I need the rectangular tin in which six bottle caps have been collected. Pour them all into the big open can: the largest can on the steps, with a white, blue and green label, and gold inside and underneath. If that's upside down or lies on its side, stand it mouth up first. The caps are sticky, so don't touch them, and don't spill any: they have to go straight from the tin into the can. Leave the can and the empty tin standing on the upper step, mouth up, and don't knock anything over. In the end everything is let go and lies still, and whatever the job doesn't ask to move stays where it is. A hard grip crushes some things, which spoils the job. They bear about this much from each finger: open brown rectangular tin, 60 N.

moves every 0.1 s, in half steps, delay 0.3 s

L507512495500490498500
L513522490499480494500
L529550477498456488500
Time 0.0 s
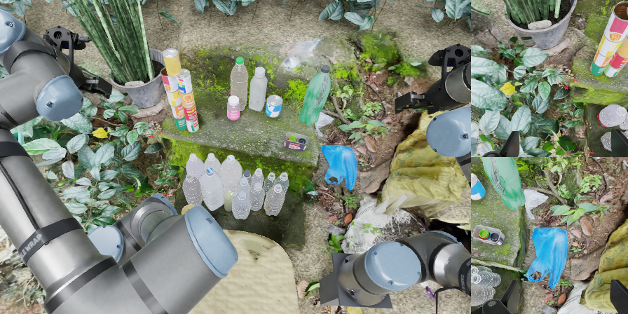C555 R626632388503589545600499495088 L400629399499588548600503496088

L543576465497434482500
L558598455494414477500
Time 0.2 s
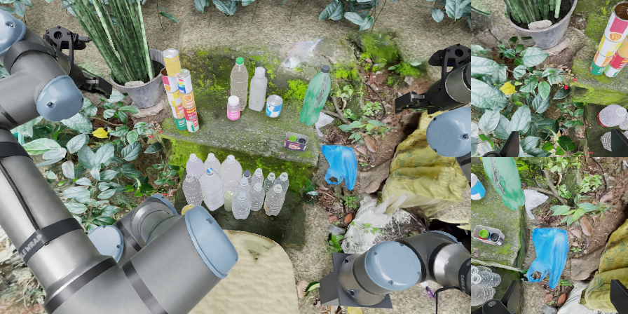C555 R626632388503589545600499495088 L400630399499588548600503497088

L567614447494402473500
L570622445495394470500
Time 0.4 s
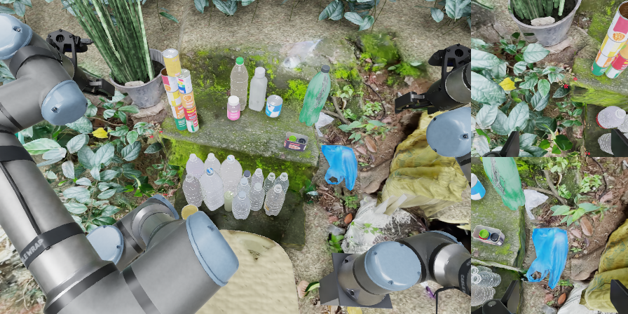C555 R626632388503589545600499495088 L402632397497588547600501505088

L574626442495390470500
L574628440495388470500
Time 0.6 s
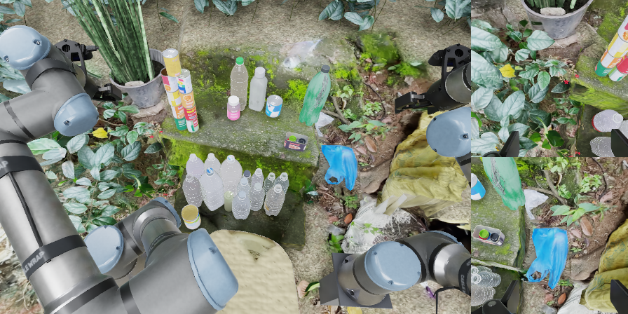C555 R626632388503589545600499495088 L405638395493589545598497521088

L576628440495386468500
L578630439495386468500
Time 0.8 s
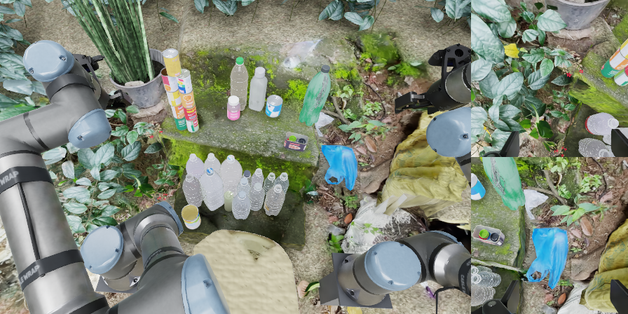C555 R626632388503589545600499495088 L409645392489590542590491542088

L577632437493384469500
L579638437493382469500
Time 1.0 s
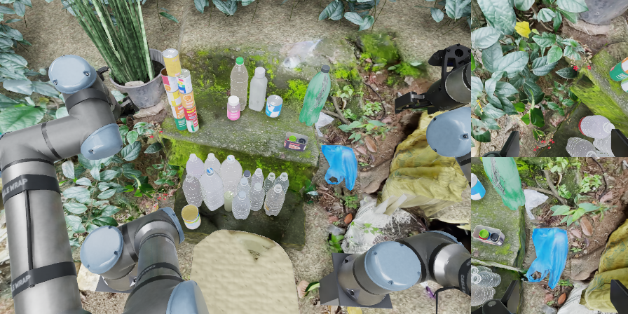C555 R626632388503589545600499495088 L414653388486591538577486562088

L581640435493378469500
L585648432493376467500
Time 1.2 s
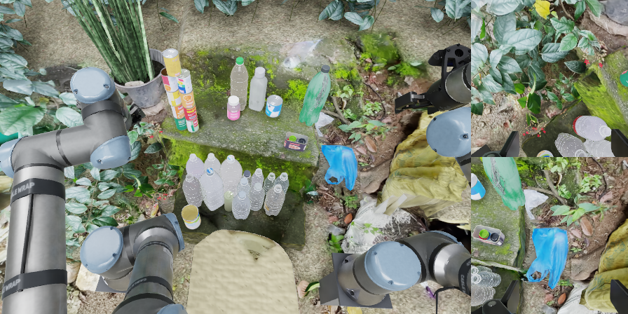C555 R626632388503589545600499495088 L419661384484593533559482579088

L589654432493372467500
L591664431493370465500
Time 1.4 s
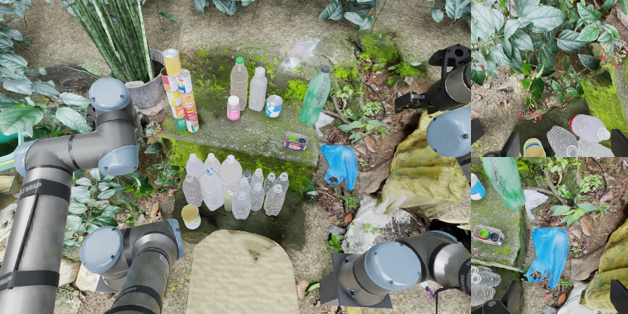C555 R626632388503589545600499495088 L423669381483595528537480591088

L593672431493370465500
L593682433493372465500
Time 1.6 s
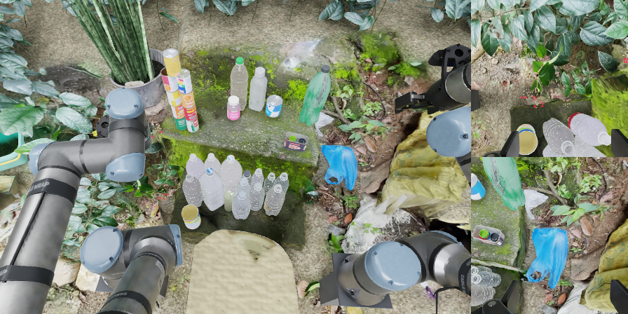C555 R626632388503589545600499495088 L428677377483596522511480597088

L591690435491374465500
L586696442491382467500
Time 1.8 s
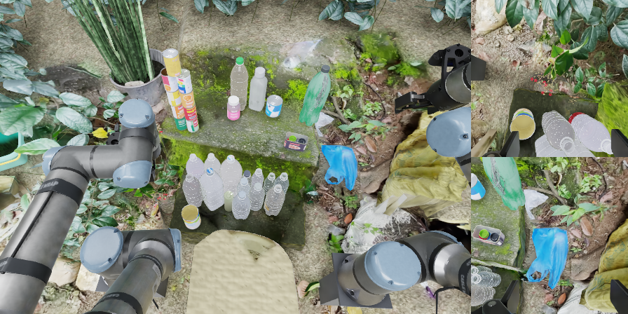C555 R626632388503589545600499495088 L434687373485598516483481597088

L579700449491392471500
L567702461494412477500
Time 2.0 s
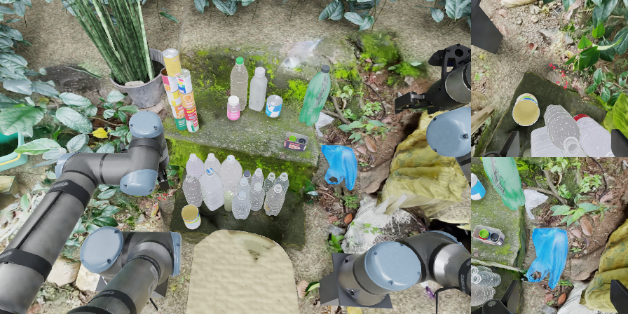C555 R626632388503589545600499495088 L439698369489599511456485589088

L555704473495430481500
L541702488496454486500
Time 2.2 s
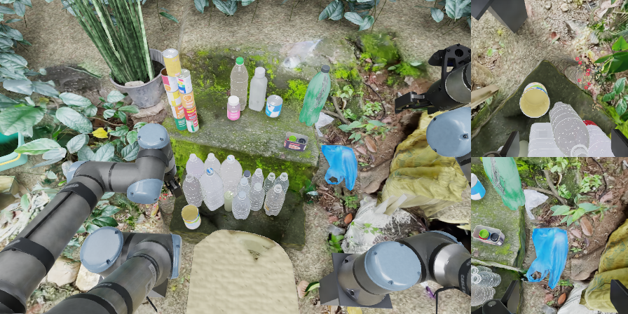C555 R626632388503589545600499495088 L445710366494600507434490575088

L528698498497472492500
L518678501499486496500
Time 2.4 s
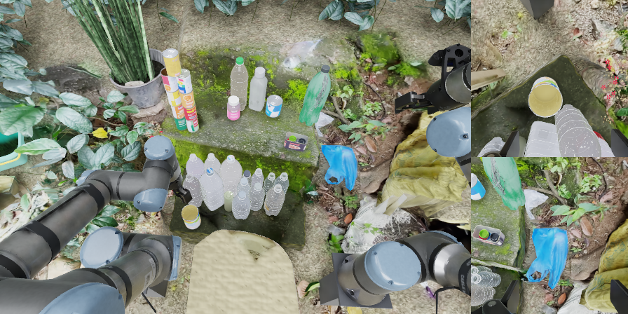C555 R626632388503589545600499495088 L449722364498600505420495560088

L510662502500494498500
L506626501
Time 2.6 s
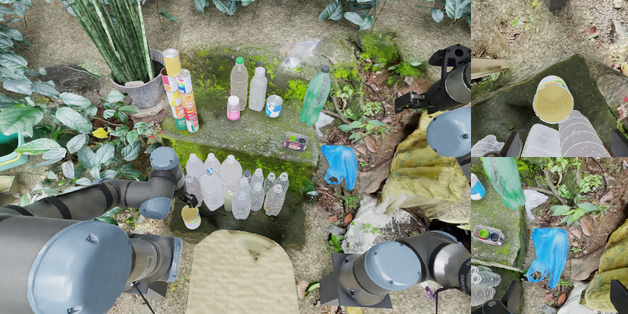C555 R626632388503589545600499495088 L452735363501600504414499551088

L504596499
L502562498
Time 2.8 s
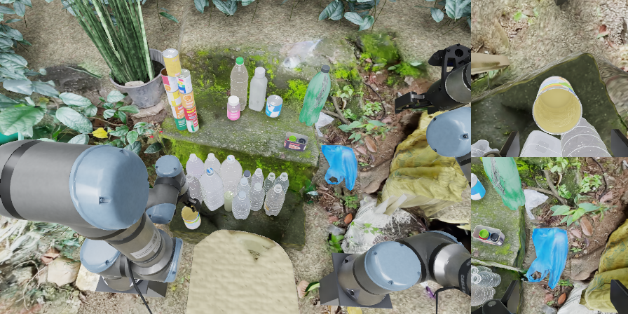C555 R626632388503589545600499495088 L453746364502600504412500548088

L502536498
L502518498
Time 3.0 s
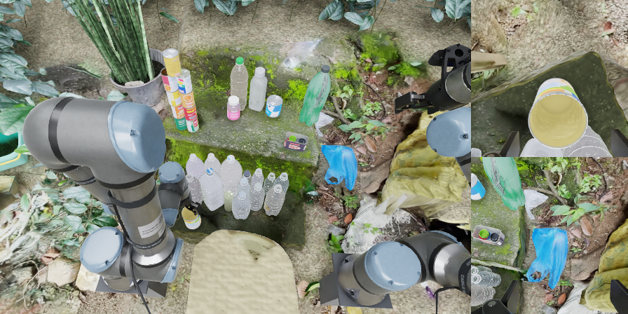C555 R626632388503589545600499495088 L453754364502600504412500547088

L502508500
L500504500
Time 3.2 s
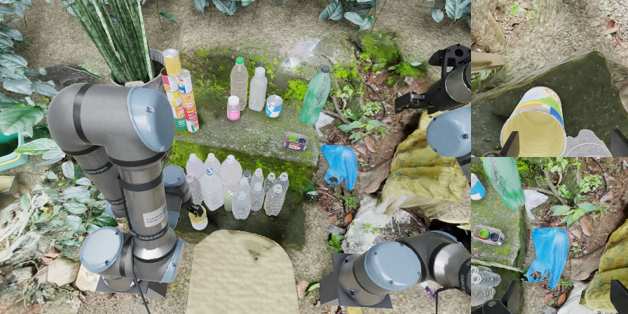C555 R626632388503589545600499495088 L454759364502600504412500547088

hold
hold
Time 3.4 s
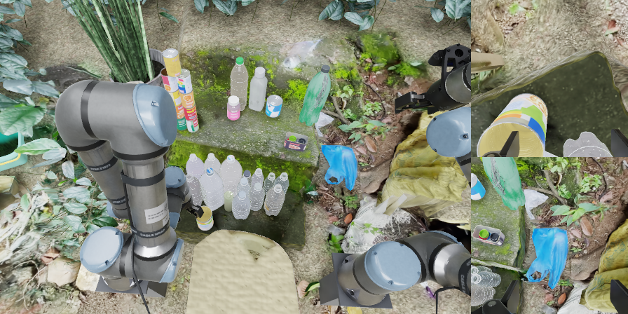C555 R626632388503589545600499495088 L454760364502600504412500547088

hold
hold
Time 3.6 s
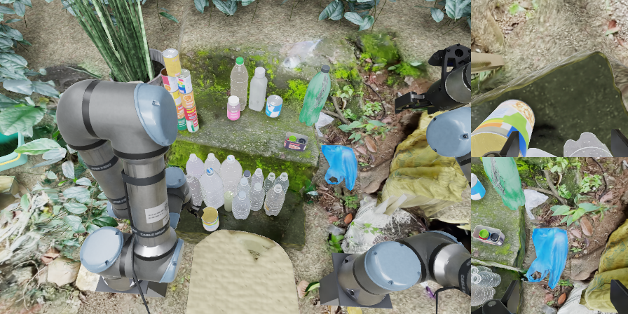C555 R626632388503589545600499495088 L454760364502600504412500547088

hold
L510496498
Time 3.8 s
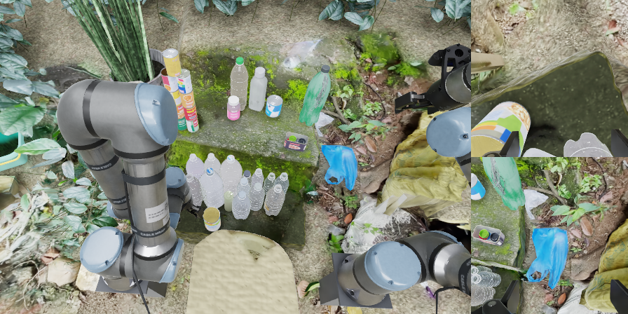C555 R626632388503589545600499495088 L454760364502600504412500547088

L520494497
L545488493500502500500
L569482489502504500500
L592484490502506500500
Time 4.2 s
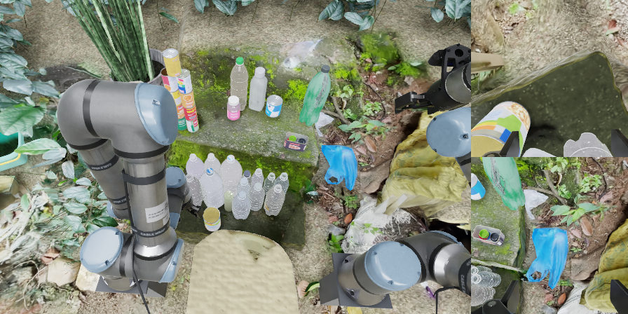C555 R626632388503589545600499495088 L454760364502600504412500547088

L606486490502506500500
L608496491502506500500
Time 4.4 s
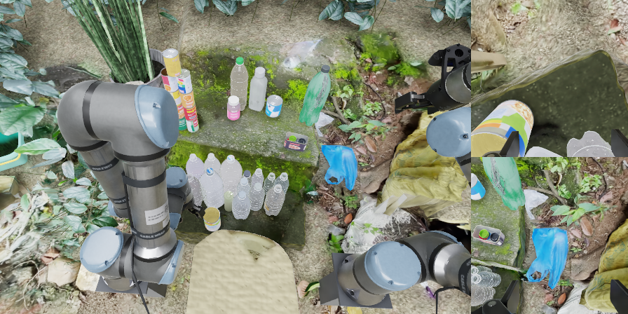C555 R626632388503589545600499495088 L456760364502600504412500547088

L604504494502506500500
L587506497502506500500
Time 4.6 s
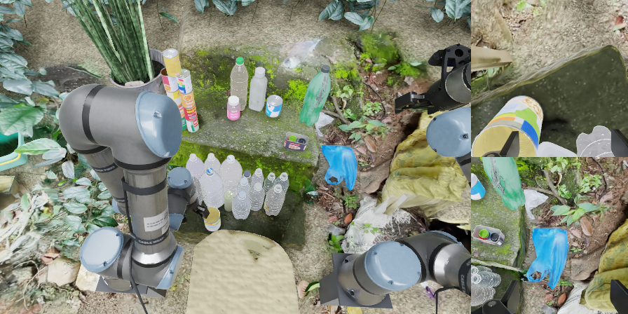C555 R626632388503589545600499495088 L461759363502600504412500548088

L566508496
L544506497
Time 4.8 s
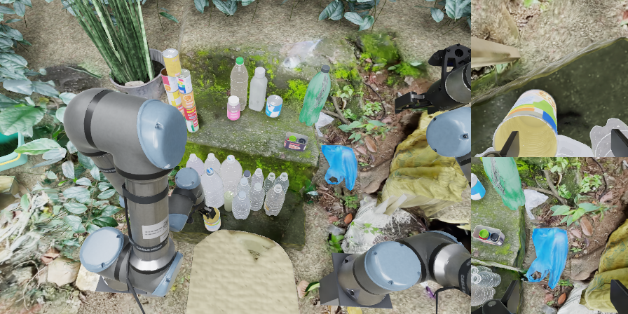C555 R626632388503589545600499495088 L468758363503600505413500549088

L526504498
L514504498
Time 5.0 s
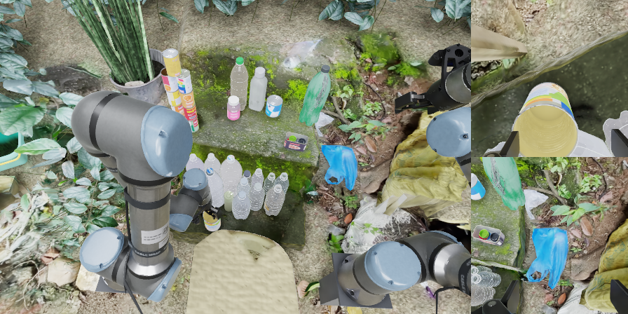C555 R626632388503589545600499495088 L473759363503600505414500550088

L506502499
hold
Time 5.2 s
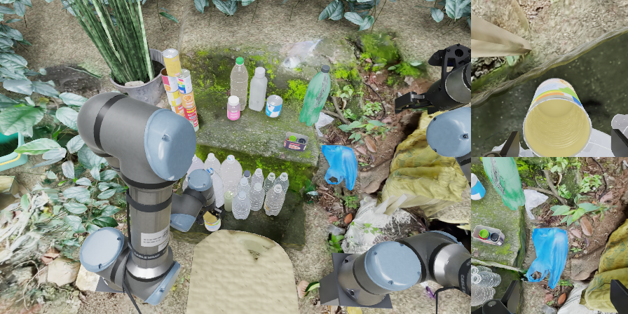C555 R626632388503589545600499495088 L476759362503600505414500551088

hold
hold
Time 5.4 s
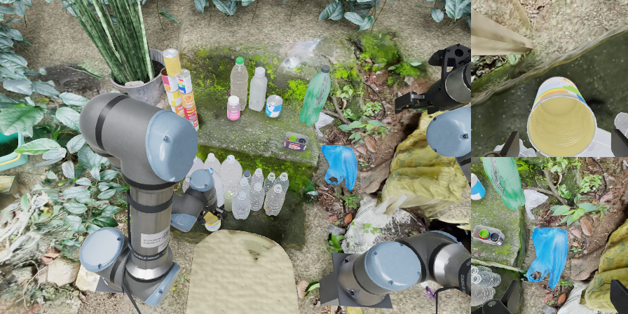C555 R626632388503589545600499495088 L477759362503600506414500551088

hold
hold
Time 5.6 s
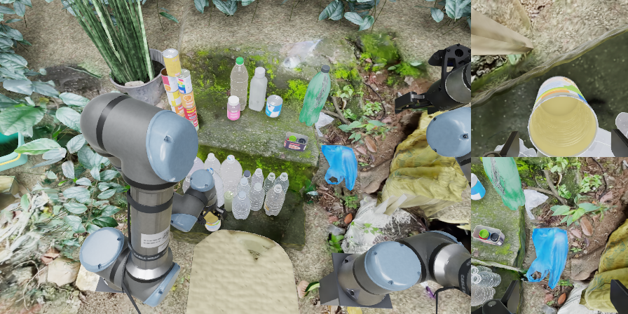C555 R626632388503589545600499495088 L478759362503600505414500551088

L500506500
L500512500
L500528500
L500540502
L503550504
L503558504
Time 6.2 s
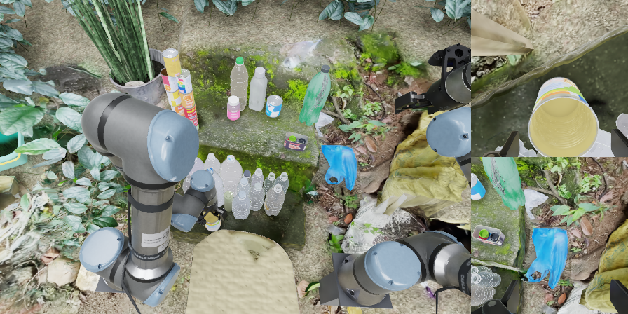C555 R626632388503589545600499495088 L478760362503600505414500551088

L503558504
L503558504
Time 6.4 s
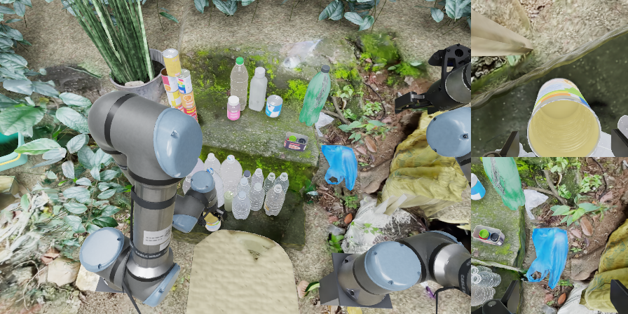C555 R626632388503589545600499495088 L478762362503600505414500551088

L503548504
L501538504
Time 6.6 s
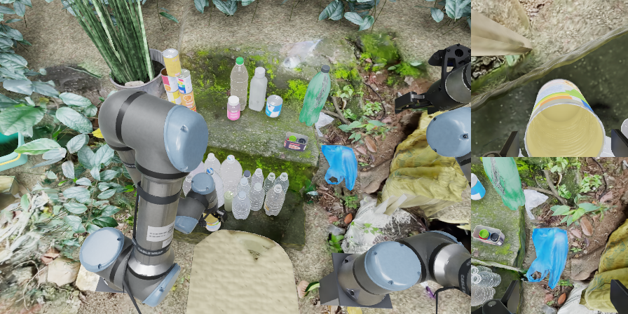C555 R626632388503589545600499495088 L478766362503600505414500551088

L500524502500500498460
L500516502500500498460
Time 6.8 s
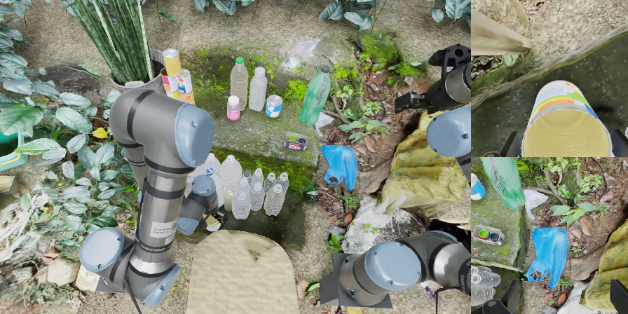C555 R626632388503589545600499495088 L478769363503600505414500551088

L500508502500500498460
L500504502
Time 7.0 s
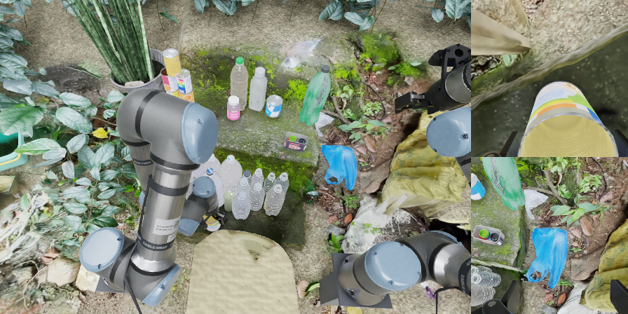C555 R626632388503589545600499495088 L478772363503600505414500551088

L500492502500500500460
L500474500500500500460
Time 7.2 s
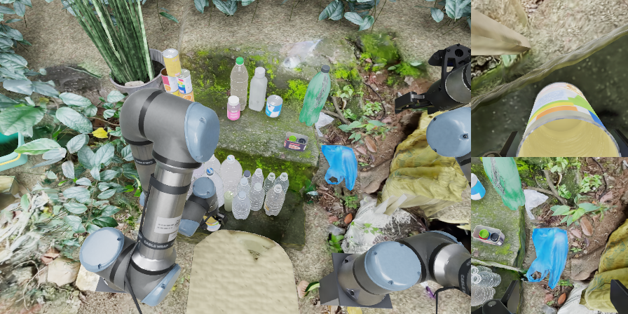C555 R626632388503589545600499495088 L478773363503600505414500551082

L504438497500500500460
L507404495500500500460
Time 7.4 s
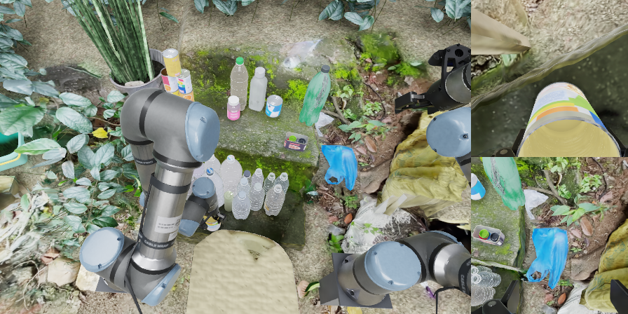C555 R626632388503589545600499495088 L478773363503600505414500551074

L519362491
L530332485
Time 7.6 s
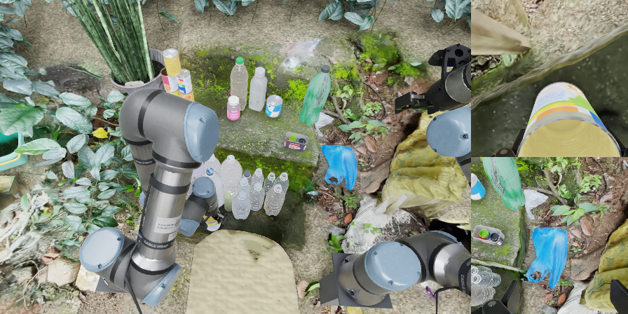C555 R626632388503589545600499495088 L478772363503600505414500551074

L538310484
L544298483
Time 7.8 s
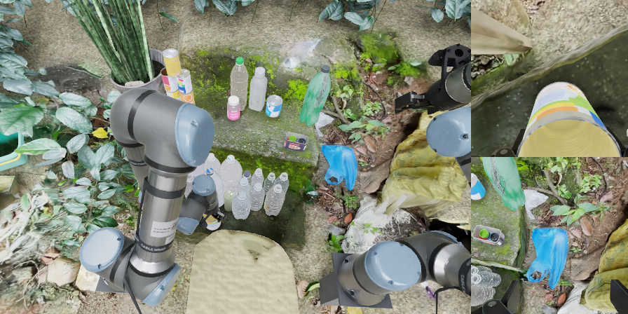C555 R626632388503589545600499495088 L478767363503600505414500551074

L553292490
L562288496502502500490
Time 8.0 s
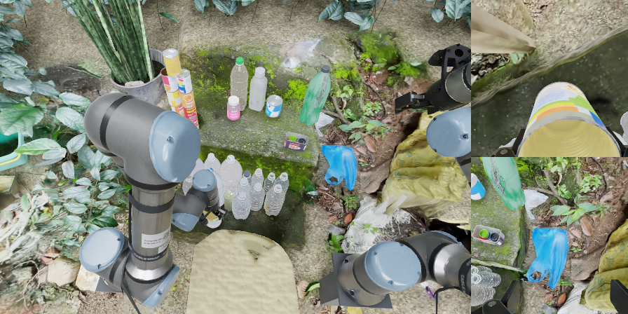C555 R626632388503589545600499495088 L480757362503600505414500551074

L580294520502506500490
L597302540502510500490
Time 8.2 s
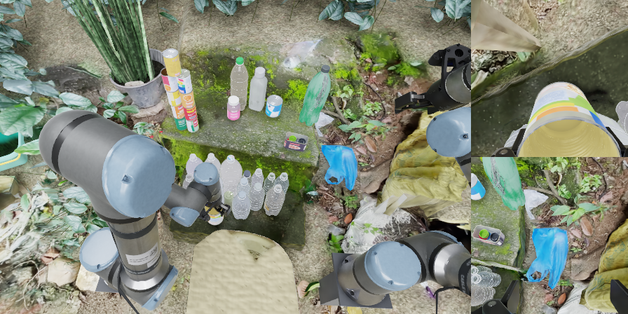C555 R626632388503589545600499495088 L483746361503600505414500551074

L619330575500516500490
L638356604500518500490
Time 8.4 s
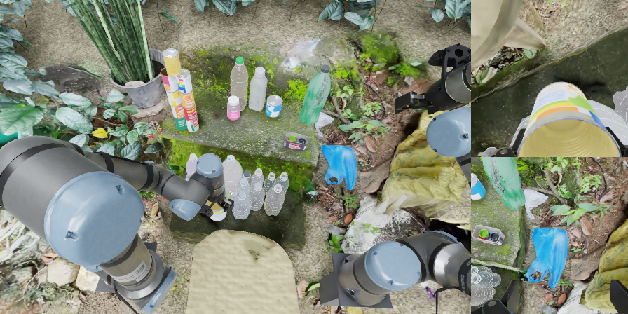C555 R626632388503589545600499495088 L486733361503600505414500552074

L650394635500522500490
L660426655500526500490
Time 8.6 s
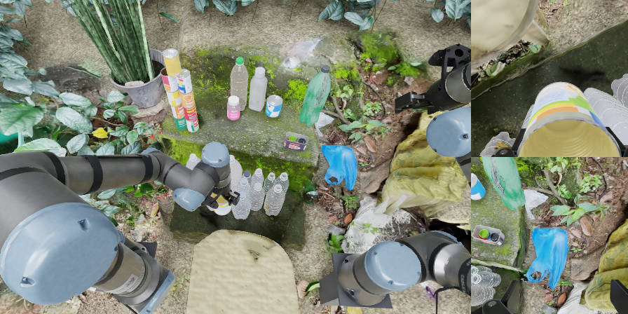C555 R626632388503589545600499495088 L492722363503600505415500553074

L657452676500528500490
L653468689500530500490
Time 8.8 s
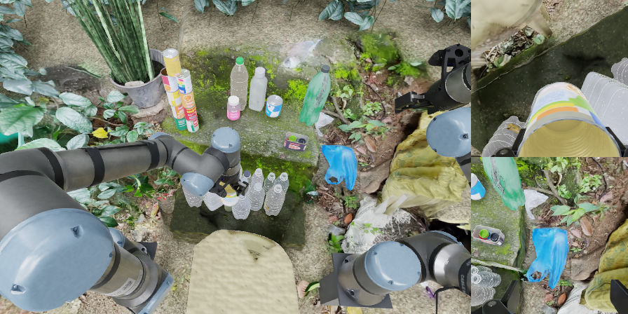C555 R626632388503589545600499495088 L500712369503600505417500556074

L637478703500532498490
L622484716500532498490
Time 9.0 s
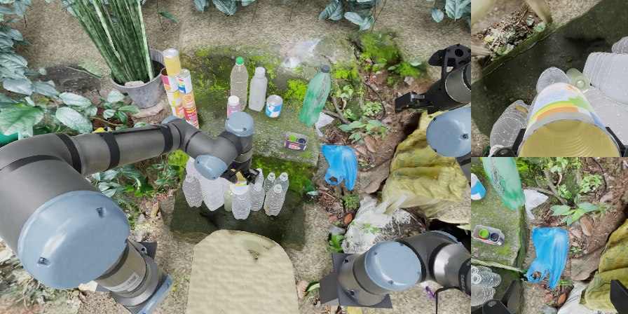C555 R626632388503589545600499495088 L509707378503600505420500560074

L600490725500534498490
L580496730500534500490
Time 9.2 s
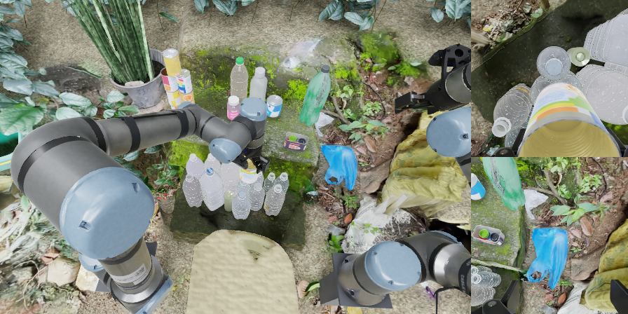C555 R626632388503589545600499495088 L519705390503600505424500565074

L563510721500534500490
L551522709500532500490
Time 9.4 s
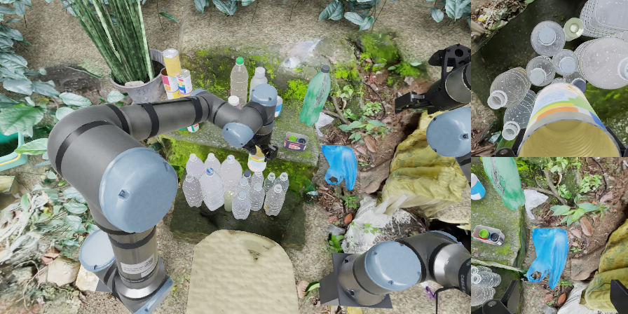C555 R626632388503589545600499495088 L526704402504600504429500570074

L535546659500524500490
L522568614500516500490
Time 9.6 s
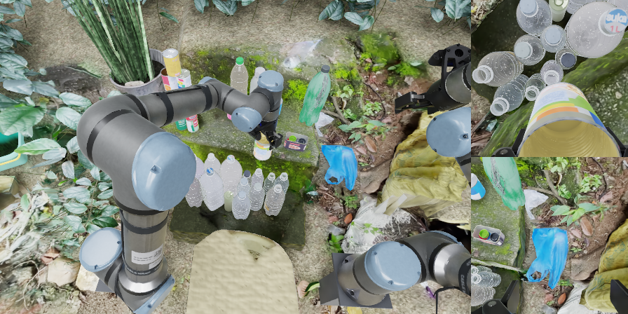C555 R626632388503589545600499495088 L532703416505600504434500575074

L513570569500510500490
L506566540
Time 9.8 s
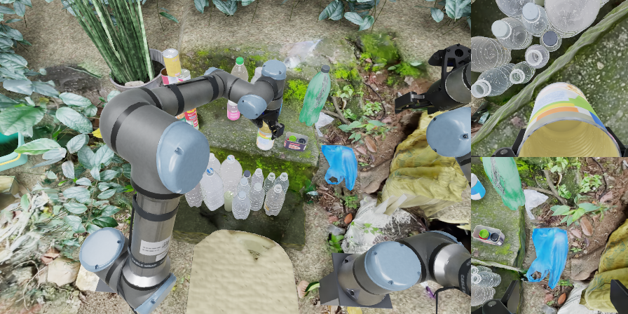C555 R626632388503589545600499495088 L535704429505600504439500579074

L503548522
L502534512
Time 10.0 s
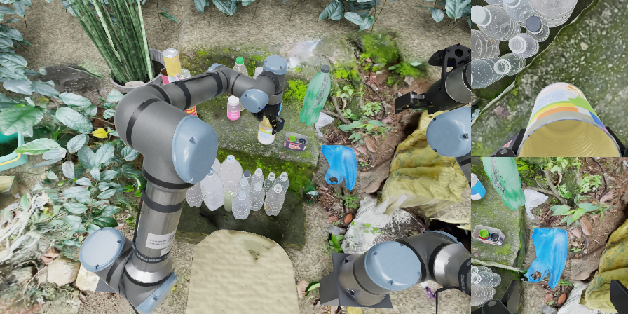C555 R626632388503589545600499495088 L537708436505600503443500582074

L501522506
L500514502
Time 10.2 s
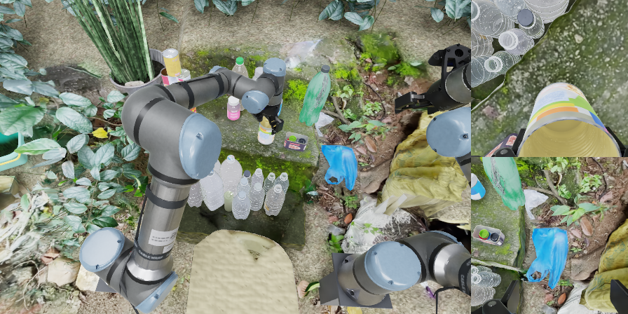C555 R626632388503589545600499495088 L537712439505600503444500583074

L498508502
L498504500
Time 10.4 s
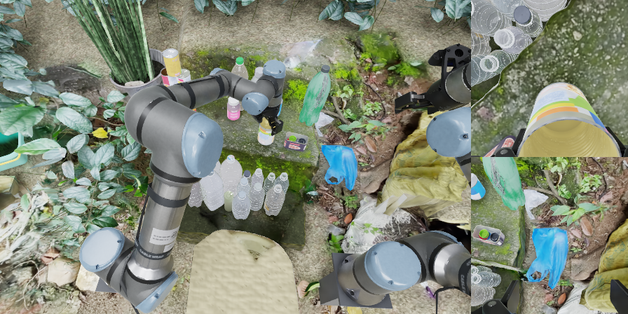C555 R626632388503589545600499495088 L537714440505600503444500583074

L498504500
L498502500
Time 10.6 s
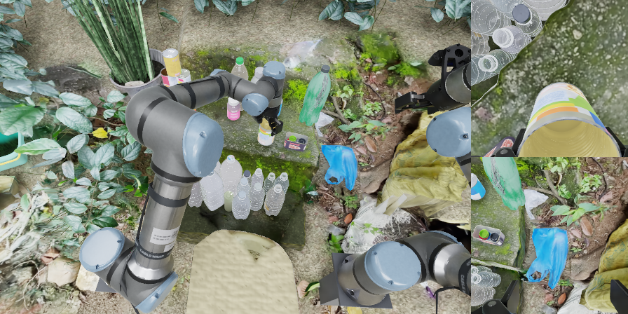C555 R626632388503589545600499495088 L538715440505600503444500583074

hold
hold
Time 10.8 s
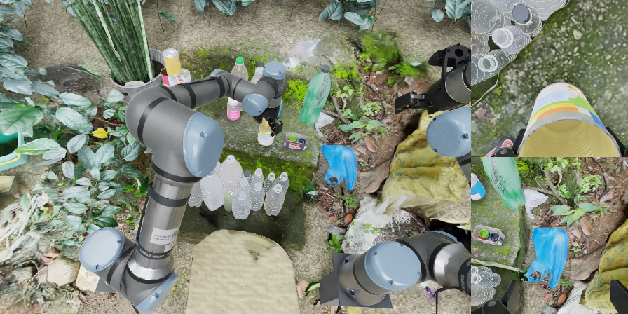C555 R626632388503589545600499495088 L537715440505600503444500583074

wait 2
R491516505502492502500 L502500500
R482532513505486503500 L502502500
R456576529509466507500 L502504500500500500514
R436612542516448512500 L502504500500500500514
R416648556521432515492 L502504500500500500514
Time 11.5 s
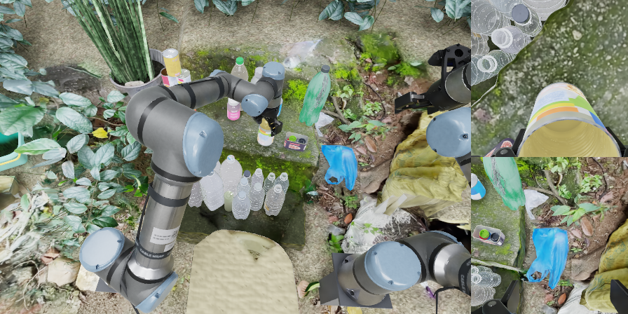C555 R625633388503589545600499496088 L537716440505600503444500583074

R403672564523420517492 L500502500500500500514
R398688571525412518489 L500488500500500500514
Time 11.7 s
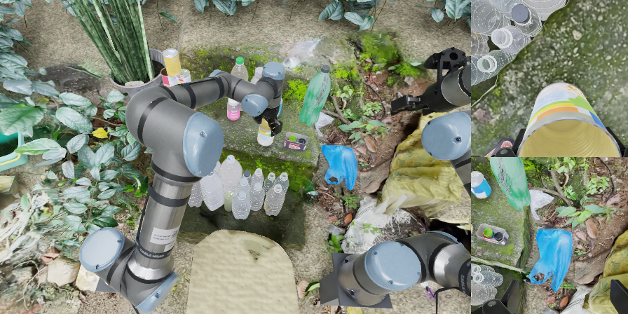C555 R623636389499589546600501501088 L537716440505600503444500583074

R399694576527406520489 L500476500
R406698583529402520492 L498440498
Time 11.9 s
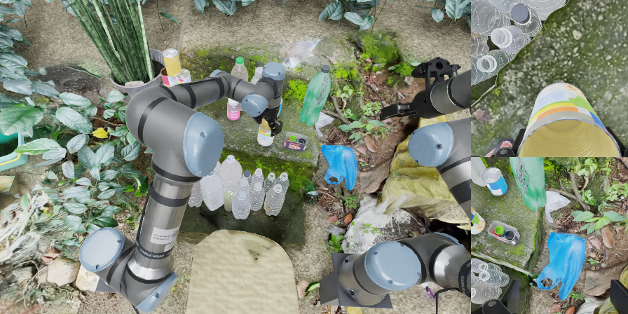C555 R618644393490587549599503515088 L537716440505600503444500583081

R413700590532400521500 L498406498
R426698598532398523500 L472382488502506502500
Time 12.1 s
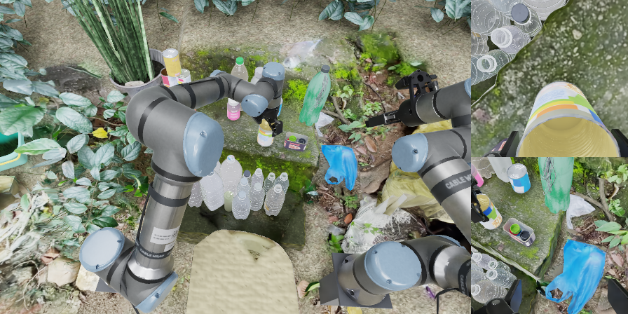C555 R612656398477584550594506533082 L537716440505600503444500583087

R435698605532396523500 L444370480503512504500
R439692605530402524500 L408368468505522505500
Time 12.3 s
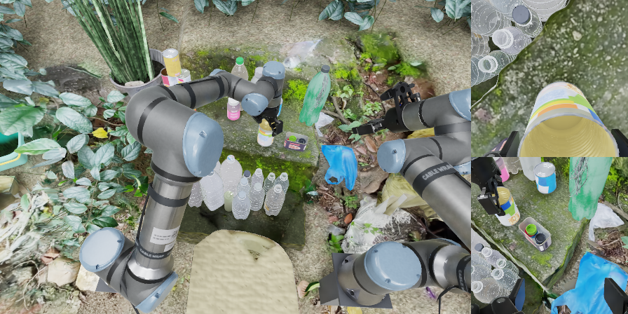C555 R605667403464580548585508552078 L537714440505600503444500583087

R440686607530408522500 L380372458505530507500
R432668594525426518500 L356376447505536509500
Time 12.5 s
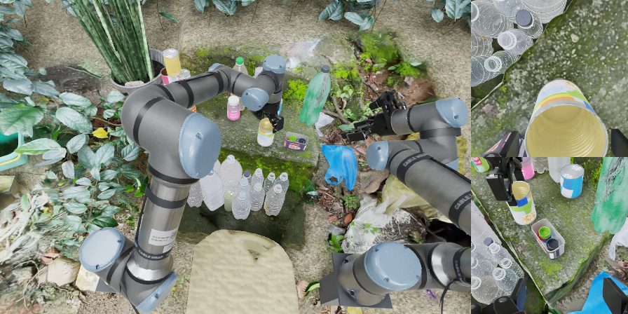C555 R600680409450575544572508569076 L536707439505600503445500583087

R423652581519442515500 L343378441506538511500
R430618557514462510500 L330380437506542511500
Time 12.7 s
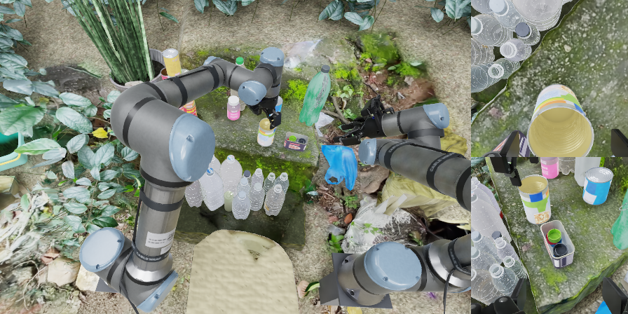C555 R596691415438570536555506583076 L532699438504600504448499585087

R435588540507478507500 L324380434508544511500
R455556523505488503500 L318378433508546513500
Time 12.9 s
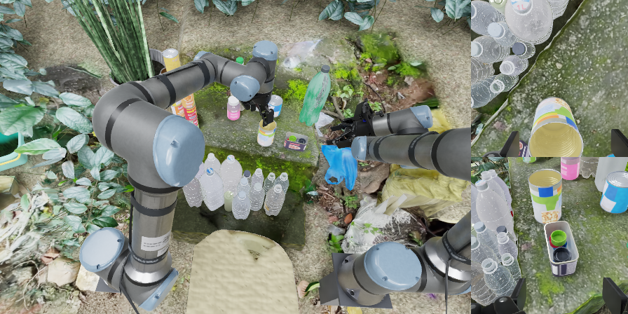C555 R593701422430566528540503592076 L524692435502600505454497589087

R472534512502494502500 L313378430508546513500
R483518507 L309376428508548513500
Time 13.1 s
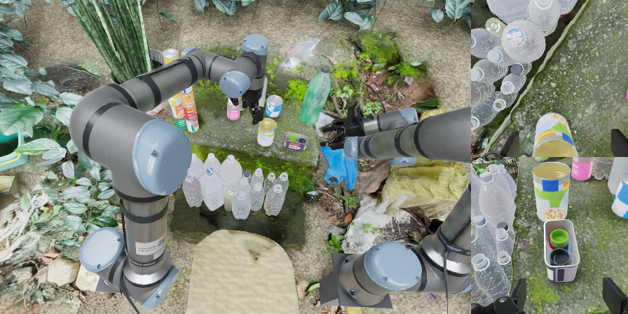C555 R588709426426563523531501595076 L514685432500600506462495592087

R492508503 L305376427508548513500
R496504503 L305376427508548513500
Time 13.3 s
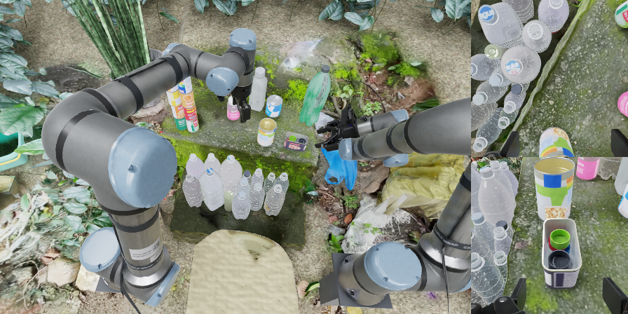C555 R585713427425562522528500596076 L503678428499600508471492596087

L302376425508550515500
L302376425508550515500
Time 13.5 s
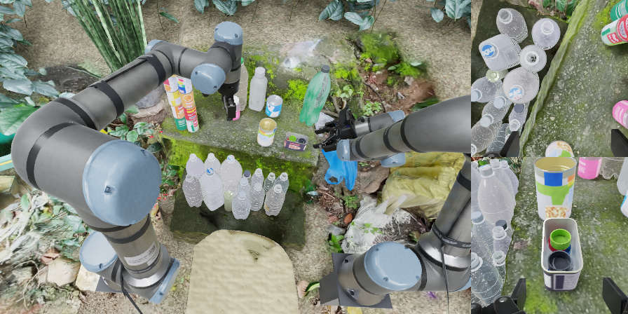C555 R584715428424562521527500596076 L491670424497599509481490598087

L302376425506550515500
L308380426506548515500
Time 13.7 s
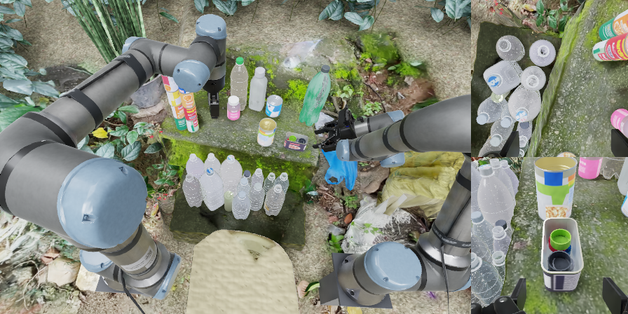C555 R584715428424562521527500596076 L480663420495599512492488599087

L313382428506546513500
L345402439506538511500
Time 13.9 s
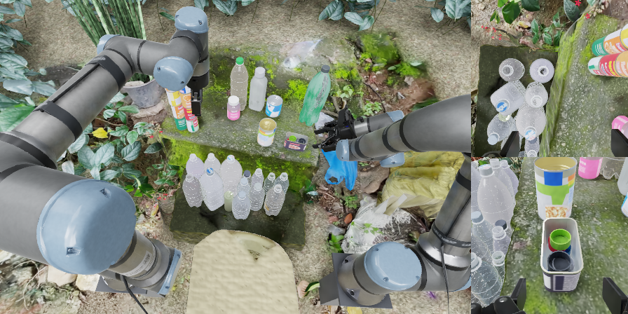C555 R584715428424562521527500596076 L468655415494599514502486599087

L375420449505532509500
L420448464503522506500
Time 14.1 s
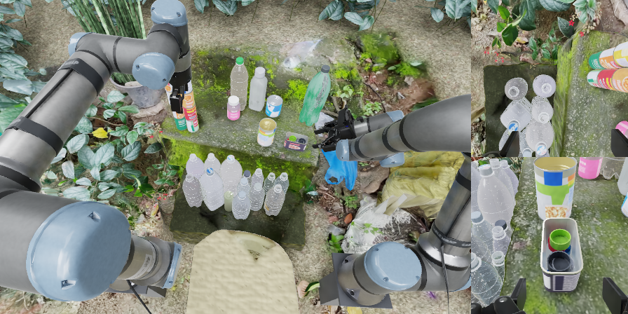C555 R584715428424562521527500596076 L456648411492598516513485598087

L452468477503512504500
L474484486500506502500
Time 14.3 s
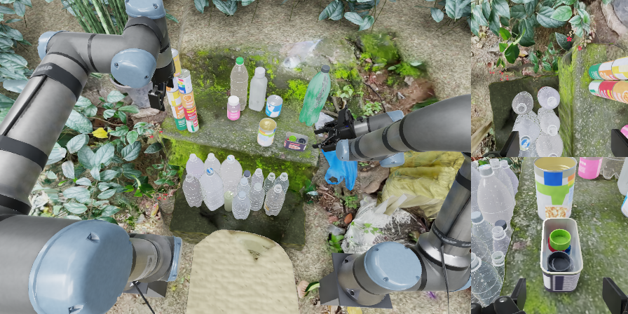C555 R584715428424562521527500596076 L446641408491598518522484596087

L487492492
L493496495
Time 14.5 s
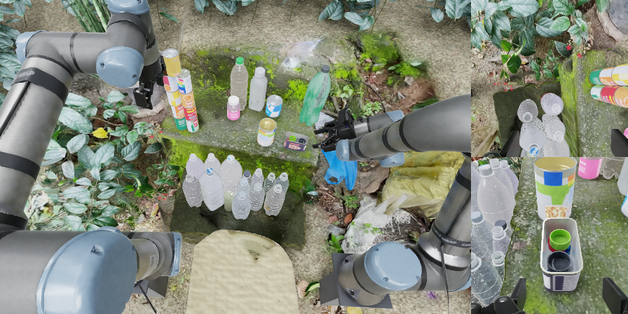C555 R584715428424562521527500596076 L440638405491598519527484595087

L497496496
hold
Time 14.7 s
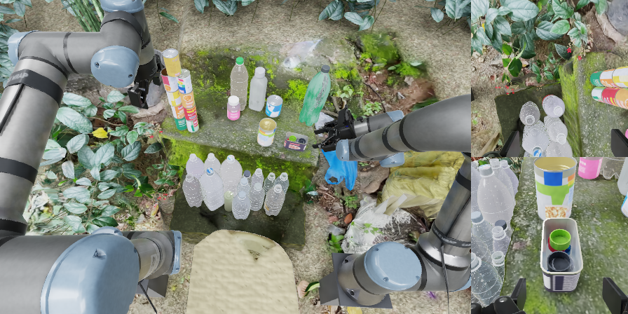C555 R584715428424562521527500596076 L438636404491598520529484594087

hold
hold
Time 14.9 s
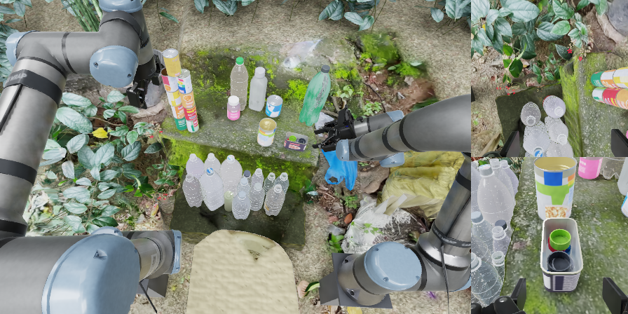C555 R584715428424562521527500596076 L437636404491598520529484594087

hold
hold
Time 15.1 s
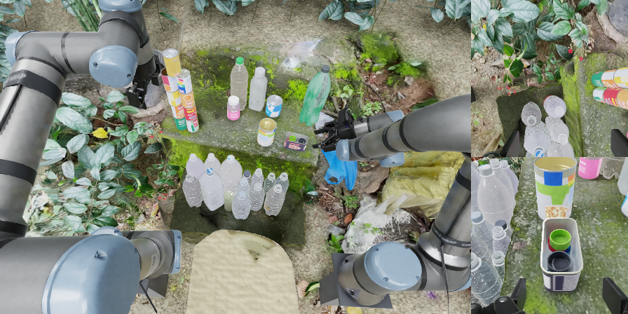C555 R584715428424562521527500596076 L437636404491598519529484594087

hold
hold
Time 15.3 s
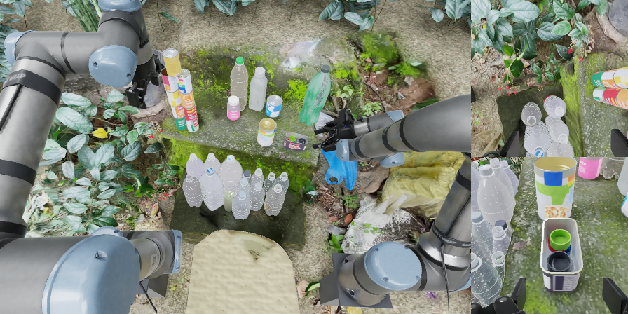C555 R584715428424562521527500596076 L437636404491598520529484594087

hold
R494504501
R488508502
R475520506
R463530510
R453538511
R450542514
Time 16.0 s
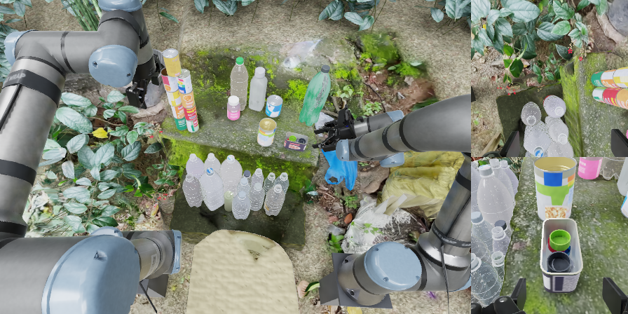C555 R583715428424562521527500596076 L437636404491598520529484594087

R448542514
R446544516
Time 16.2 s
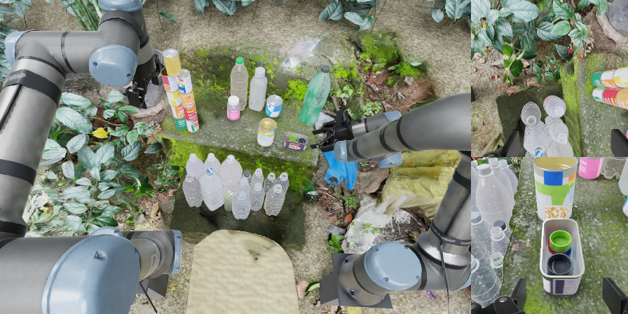C555 R581717429424562521527500596076 L437636404491598520529484594087

R446542516
R448542516
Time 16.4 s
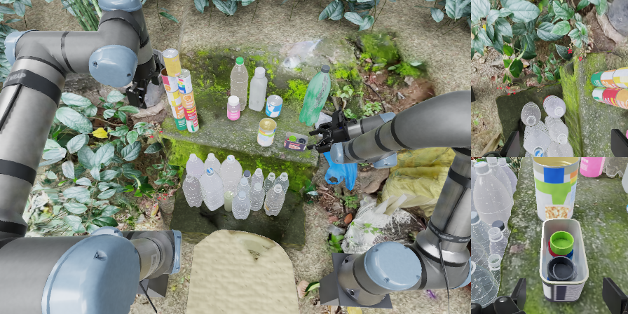C555 R578719429424562521527500596076 L437636404491598520529484594087

R457534513
R465528509
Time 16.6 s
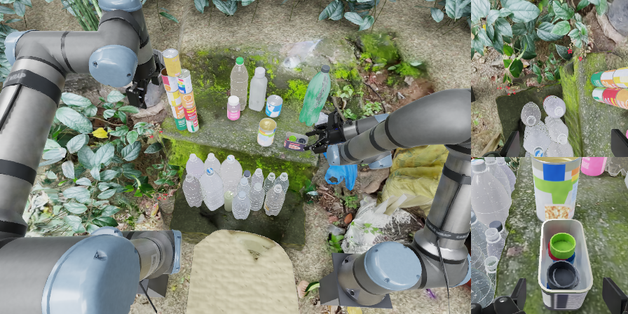C555 R575722430424562521527500596076 L437636404491598520529484594087

R477520508500500500460
R484512504500500500460
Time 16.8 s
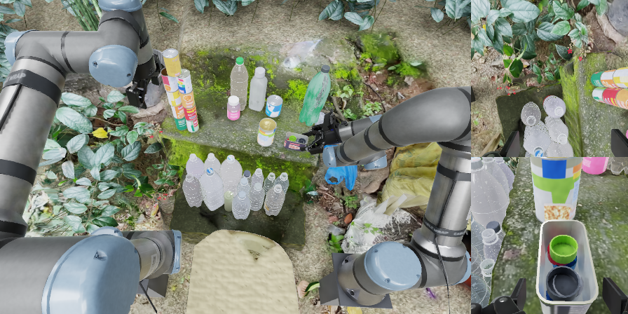C555 R572724431424562521527500596076 L437636404491598520529484594087

R490508504500500500460
R494504503
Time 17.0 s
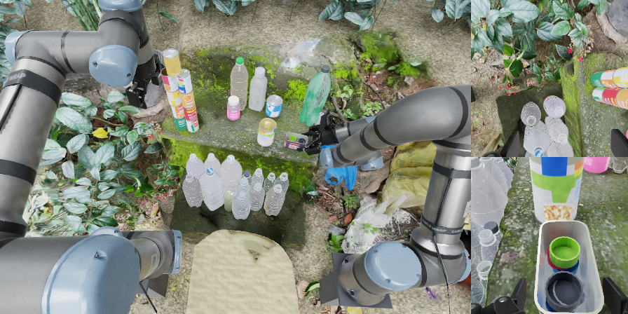C555 R570726432424562521527500596076 L437636404491598520529484594087

R496502503500500500460
R496502503500500500460
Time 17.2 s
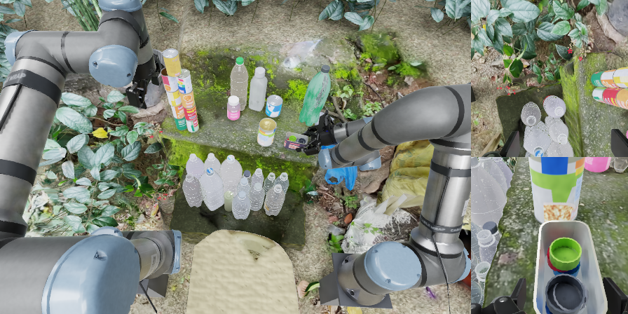C555 R569727432424562521527500596072 L437636404491598520529484594087

R498490500500500500460
R498478500500500500460
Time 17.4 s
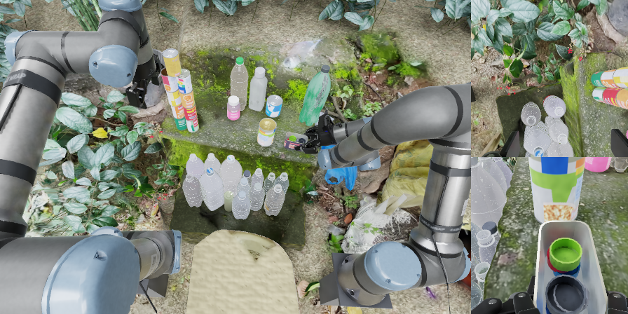C555 R569727432424562521527500596053 L437636404491598520529484594087

R493444495496492490460
R488412490495484481490
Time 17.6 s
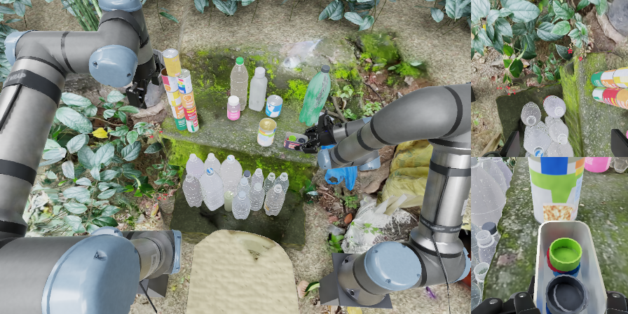C555 R569727432424562521527500596053 L437636404491598520529484594087

R479388485493470465490
R473372480492458451490
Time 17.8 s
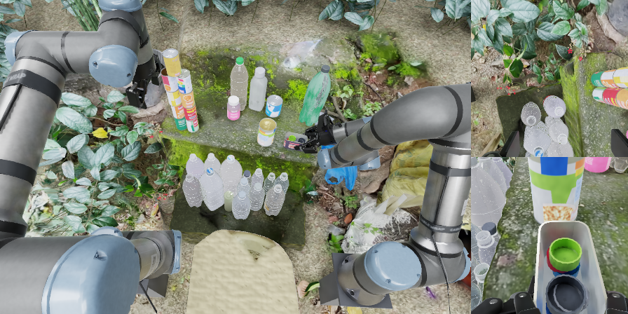C555 R568726432424562521527500596053 L437636404491598520529484594087

R469360497494448432490
R468352515494442420490
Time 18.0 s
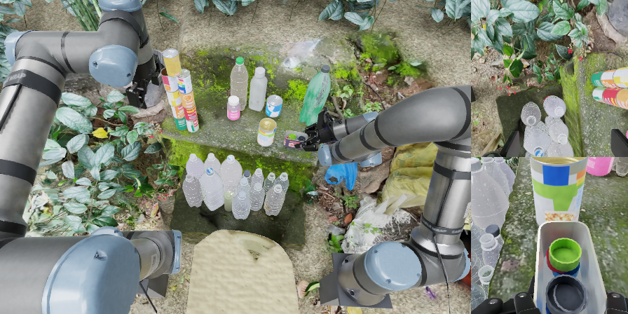C555 R568722432426565519525500597052 L437636404491598520529484594087

R469350545498444407490
R471348571502444398490
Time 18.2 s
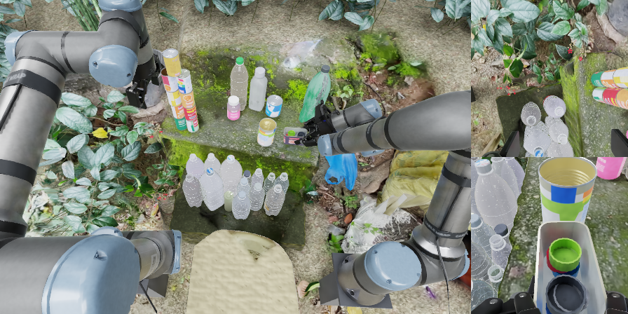C555 R566715432431572512517500599052 L437636404491598520529484594087

R473370577508450396490
R476392579512456397490
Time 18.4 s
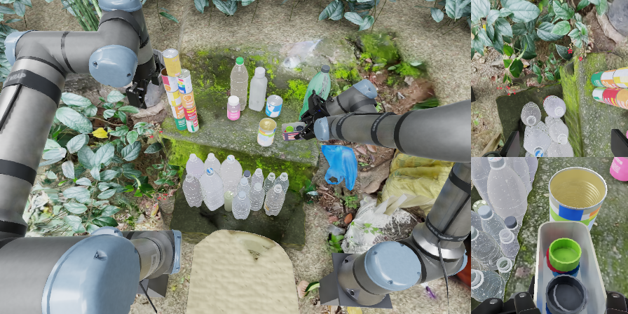C555 R564707433443582504506500600052 L437636404491598520529484594087

R481432558513466413490
R486466539511474429490
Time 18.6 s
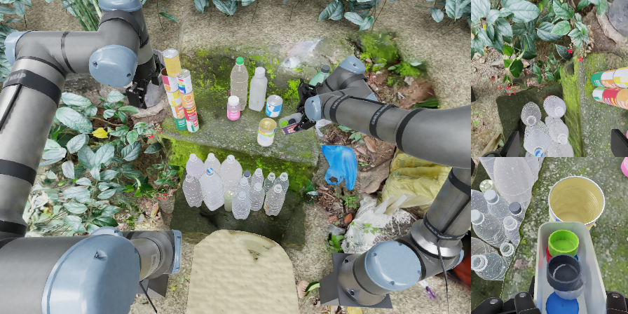C555 R562699437461592498494500600052 L437636404491598520529484594087

R491484522509484454490
R494494511506490473490
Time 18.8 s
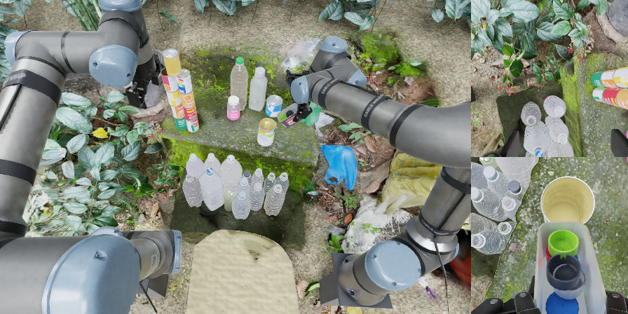C555 R560692442482598497484500599052 L437636404491598520529484594087

R497498505504496485490
R498498502501498494490
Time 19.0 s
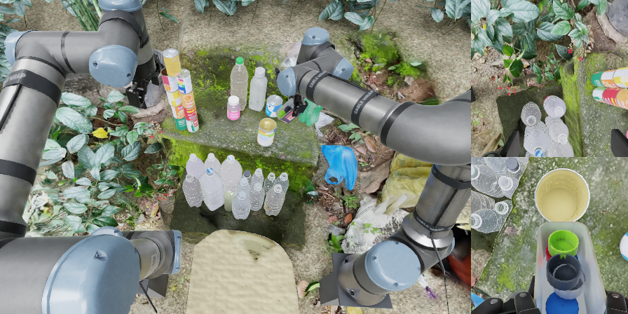C555 R559689444498600499478500598052 L437636404491598520529484594087

hold
hold
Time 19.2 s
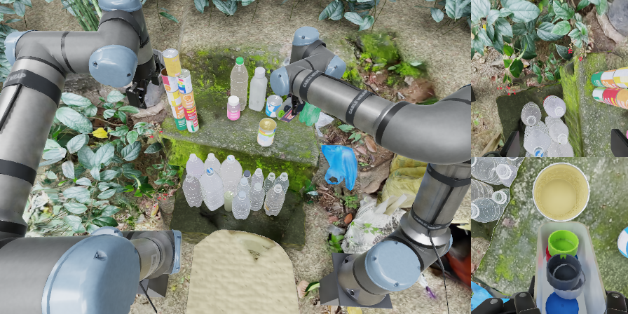C555 R559689445505600501476500597052 L437636404491598520529484594087

hold
hold
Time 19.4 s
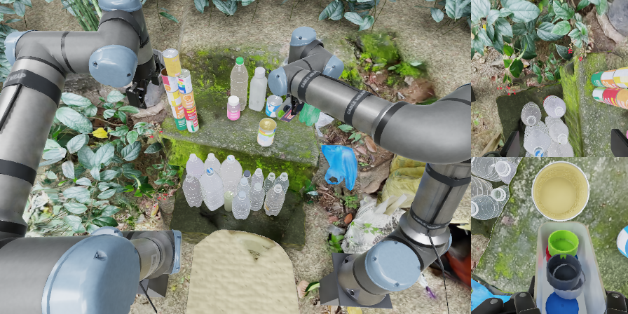C555 R559689446507600501476500597052 L437636404491598520529484594087

hold
R500500498503500495490
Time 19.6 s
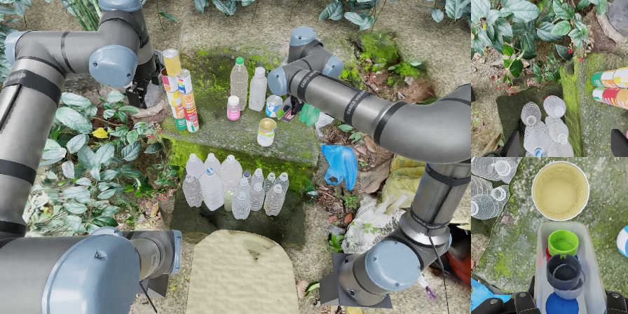C555 R559689446507600501476500597052 L437636404491598520529484594087

R500500498509500491490
R497502496512500474490
R493500497516500459490
R489500496518500445490
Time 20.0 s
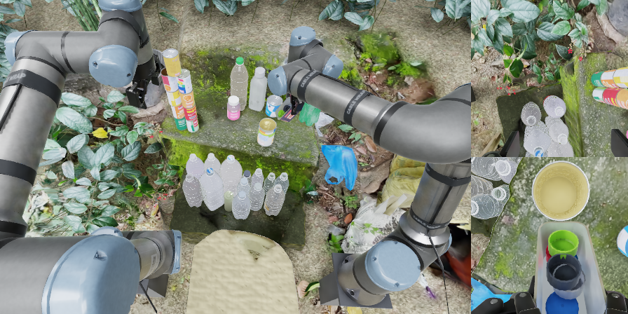C555 R559689446508600501476500597052 L437636404491598520529484594087

R485502494518500434490
R481502495519500428490
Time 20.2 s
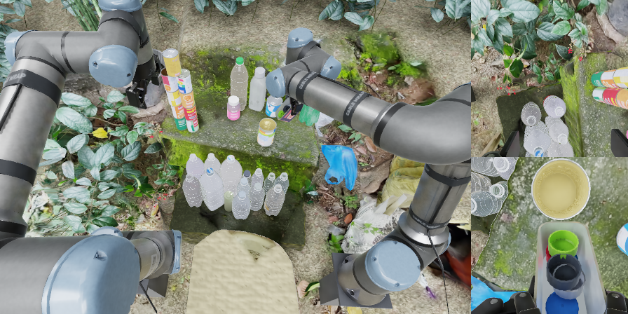C555 R559689445512599504476499597052 L437636404491598520529484594087

R477500495521500426490
R473496494521500424490
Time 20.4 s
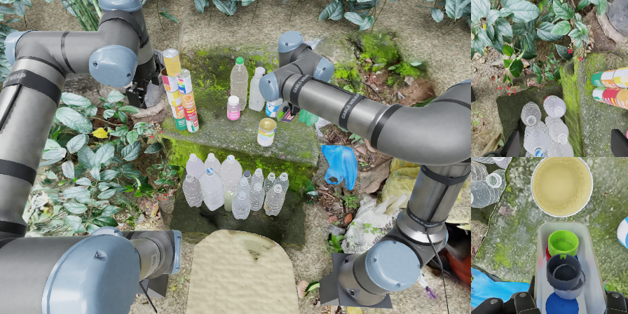C555 R558689445523597507476499597052 L437636404491598520529484594087

R469492495521500424490
R465488493521500424490
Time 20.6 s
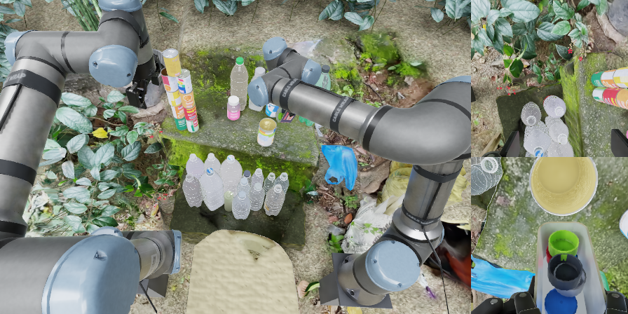C555 R557690445537592510476499597052 L437636404491598520529484594087

R463484494521498424490
R461484494521498424490
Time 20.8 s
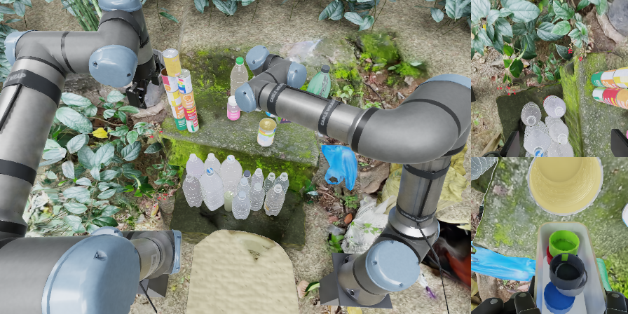C555 R556690444551585514476499597052 L437636404491598520529484594087

R458484492521498424490
R458486492521498424490
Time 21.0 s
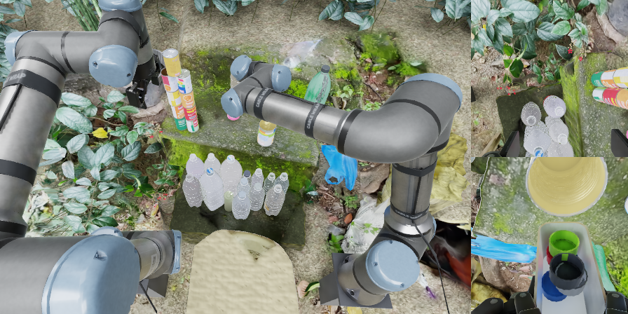C555 R554689444564575517476499597052 L437636404491598520529484594087

R456490493520498422490
R456492493521498424490
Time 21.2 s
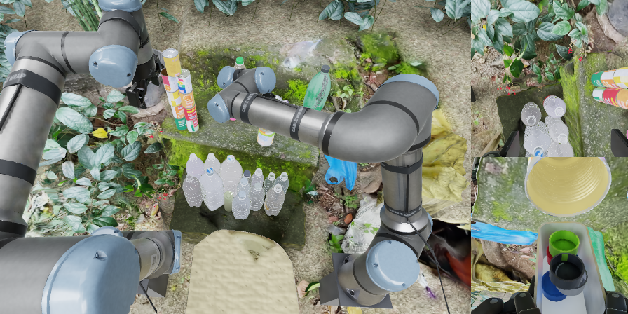C555 R552688443575563520476499597052 L437636404491598520529484594087

R458496492519498426490
R465498493517498439490
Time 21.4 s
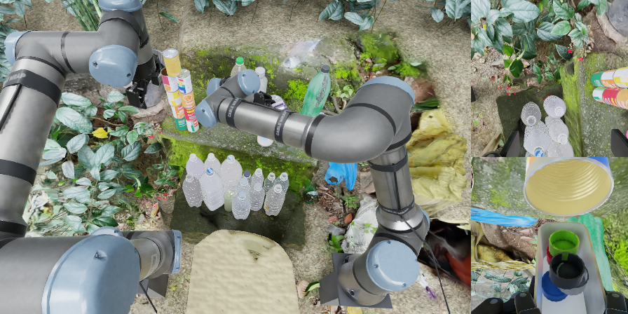C555 R550687443584549522475499597052 L437636404491598520529484594087

R471500494512498450490
R479500497509498466490
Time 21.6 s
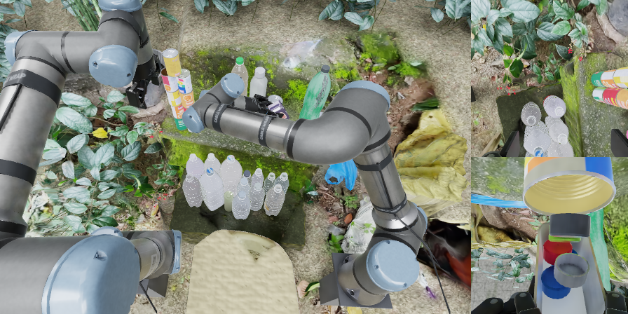C555 R547687442591534524475499597052 L437636404491598520529484594087

R488500498505498481490
R492500499502498490490
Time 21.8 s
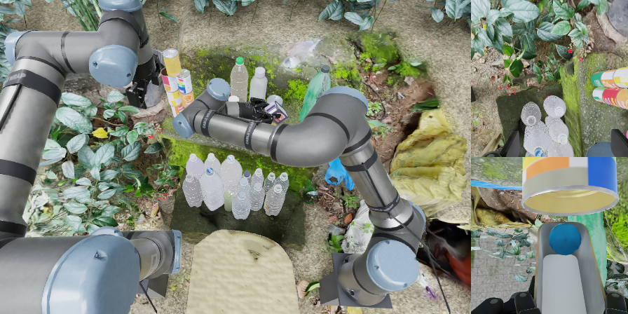C555 R545687442595520525475499597052 L437636404491598520529484594087

R496502499
hold
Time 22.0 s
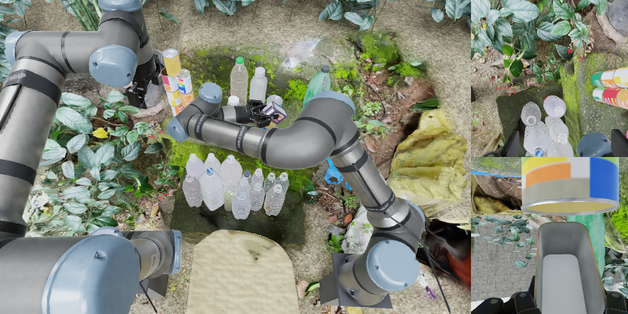C555 R543687441596511526474499597052 L437636404491598520529484594087

hold
hold
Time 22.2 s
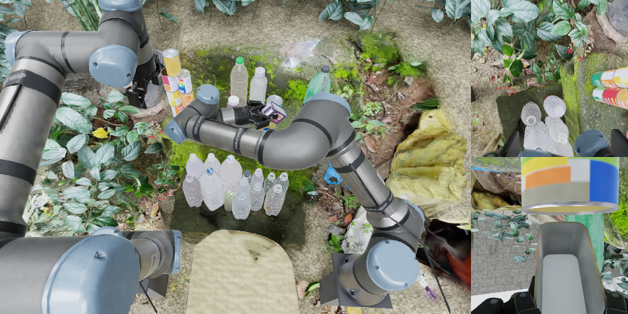C555 R543687441596509526474499597052 L437636404491598520529484594087

hold
hold
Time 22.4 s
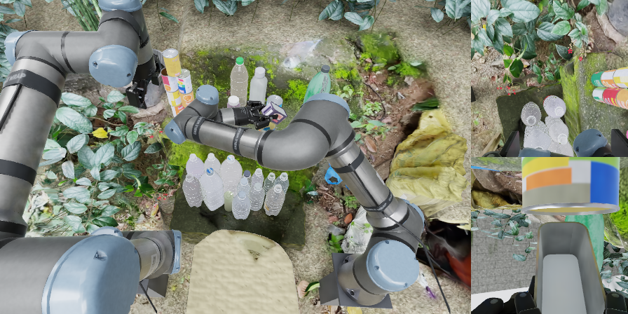C555 R543687441596508526474500596052 L437636404491598520529484594087

hold
R506492501498500510490
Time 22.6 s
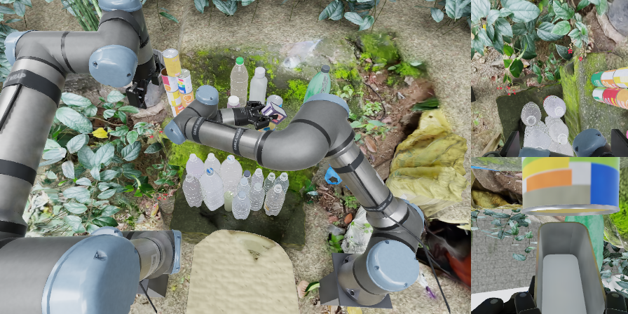C555 R543687441596508526474500596052 L437636404491598520529484594087

R510482502495500521490
R525462506488500550490
R538444510481502576490
R554450508475502601490
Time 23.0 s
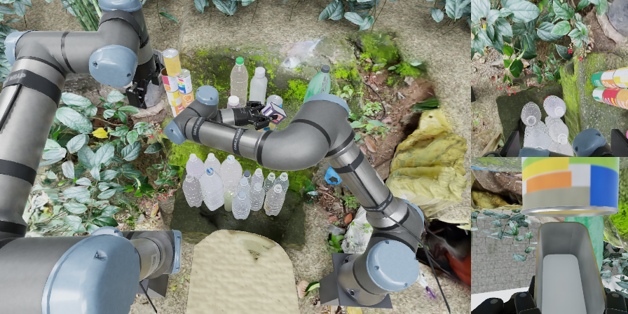C555 R543687441596509526473499596052 L437636404491598520529484594087

R565458504472502618490
R572486495471502628490
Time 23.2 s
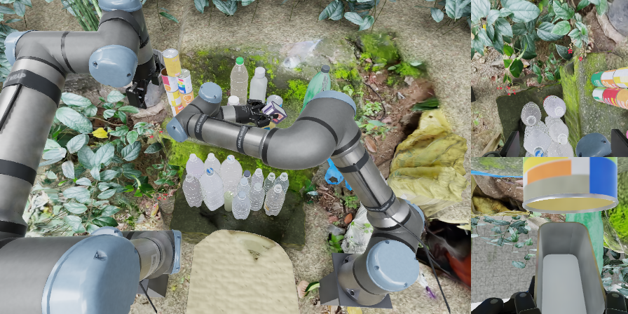C555 R544685441595517526474499596052 L437636404491598520529484594087

R577510488470500634490
R578542478470500636490
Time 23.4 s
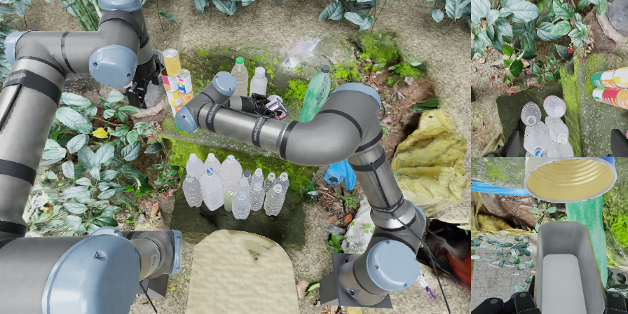C555 R547682442590536523475499597052 L437636404491598520529484594087

R576564470473500638490
R571584465475502639490
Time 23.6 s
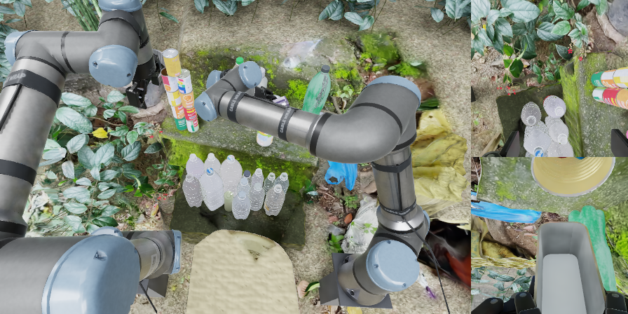C555 R552681441578560518477500597052 L437636404491598520529484594087

R567596459475504639490
R558600459477504639490
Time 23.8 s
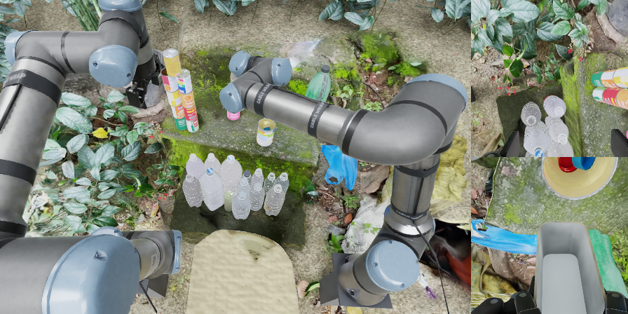C555 R557684440558581513479500598052 L437636404491598520529484594087

R552600458477506639490
R543596461479508639490
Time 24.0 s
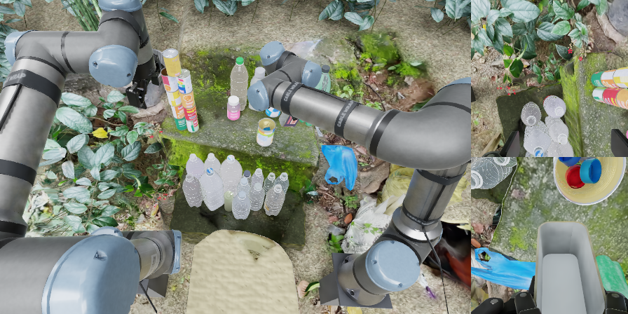C555 R561690438532594506480500598052 L437636404491598520529484594087

R537590464481508639490
R527594467482510634490
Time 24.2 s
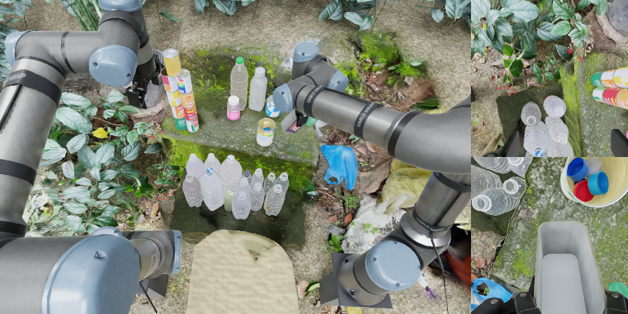C555 R565697435504600500481501598052 L437636404491598520529484594087

R520596471483510628490
R515598477489508599490
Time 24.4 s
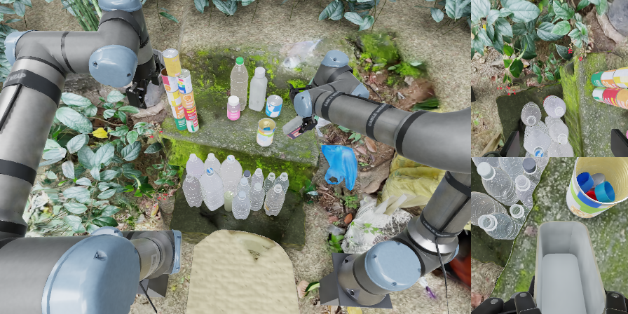C555 R567703432475597495483501598052 L437636404491598520529484594087

R512598486493506570490
R509584493496504541490
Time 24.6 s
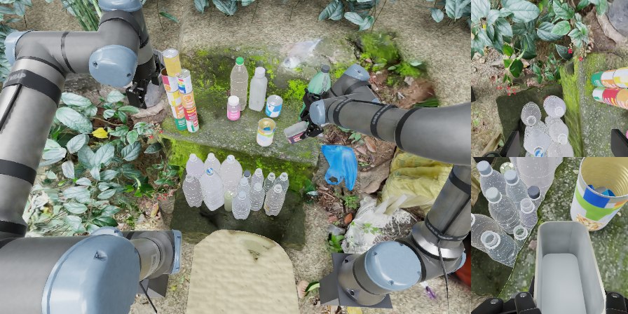C555 R569710430449586491484501599052 L437636404491598520529484594087

R505570495499504522490
R504550497500502510490
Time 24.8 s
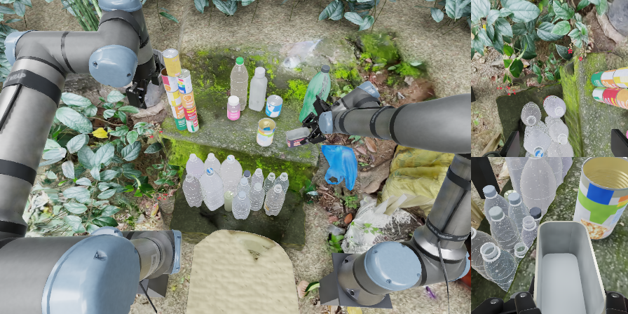C555 R569716429430571490486501599052 L437636404491598520529484594087

R504534497
R502520500
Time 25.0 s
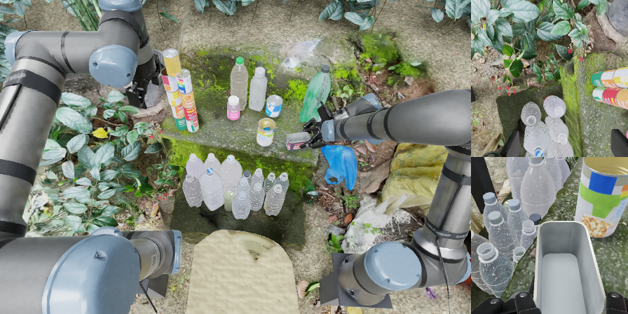C555 R570721428423563490487500599052 L437636404491598520529484594087

R502512500
R502506500
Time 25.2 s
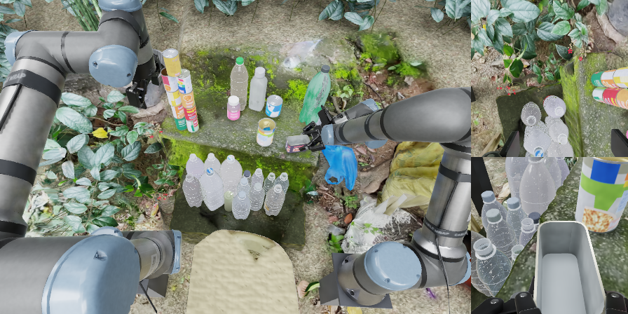C555 R570725428422561490487500599052 L437636404491598520529484594087

R502504500
R504504499
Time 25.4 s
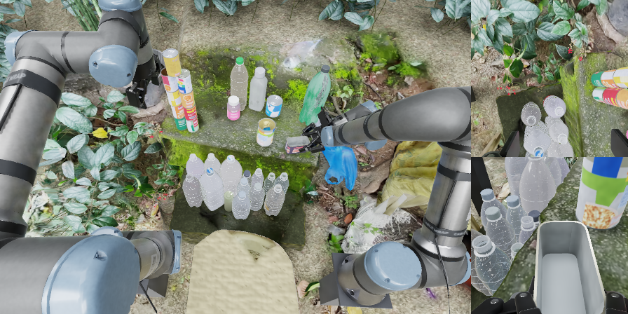C555 R570726428421561490488500599051 L437636404491598520529484594087

R504504499
R504504499
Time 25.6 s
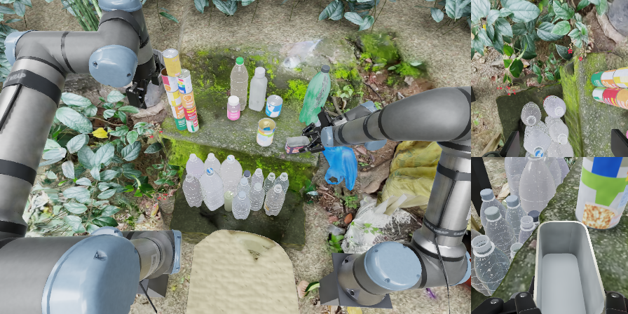C555 R570726428421561490488500599051 L437636404491598520529484594087

R504504499
R504504499
R504504499
R504504499
R504504499
R504504499
R504504499500500500524
R504506499500500500524
R504506499500500500524
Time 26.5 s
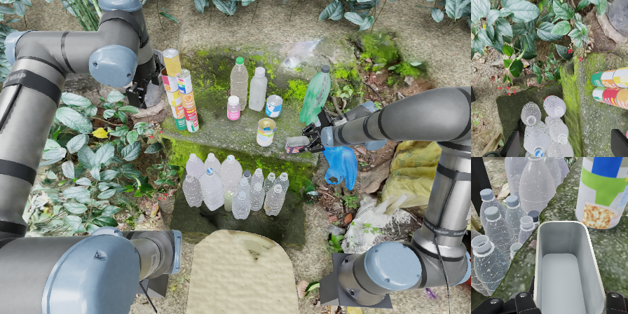C555 R570726428421561490487499599051 L437636404491598520529484594087

R504506499500500500524
R512496500500500500524
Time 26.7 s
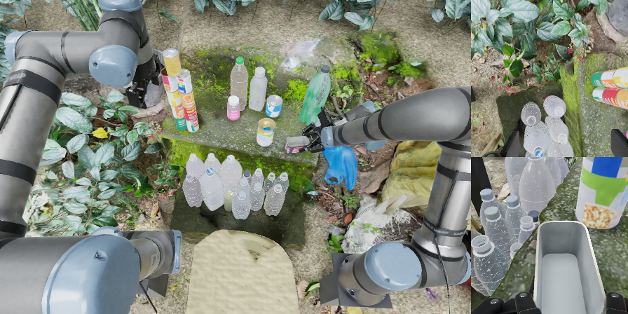C555 R570726428421561490487499599051 L437636404491598520529484594087

R521480503500500500510
R543452505
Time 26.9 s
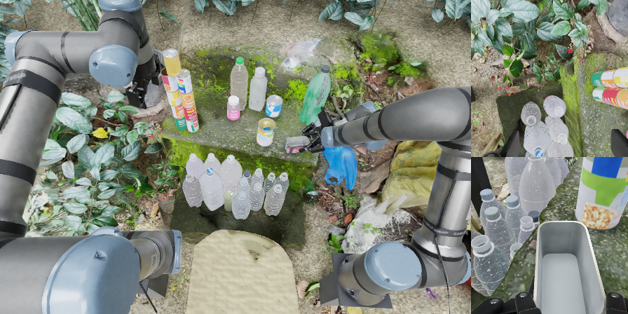C555 R570727428421561490487499599059 L437636404491598520529484594087

R562424509
R536388500497516480500
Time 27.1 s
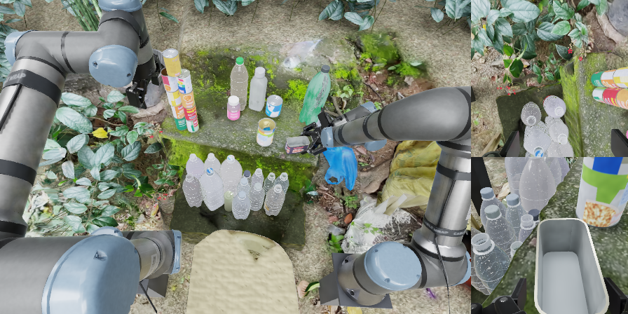C555 R571727428421561490487500599075 L437636404491598520529484594087

R504358489494530460500
R455336487492548436500
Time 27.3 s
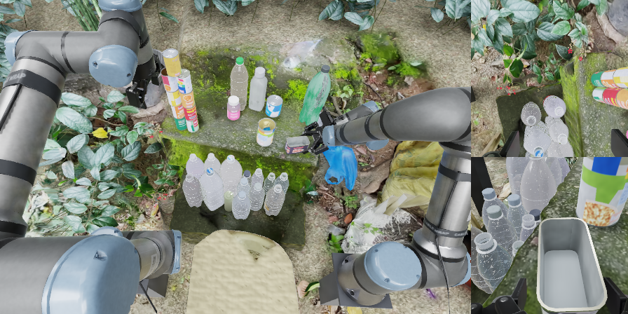C555 R573725428421561490487500599075 L437636404491598520529484594087

R417322485489560419500
R394320506490568408500
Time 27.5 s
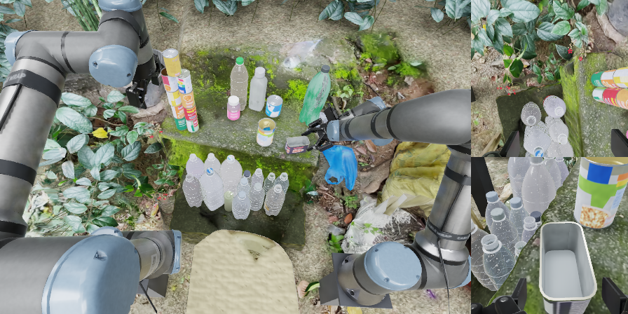C555 R576719428422563491489501599075 L437636404491598520529484594087

R383322526491574402500
R396348534493564416500
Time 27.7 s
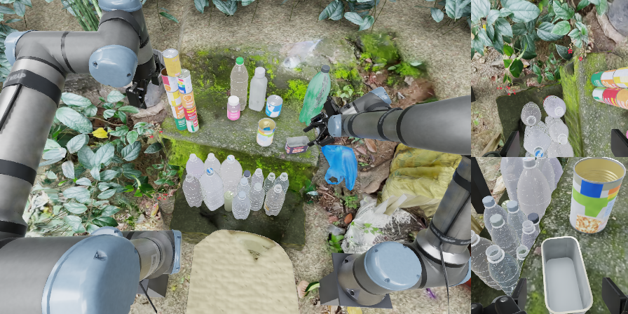C555 R574710427430572495497504600075 L437636404491598520529484594087

R412372536496554432500
R441410525499536456500
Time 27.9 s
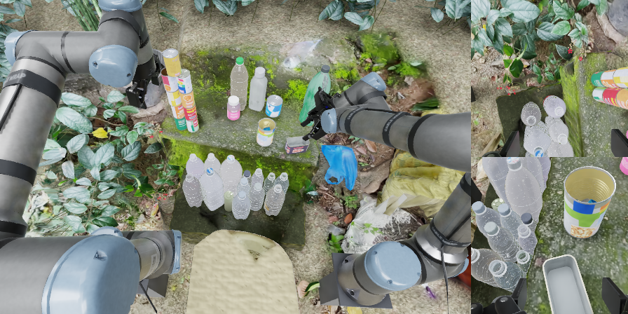C555 R568700427446584501511507599075 L437636404491598520529484594087

R464442516500522474500
R481466509502512486500
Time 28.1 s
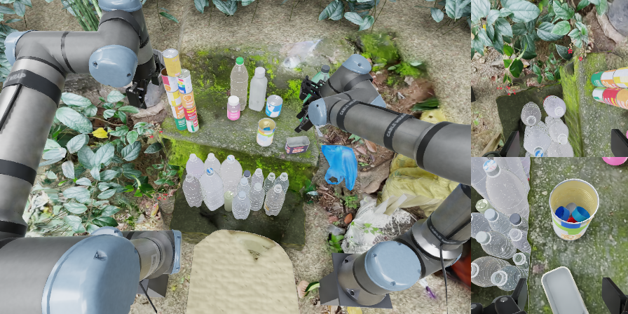C555 R561691429463593505526505596075 L437636404491598520529484594087

R490482504501506494500
R494490503
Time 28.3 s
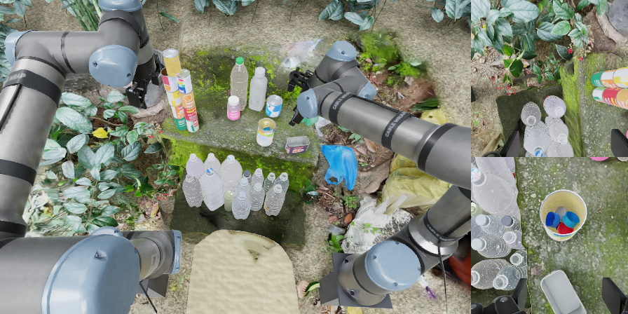C555 R557685431475596507535502594075 L437636404491598520529484594087

R496492501
R498494500
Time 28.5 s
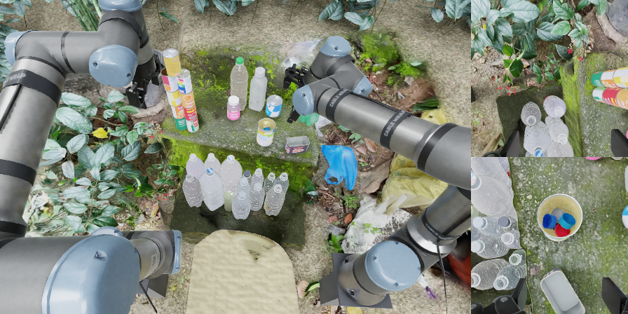C555 R556683432478597508538501592075 L437636404491598520529484594087

hold
hold
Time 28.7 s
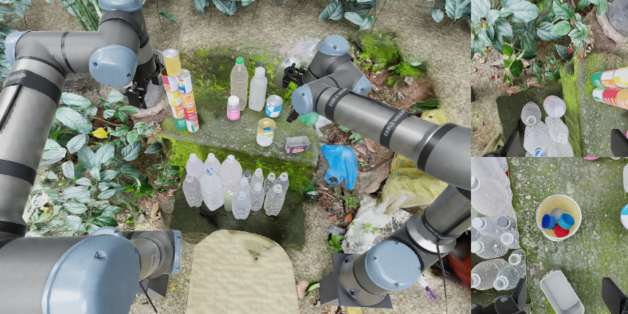C555 R555683432479597508539500592075 L437636404491598520529484594087

hold
hold
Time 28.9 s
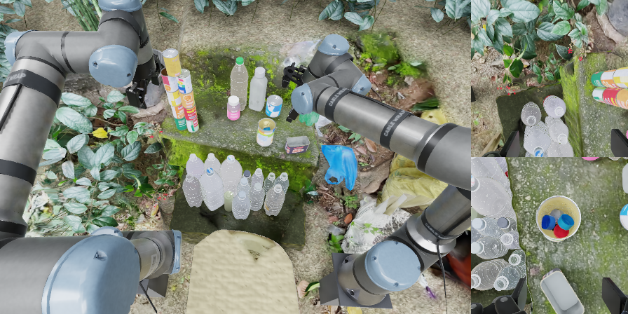C555 R555682432479597509539500592075 L437636404491598520529484594087

hold
hold
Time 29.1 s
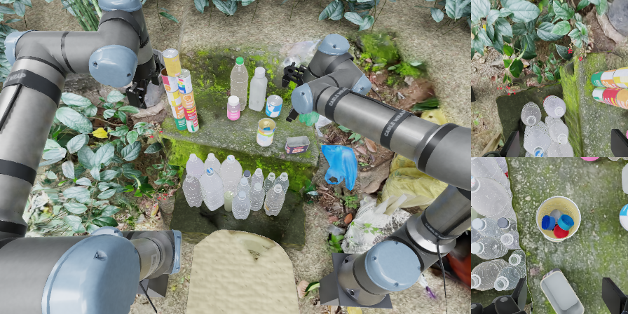C555 R555682432479597509539500592075 L437636404491598520529484594087

hold
hold
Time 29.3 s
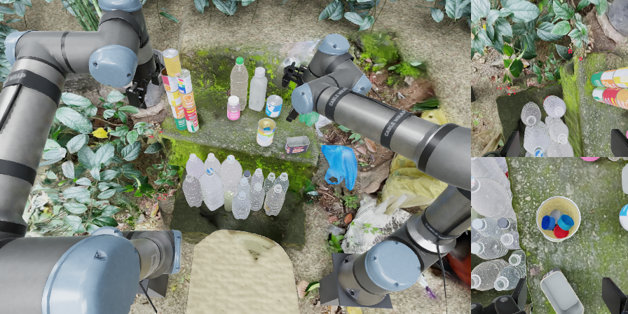C555 R555682432479597509539500592075 L437636404491598520529484594087

hold
hold
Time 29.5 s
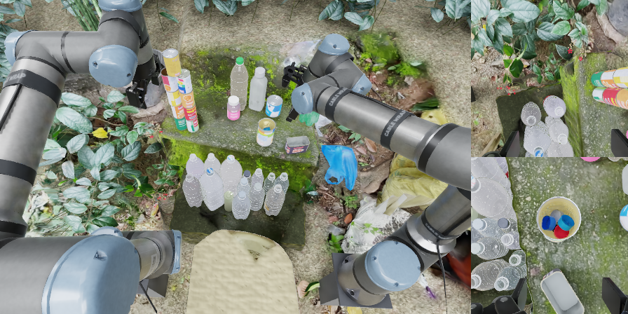C555 R555682432479597509539500592075 L437636404491598520529484594087

hold
hold
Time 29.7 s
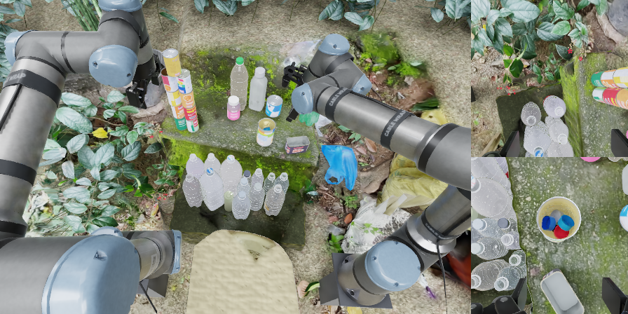C555 R555682432479597509539500592075 L437636404491598520529484594087

hold
hold
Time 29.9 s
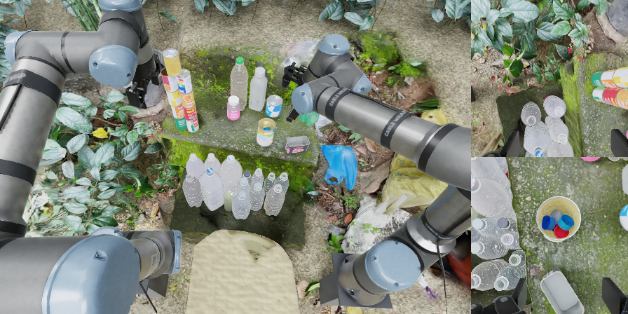C555 R555682432479597509539500592075 L437636404491598520529484594087

hold
hold
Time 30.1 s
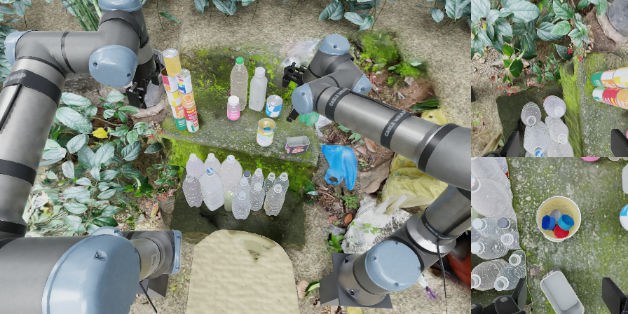C555 R555682432479597509539500592075 L437636404491598520529484594087

done
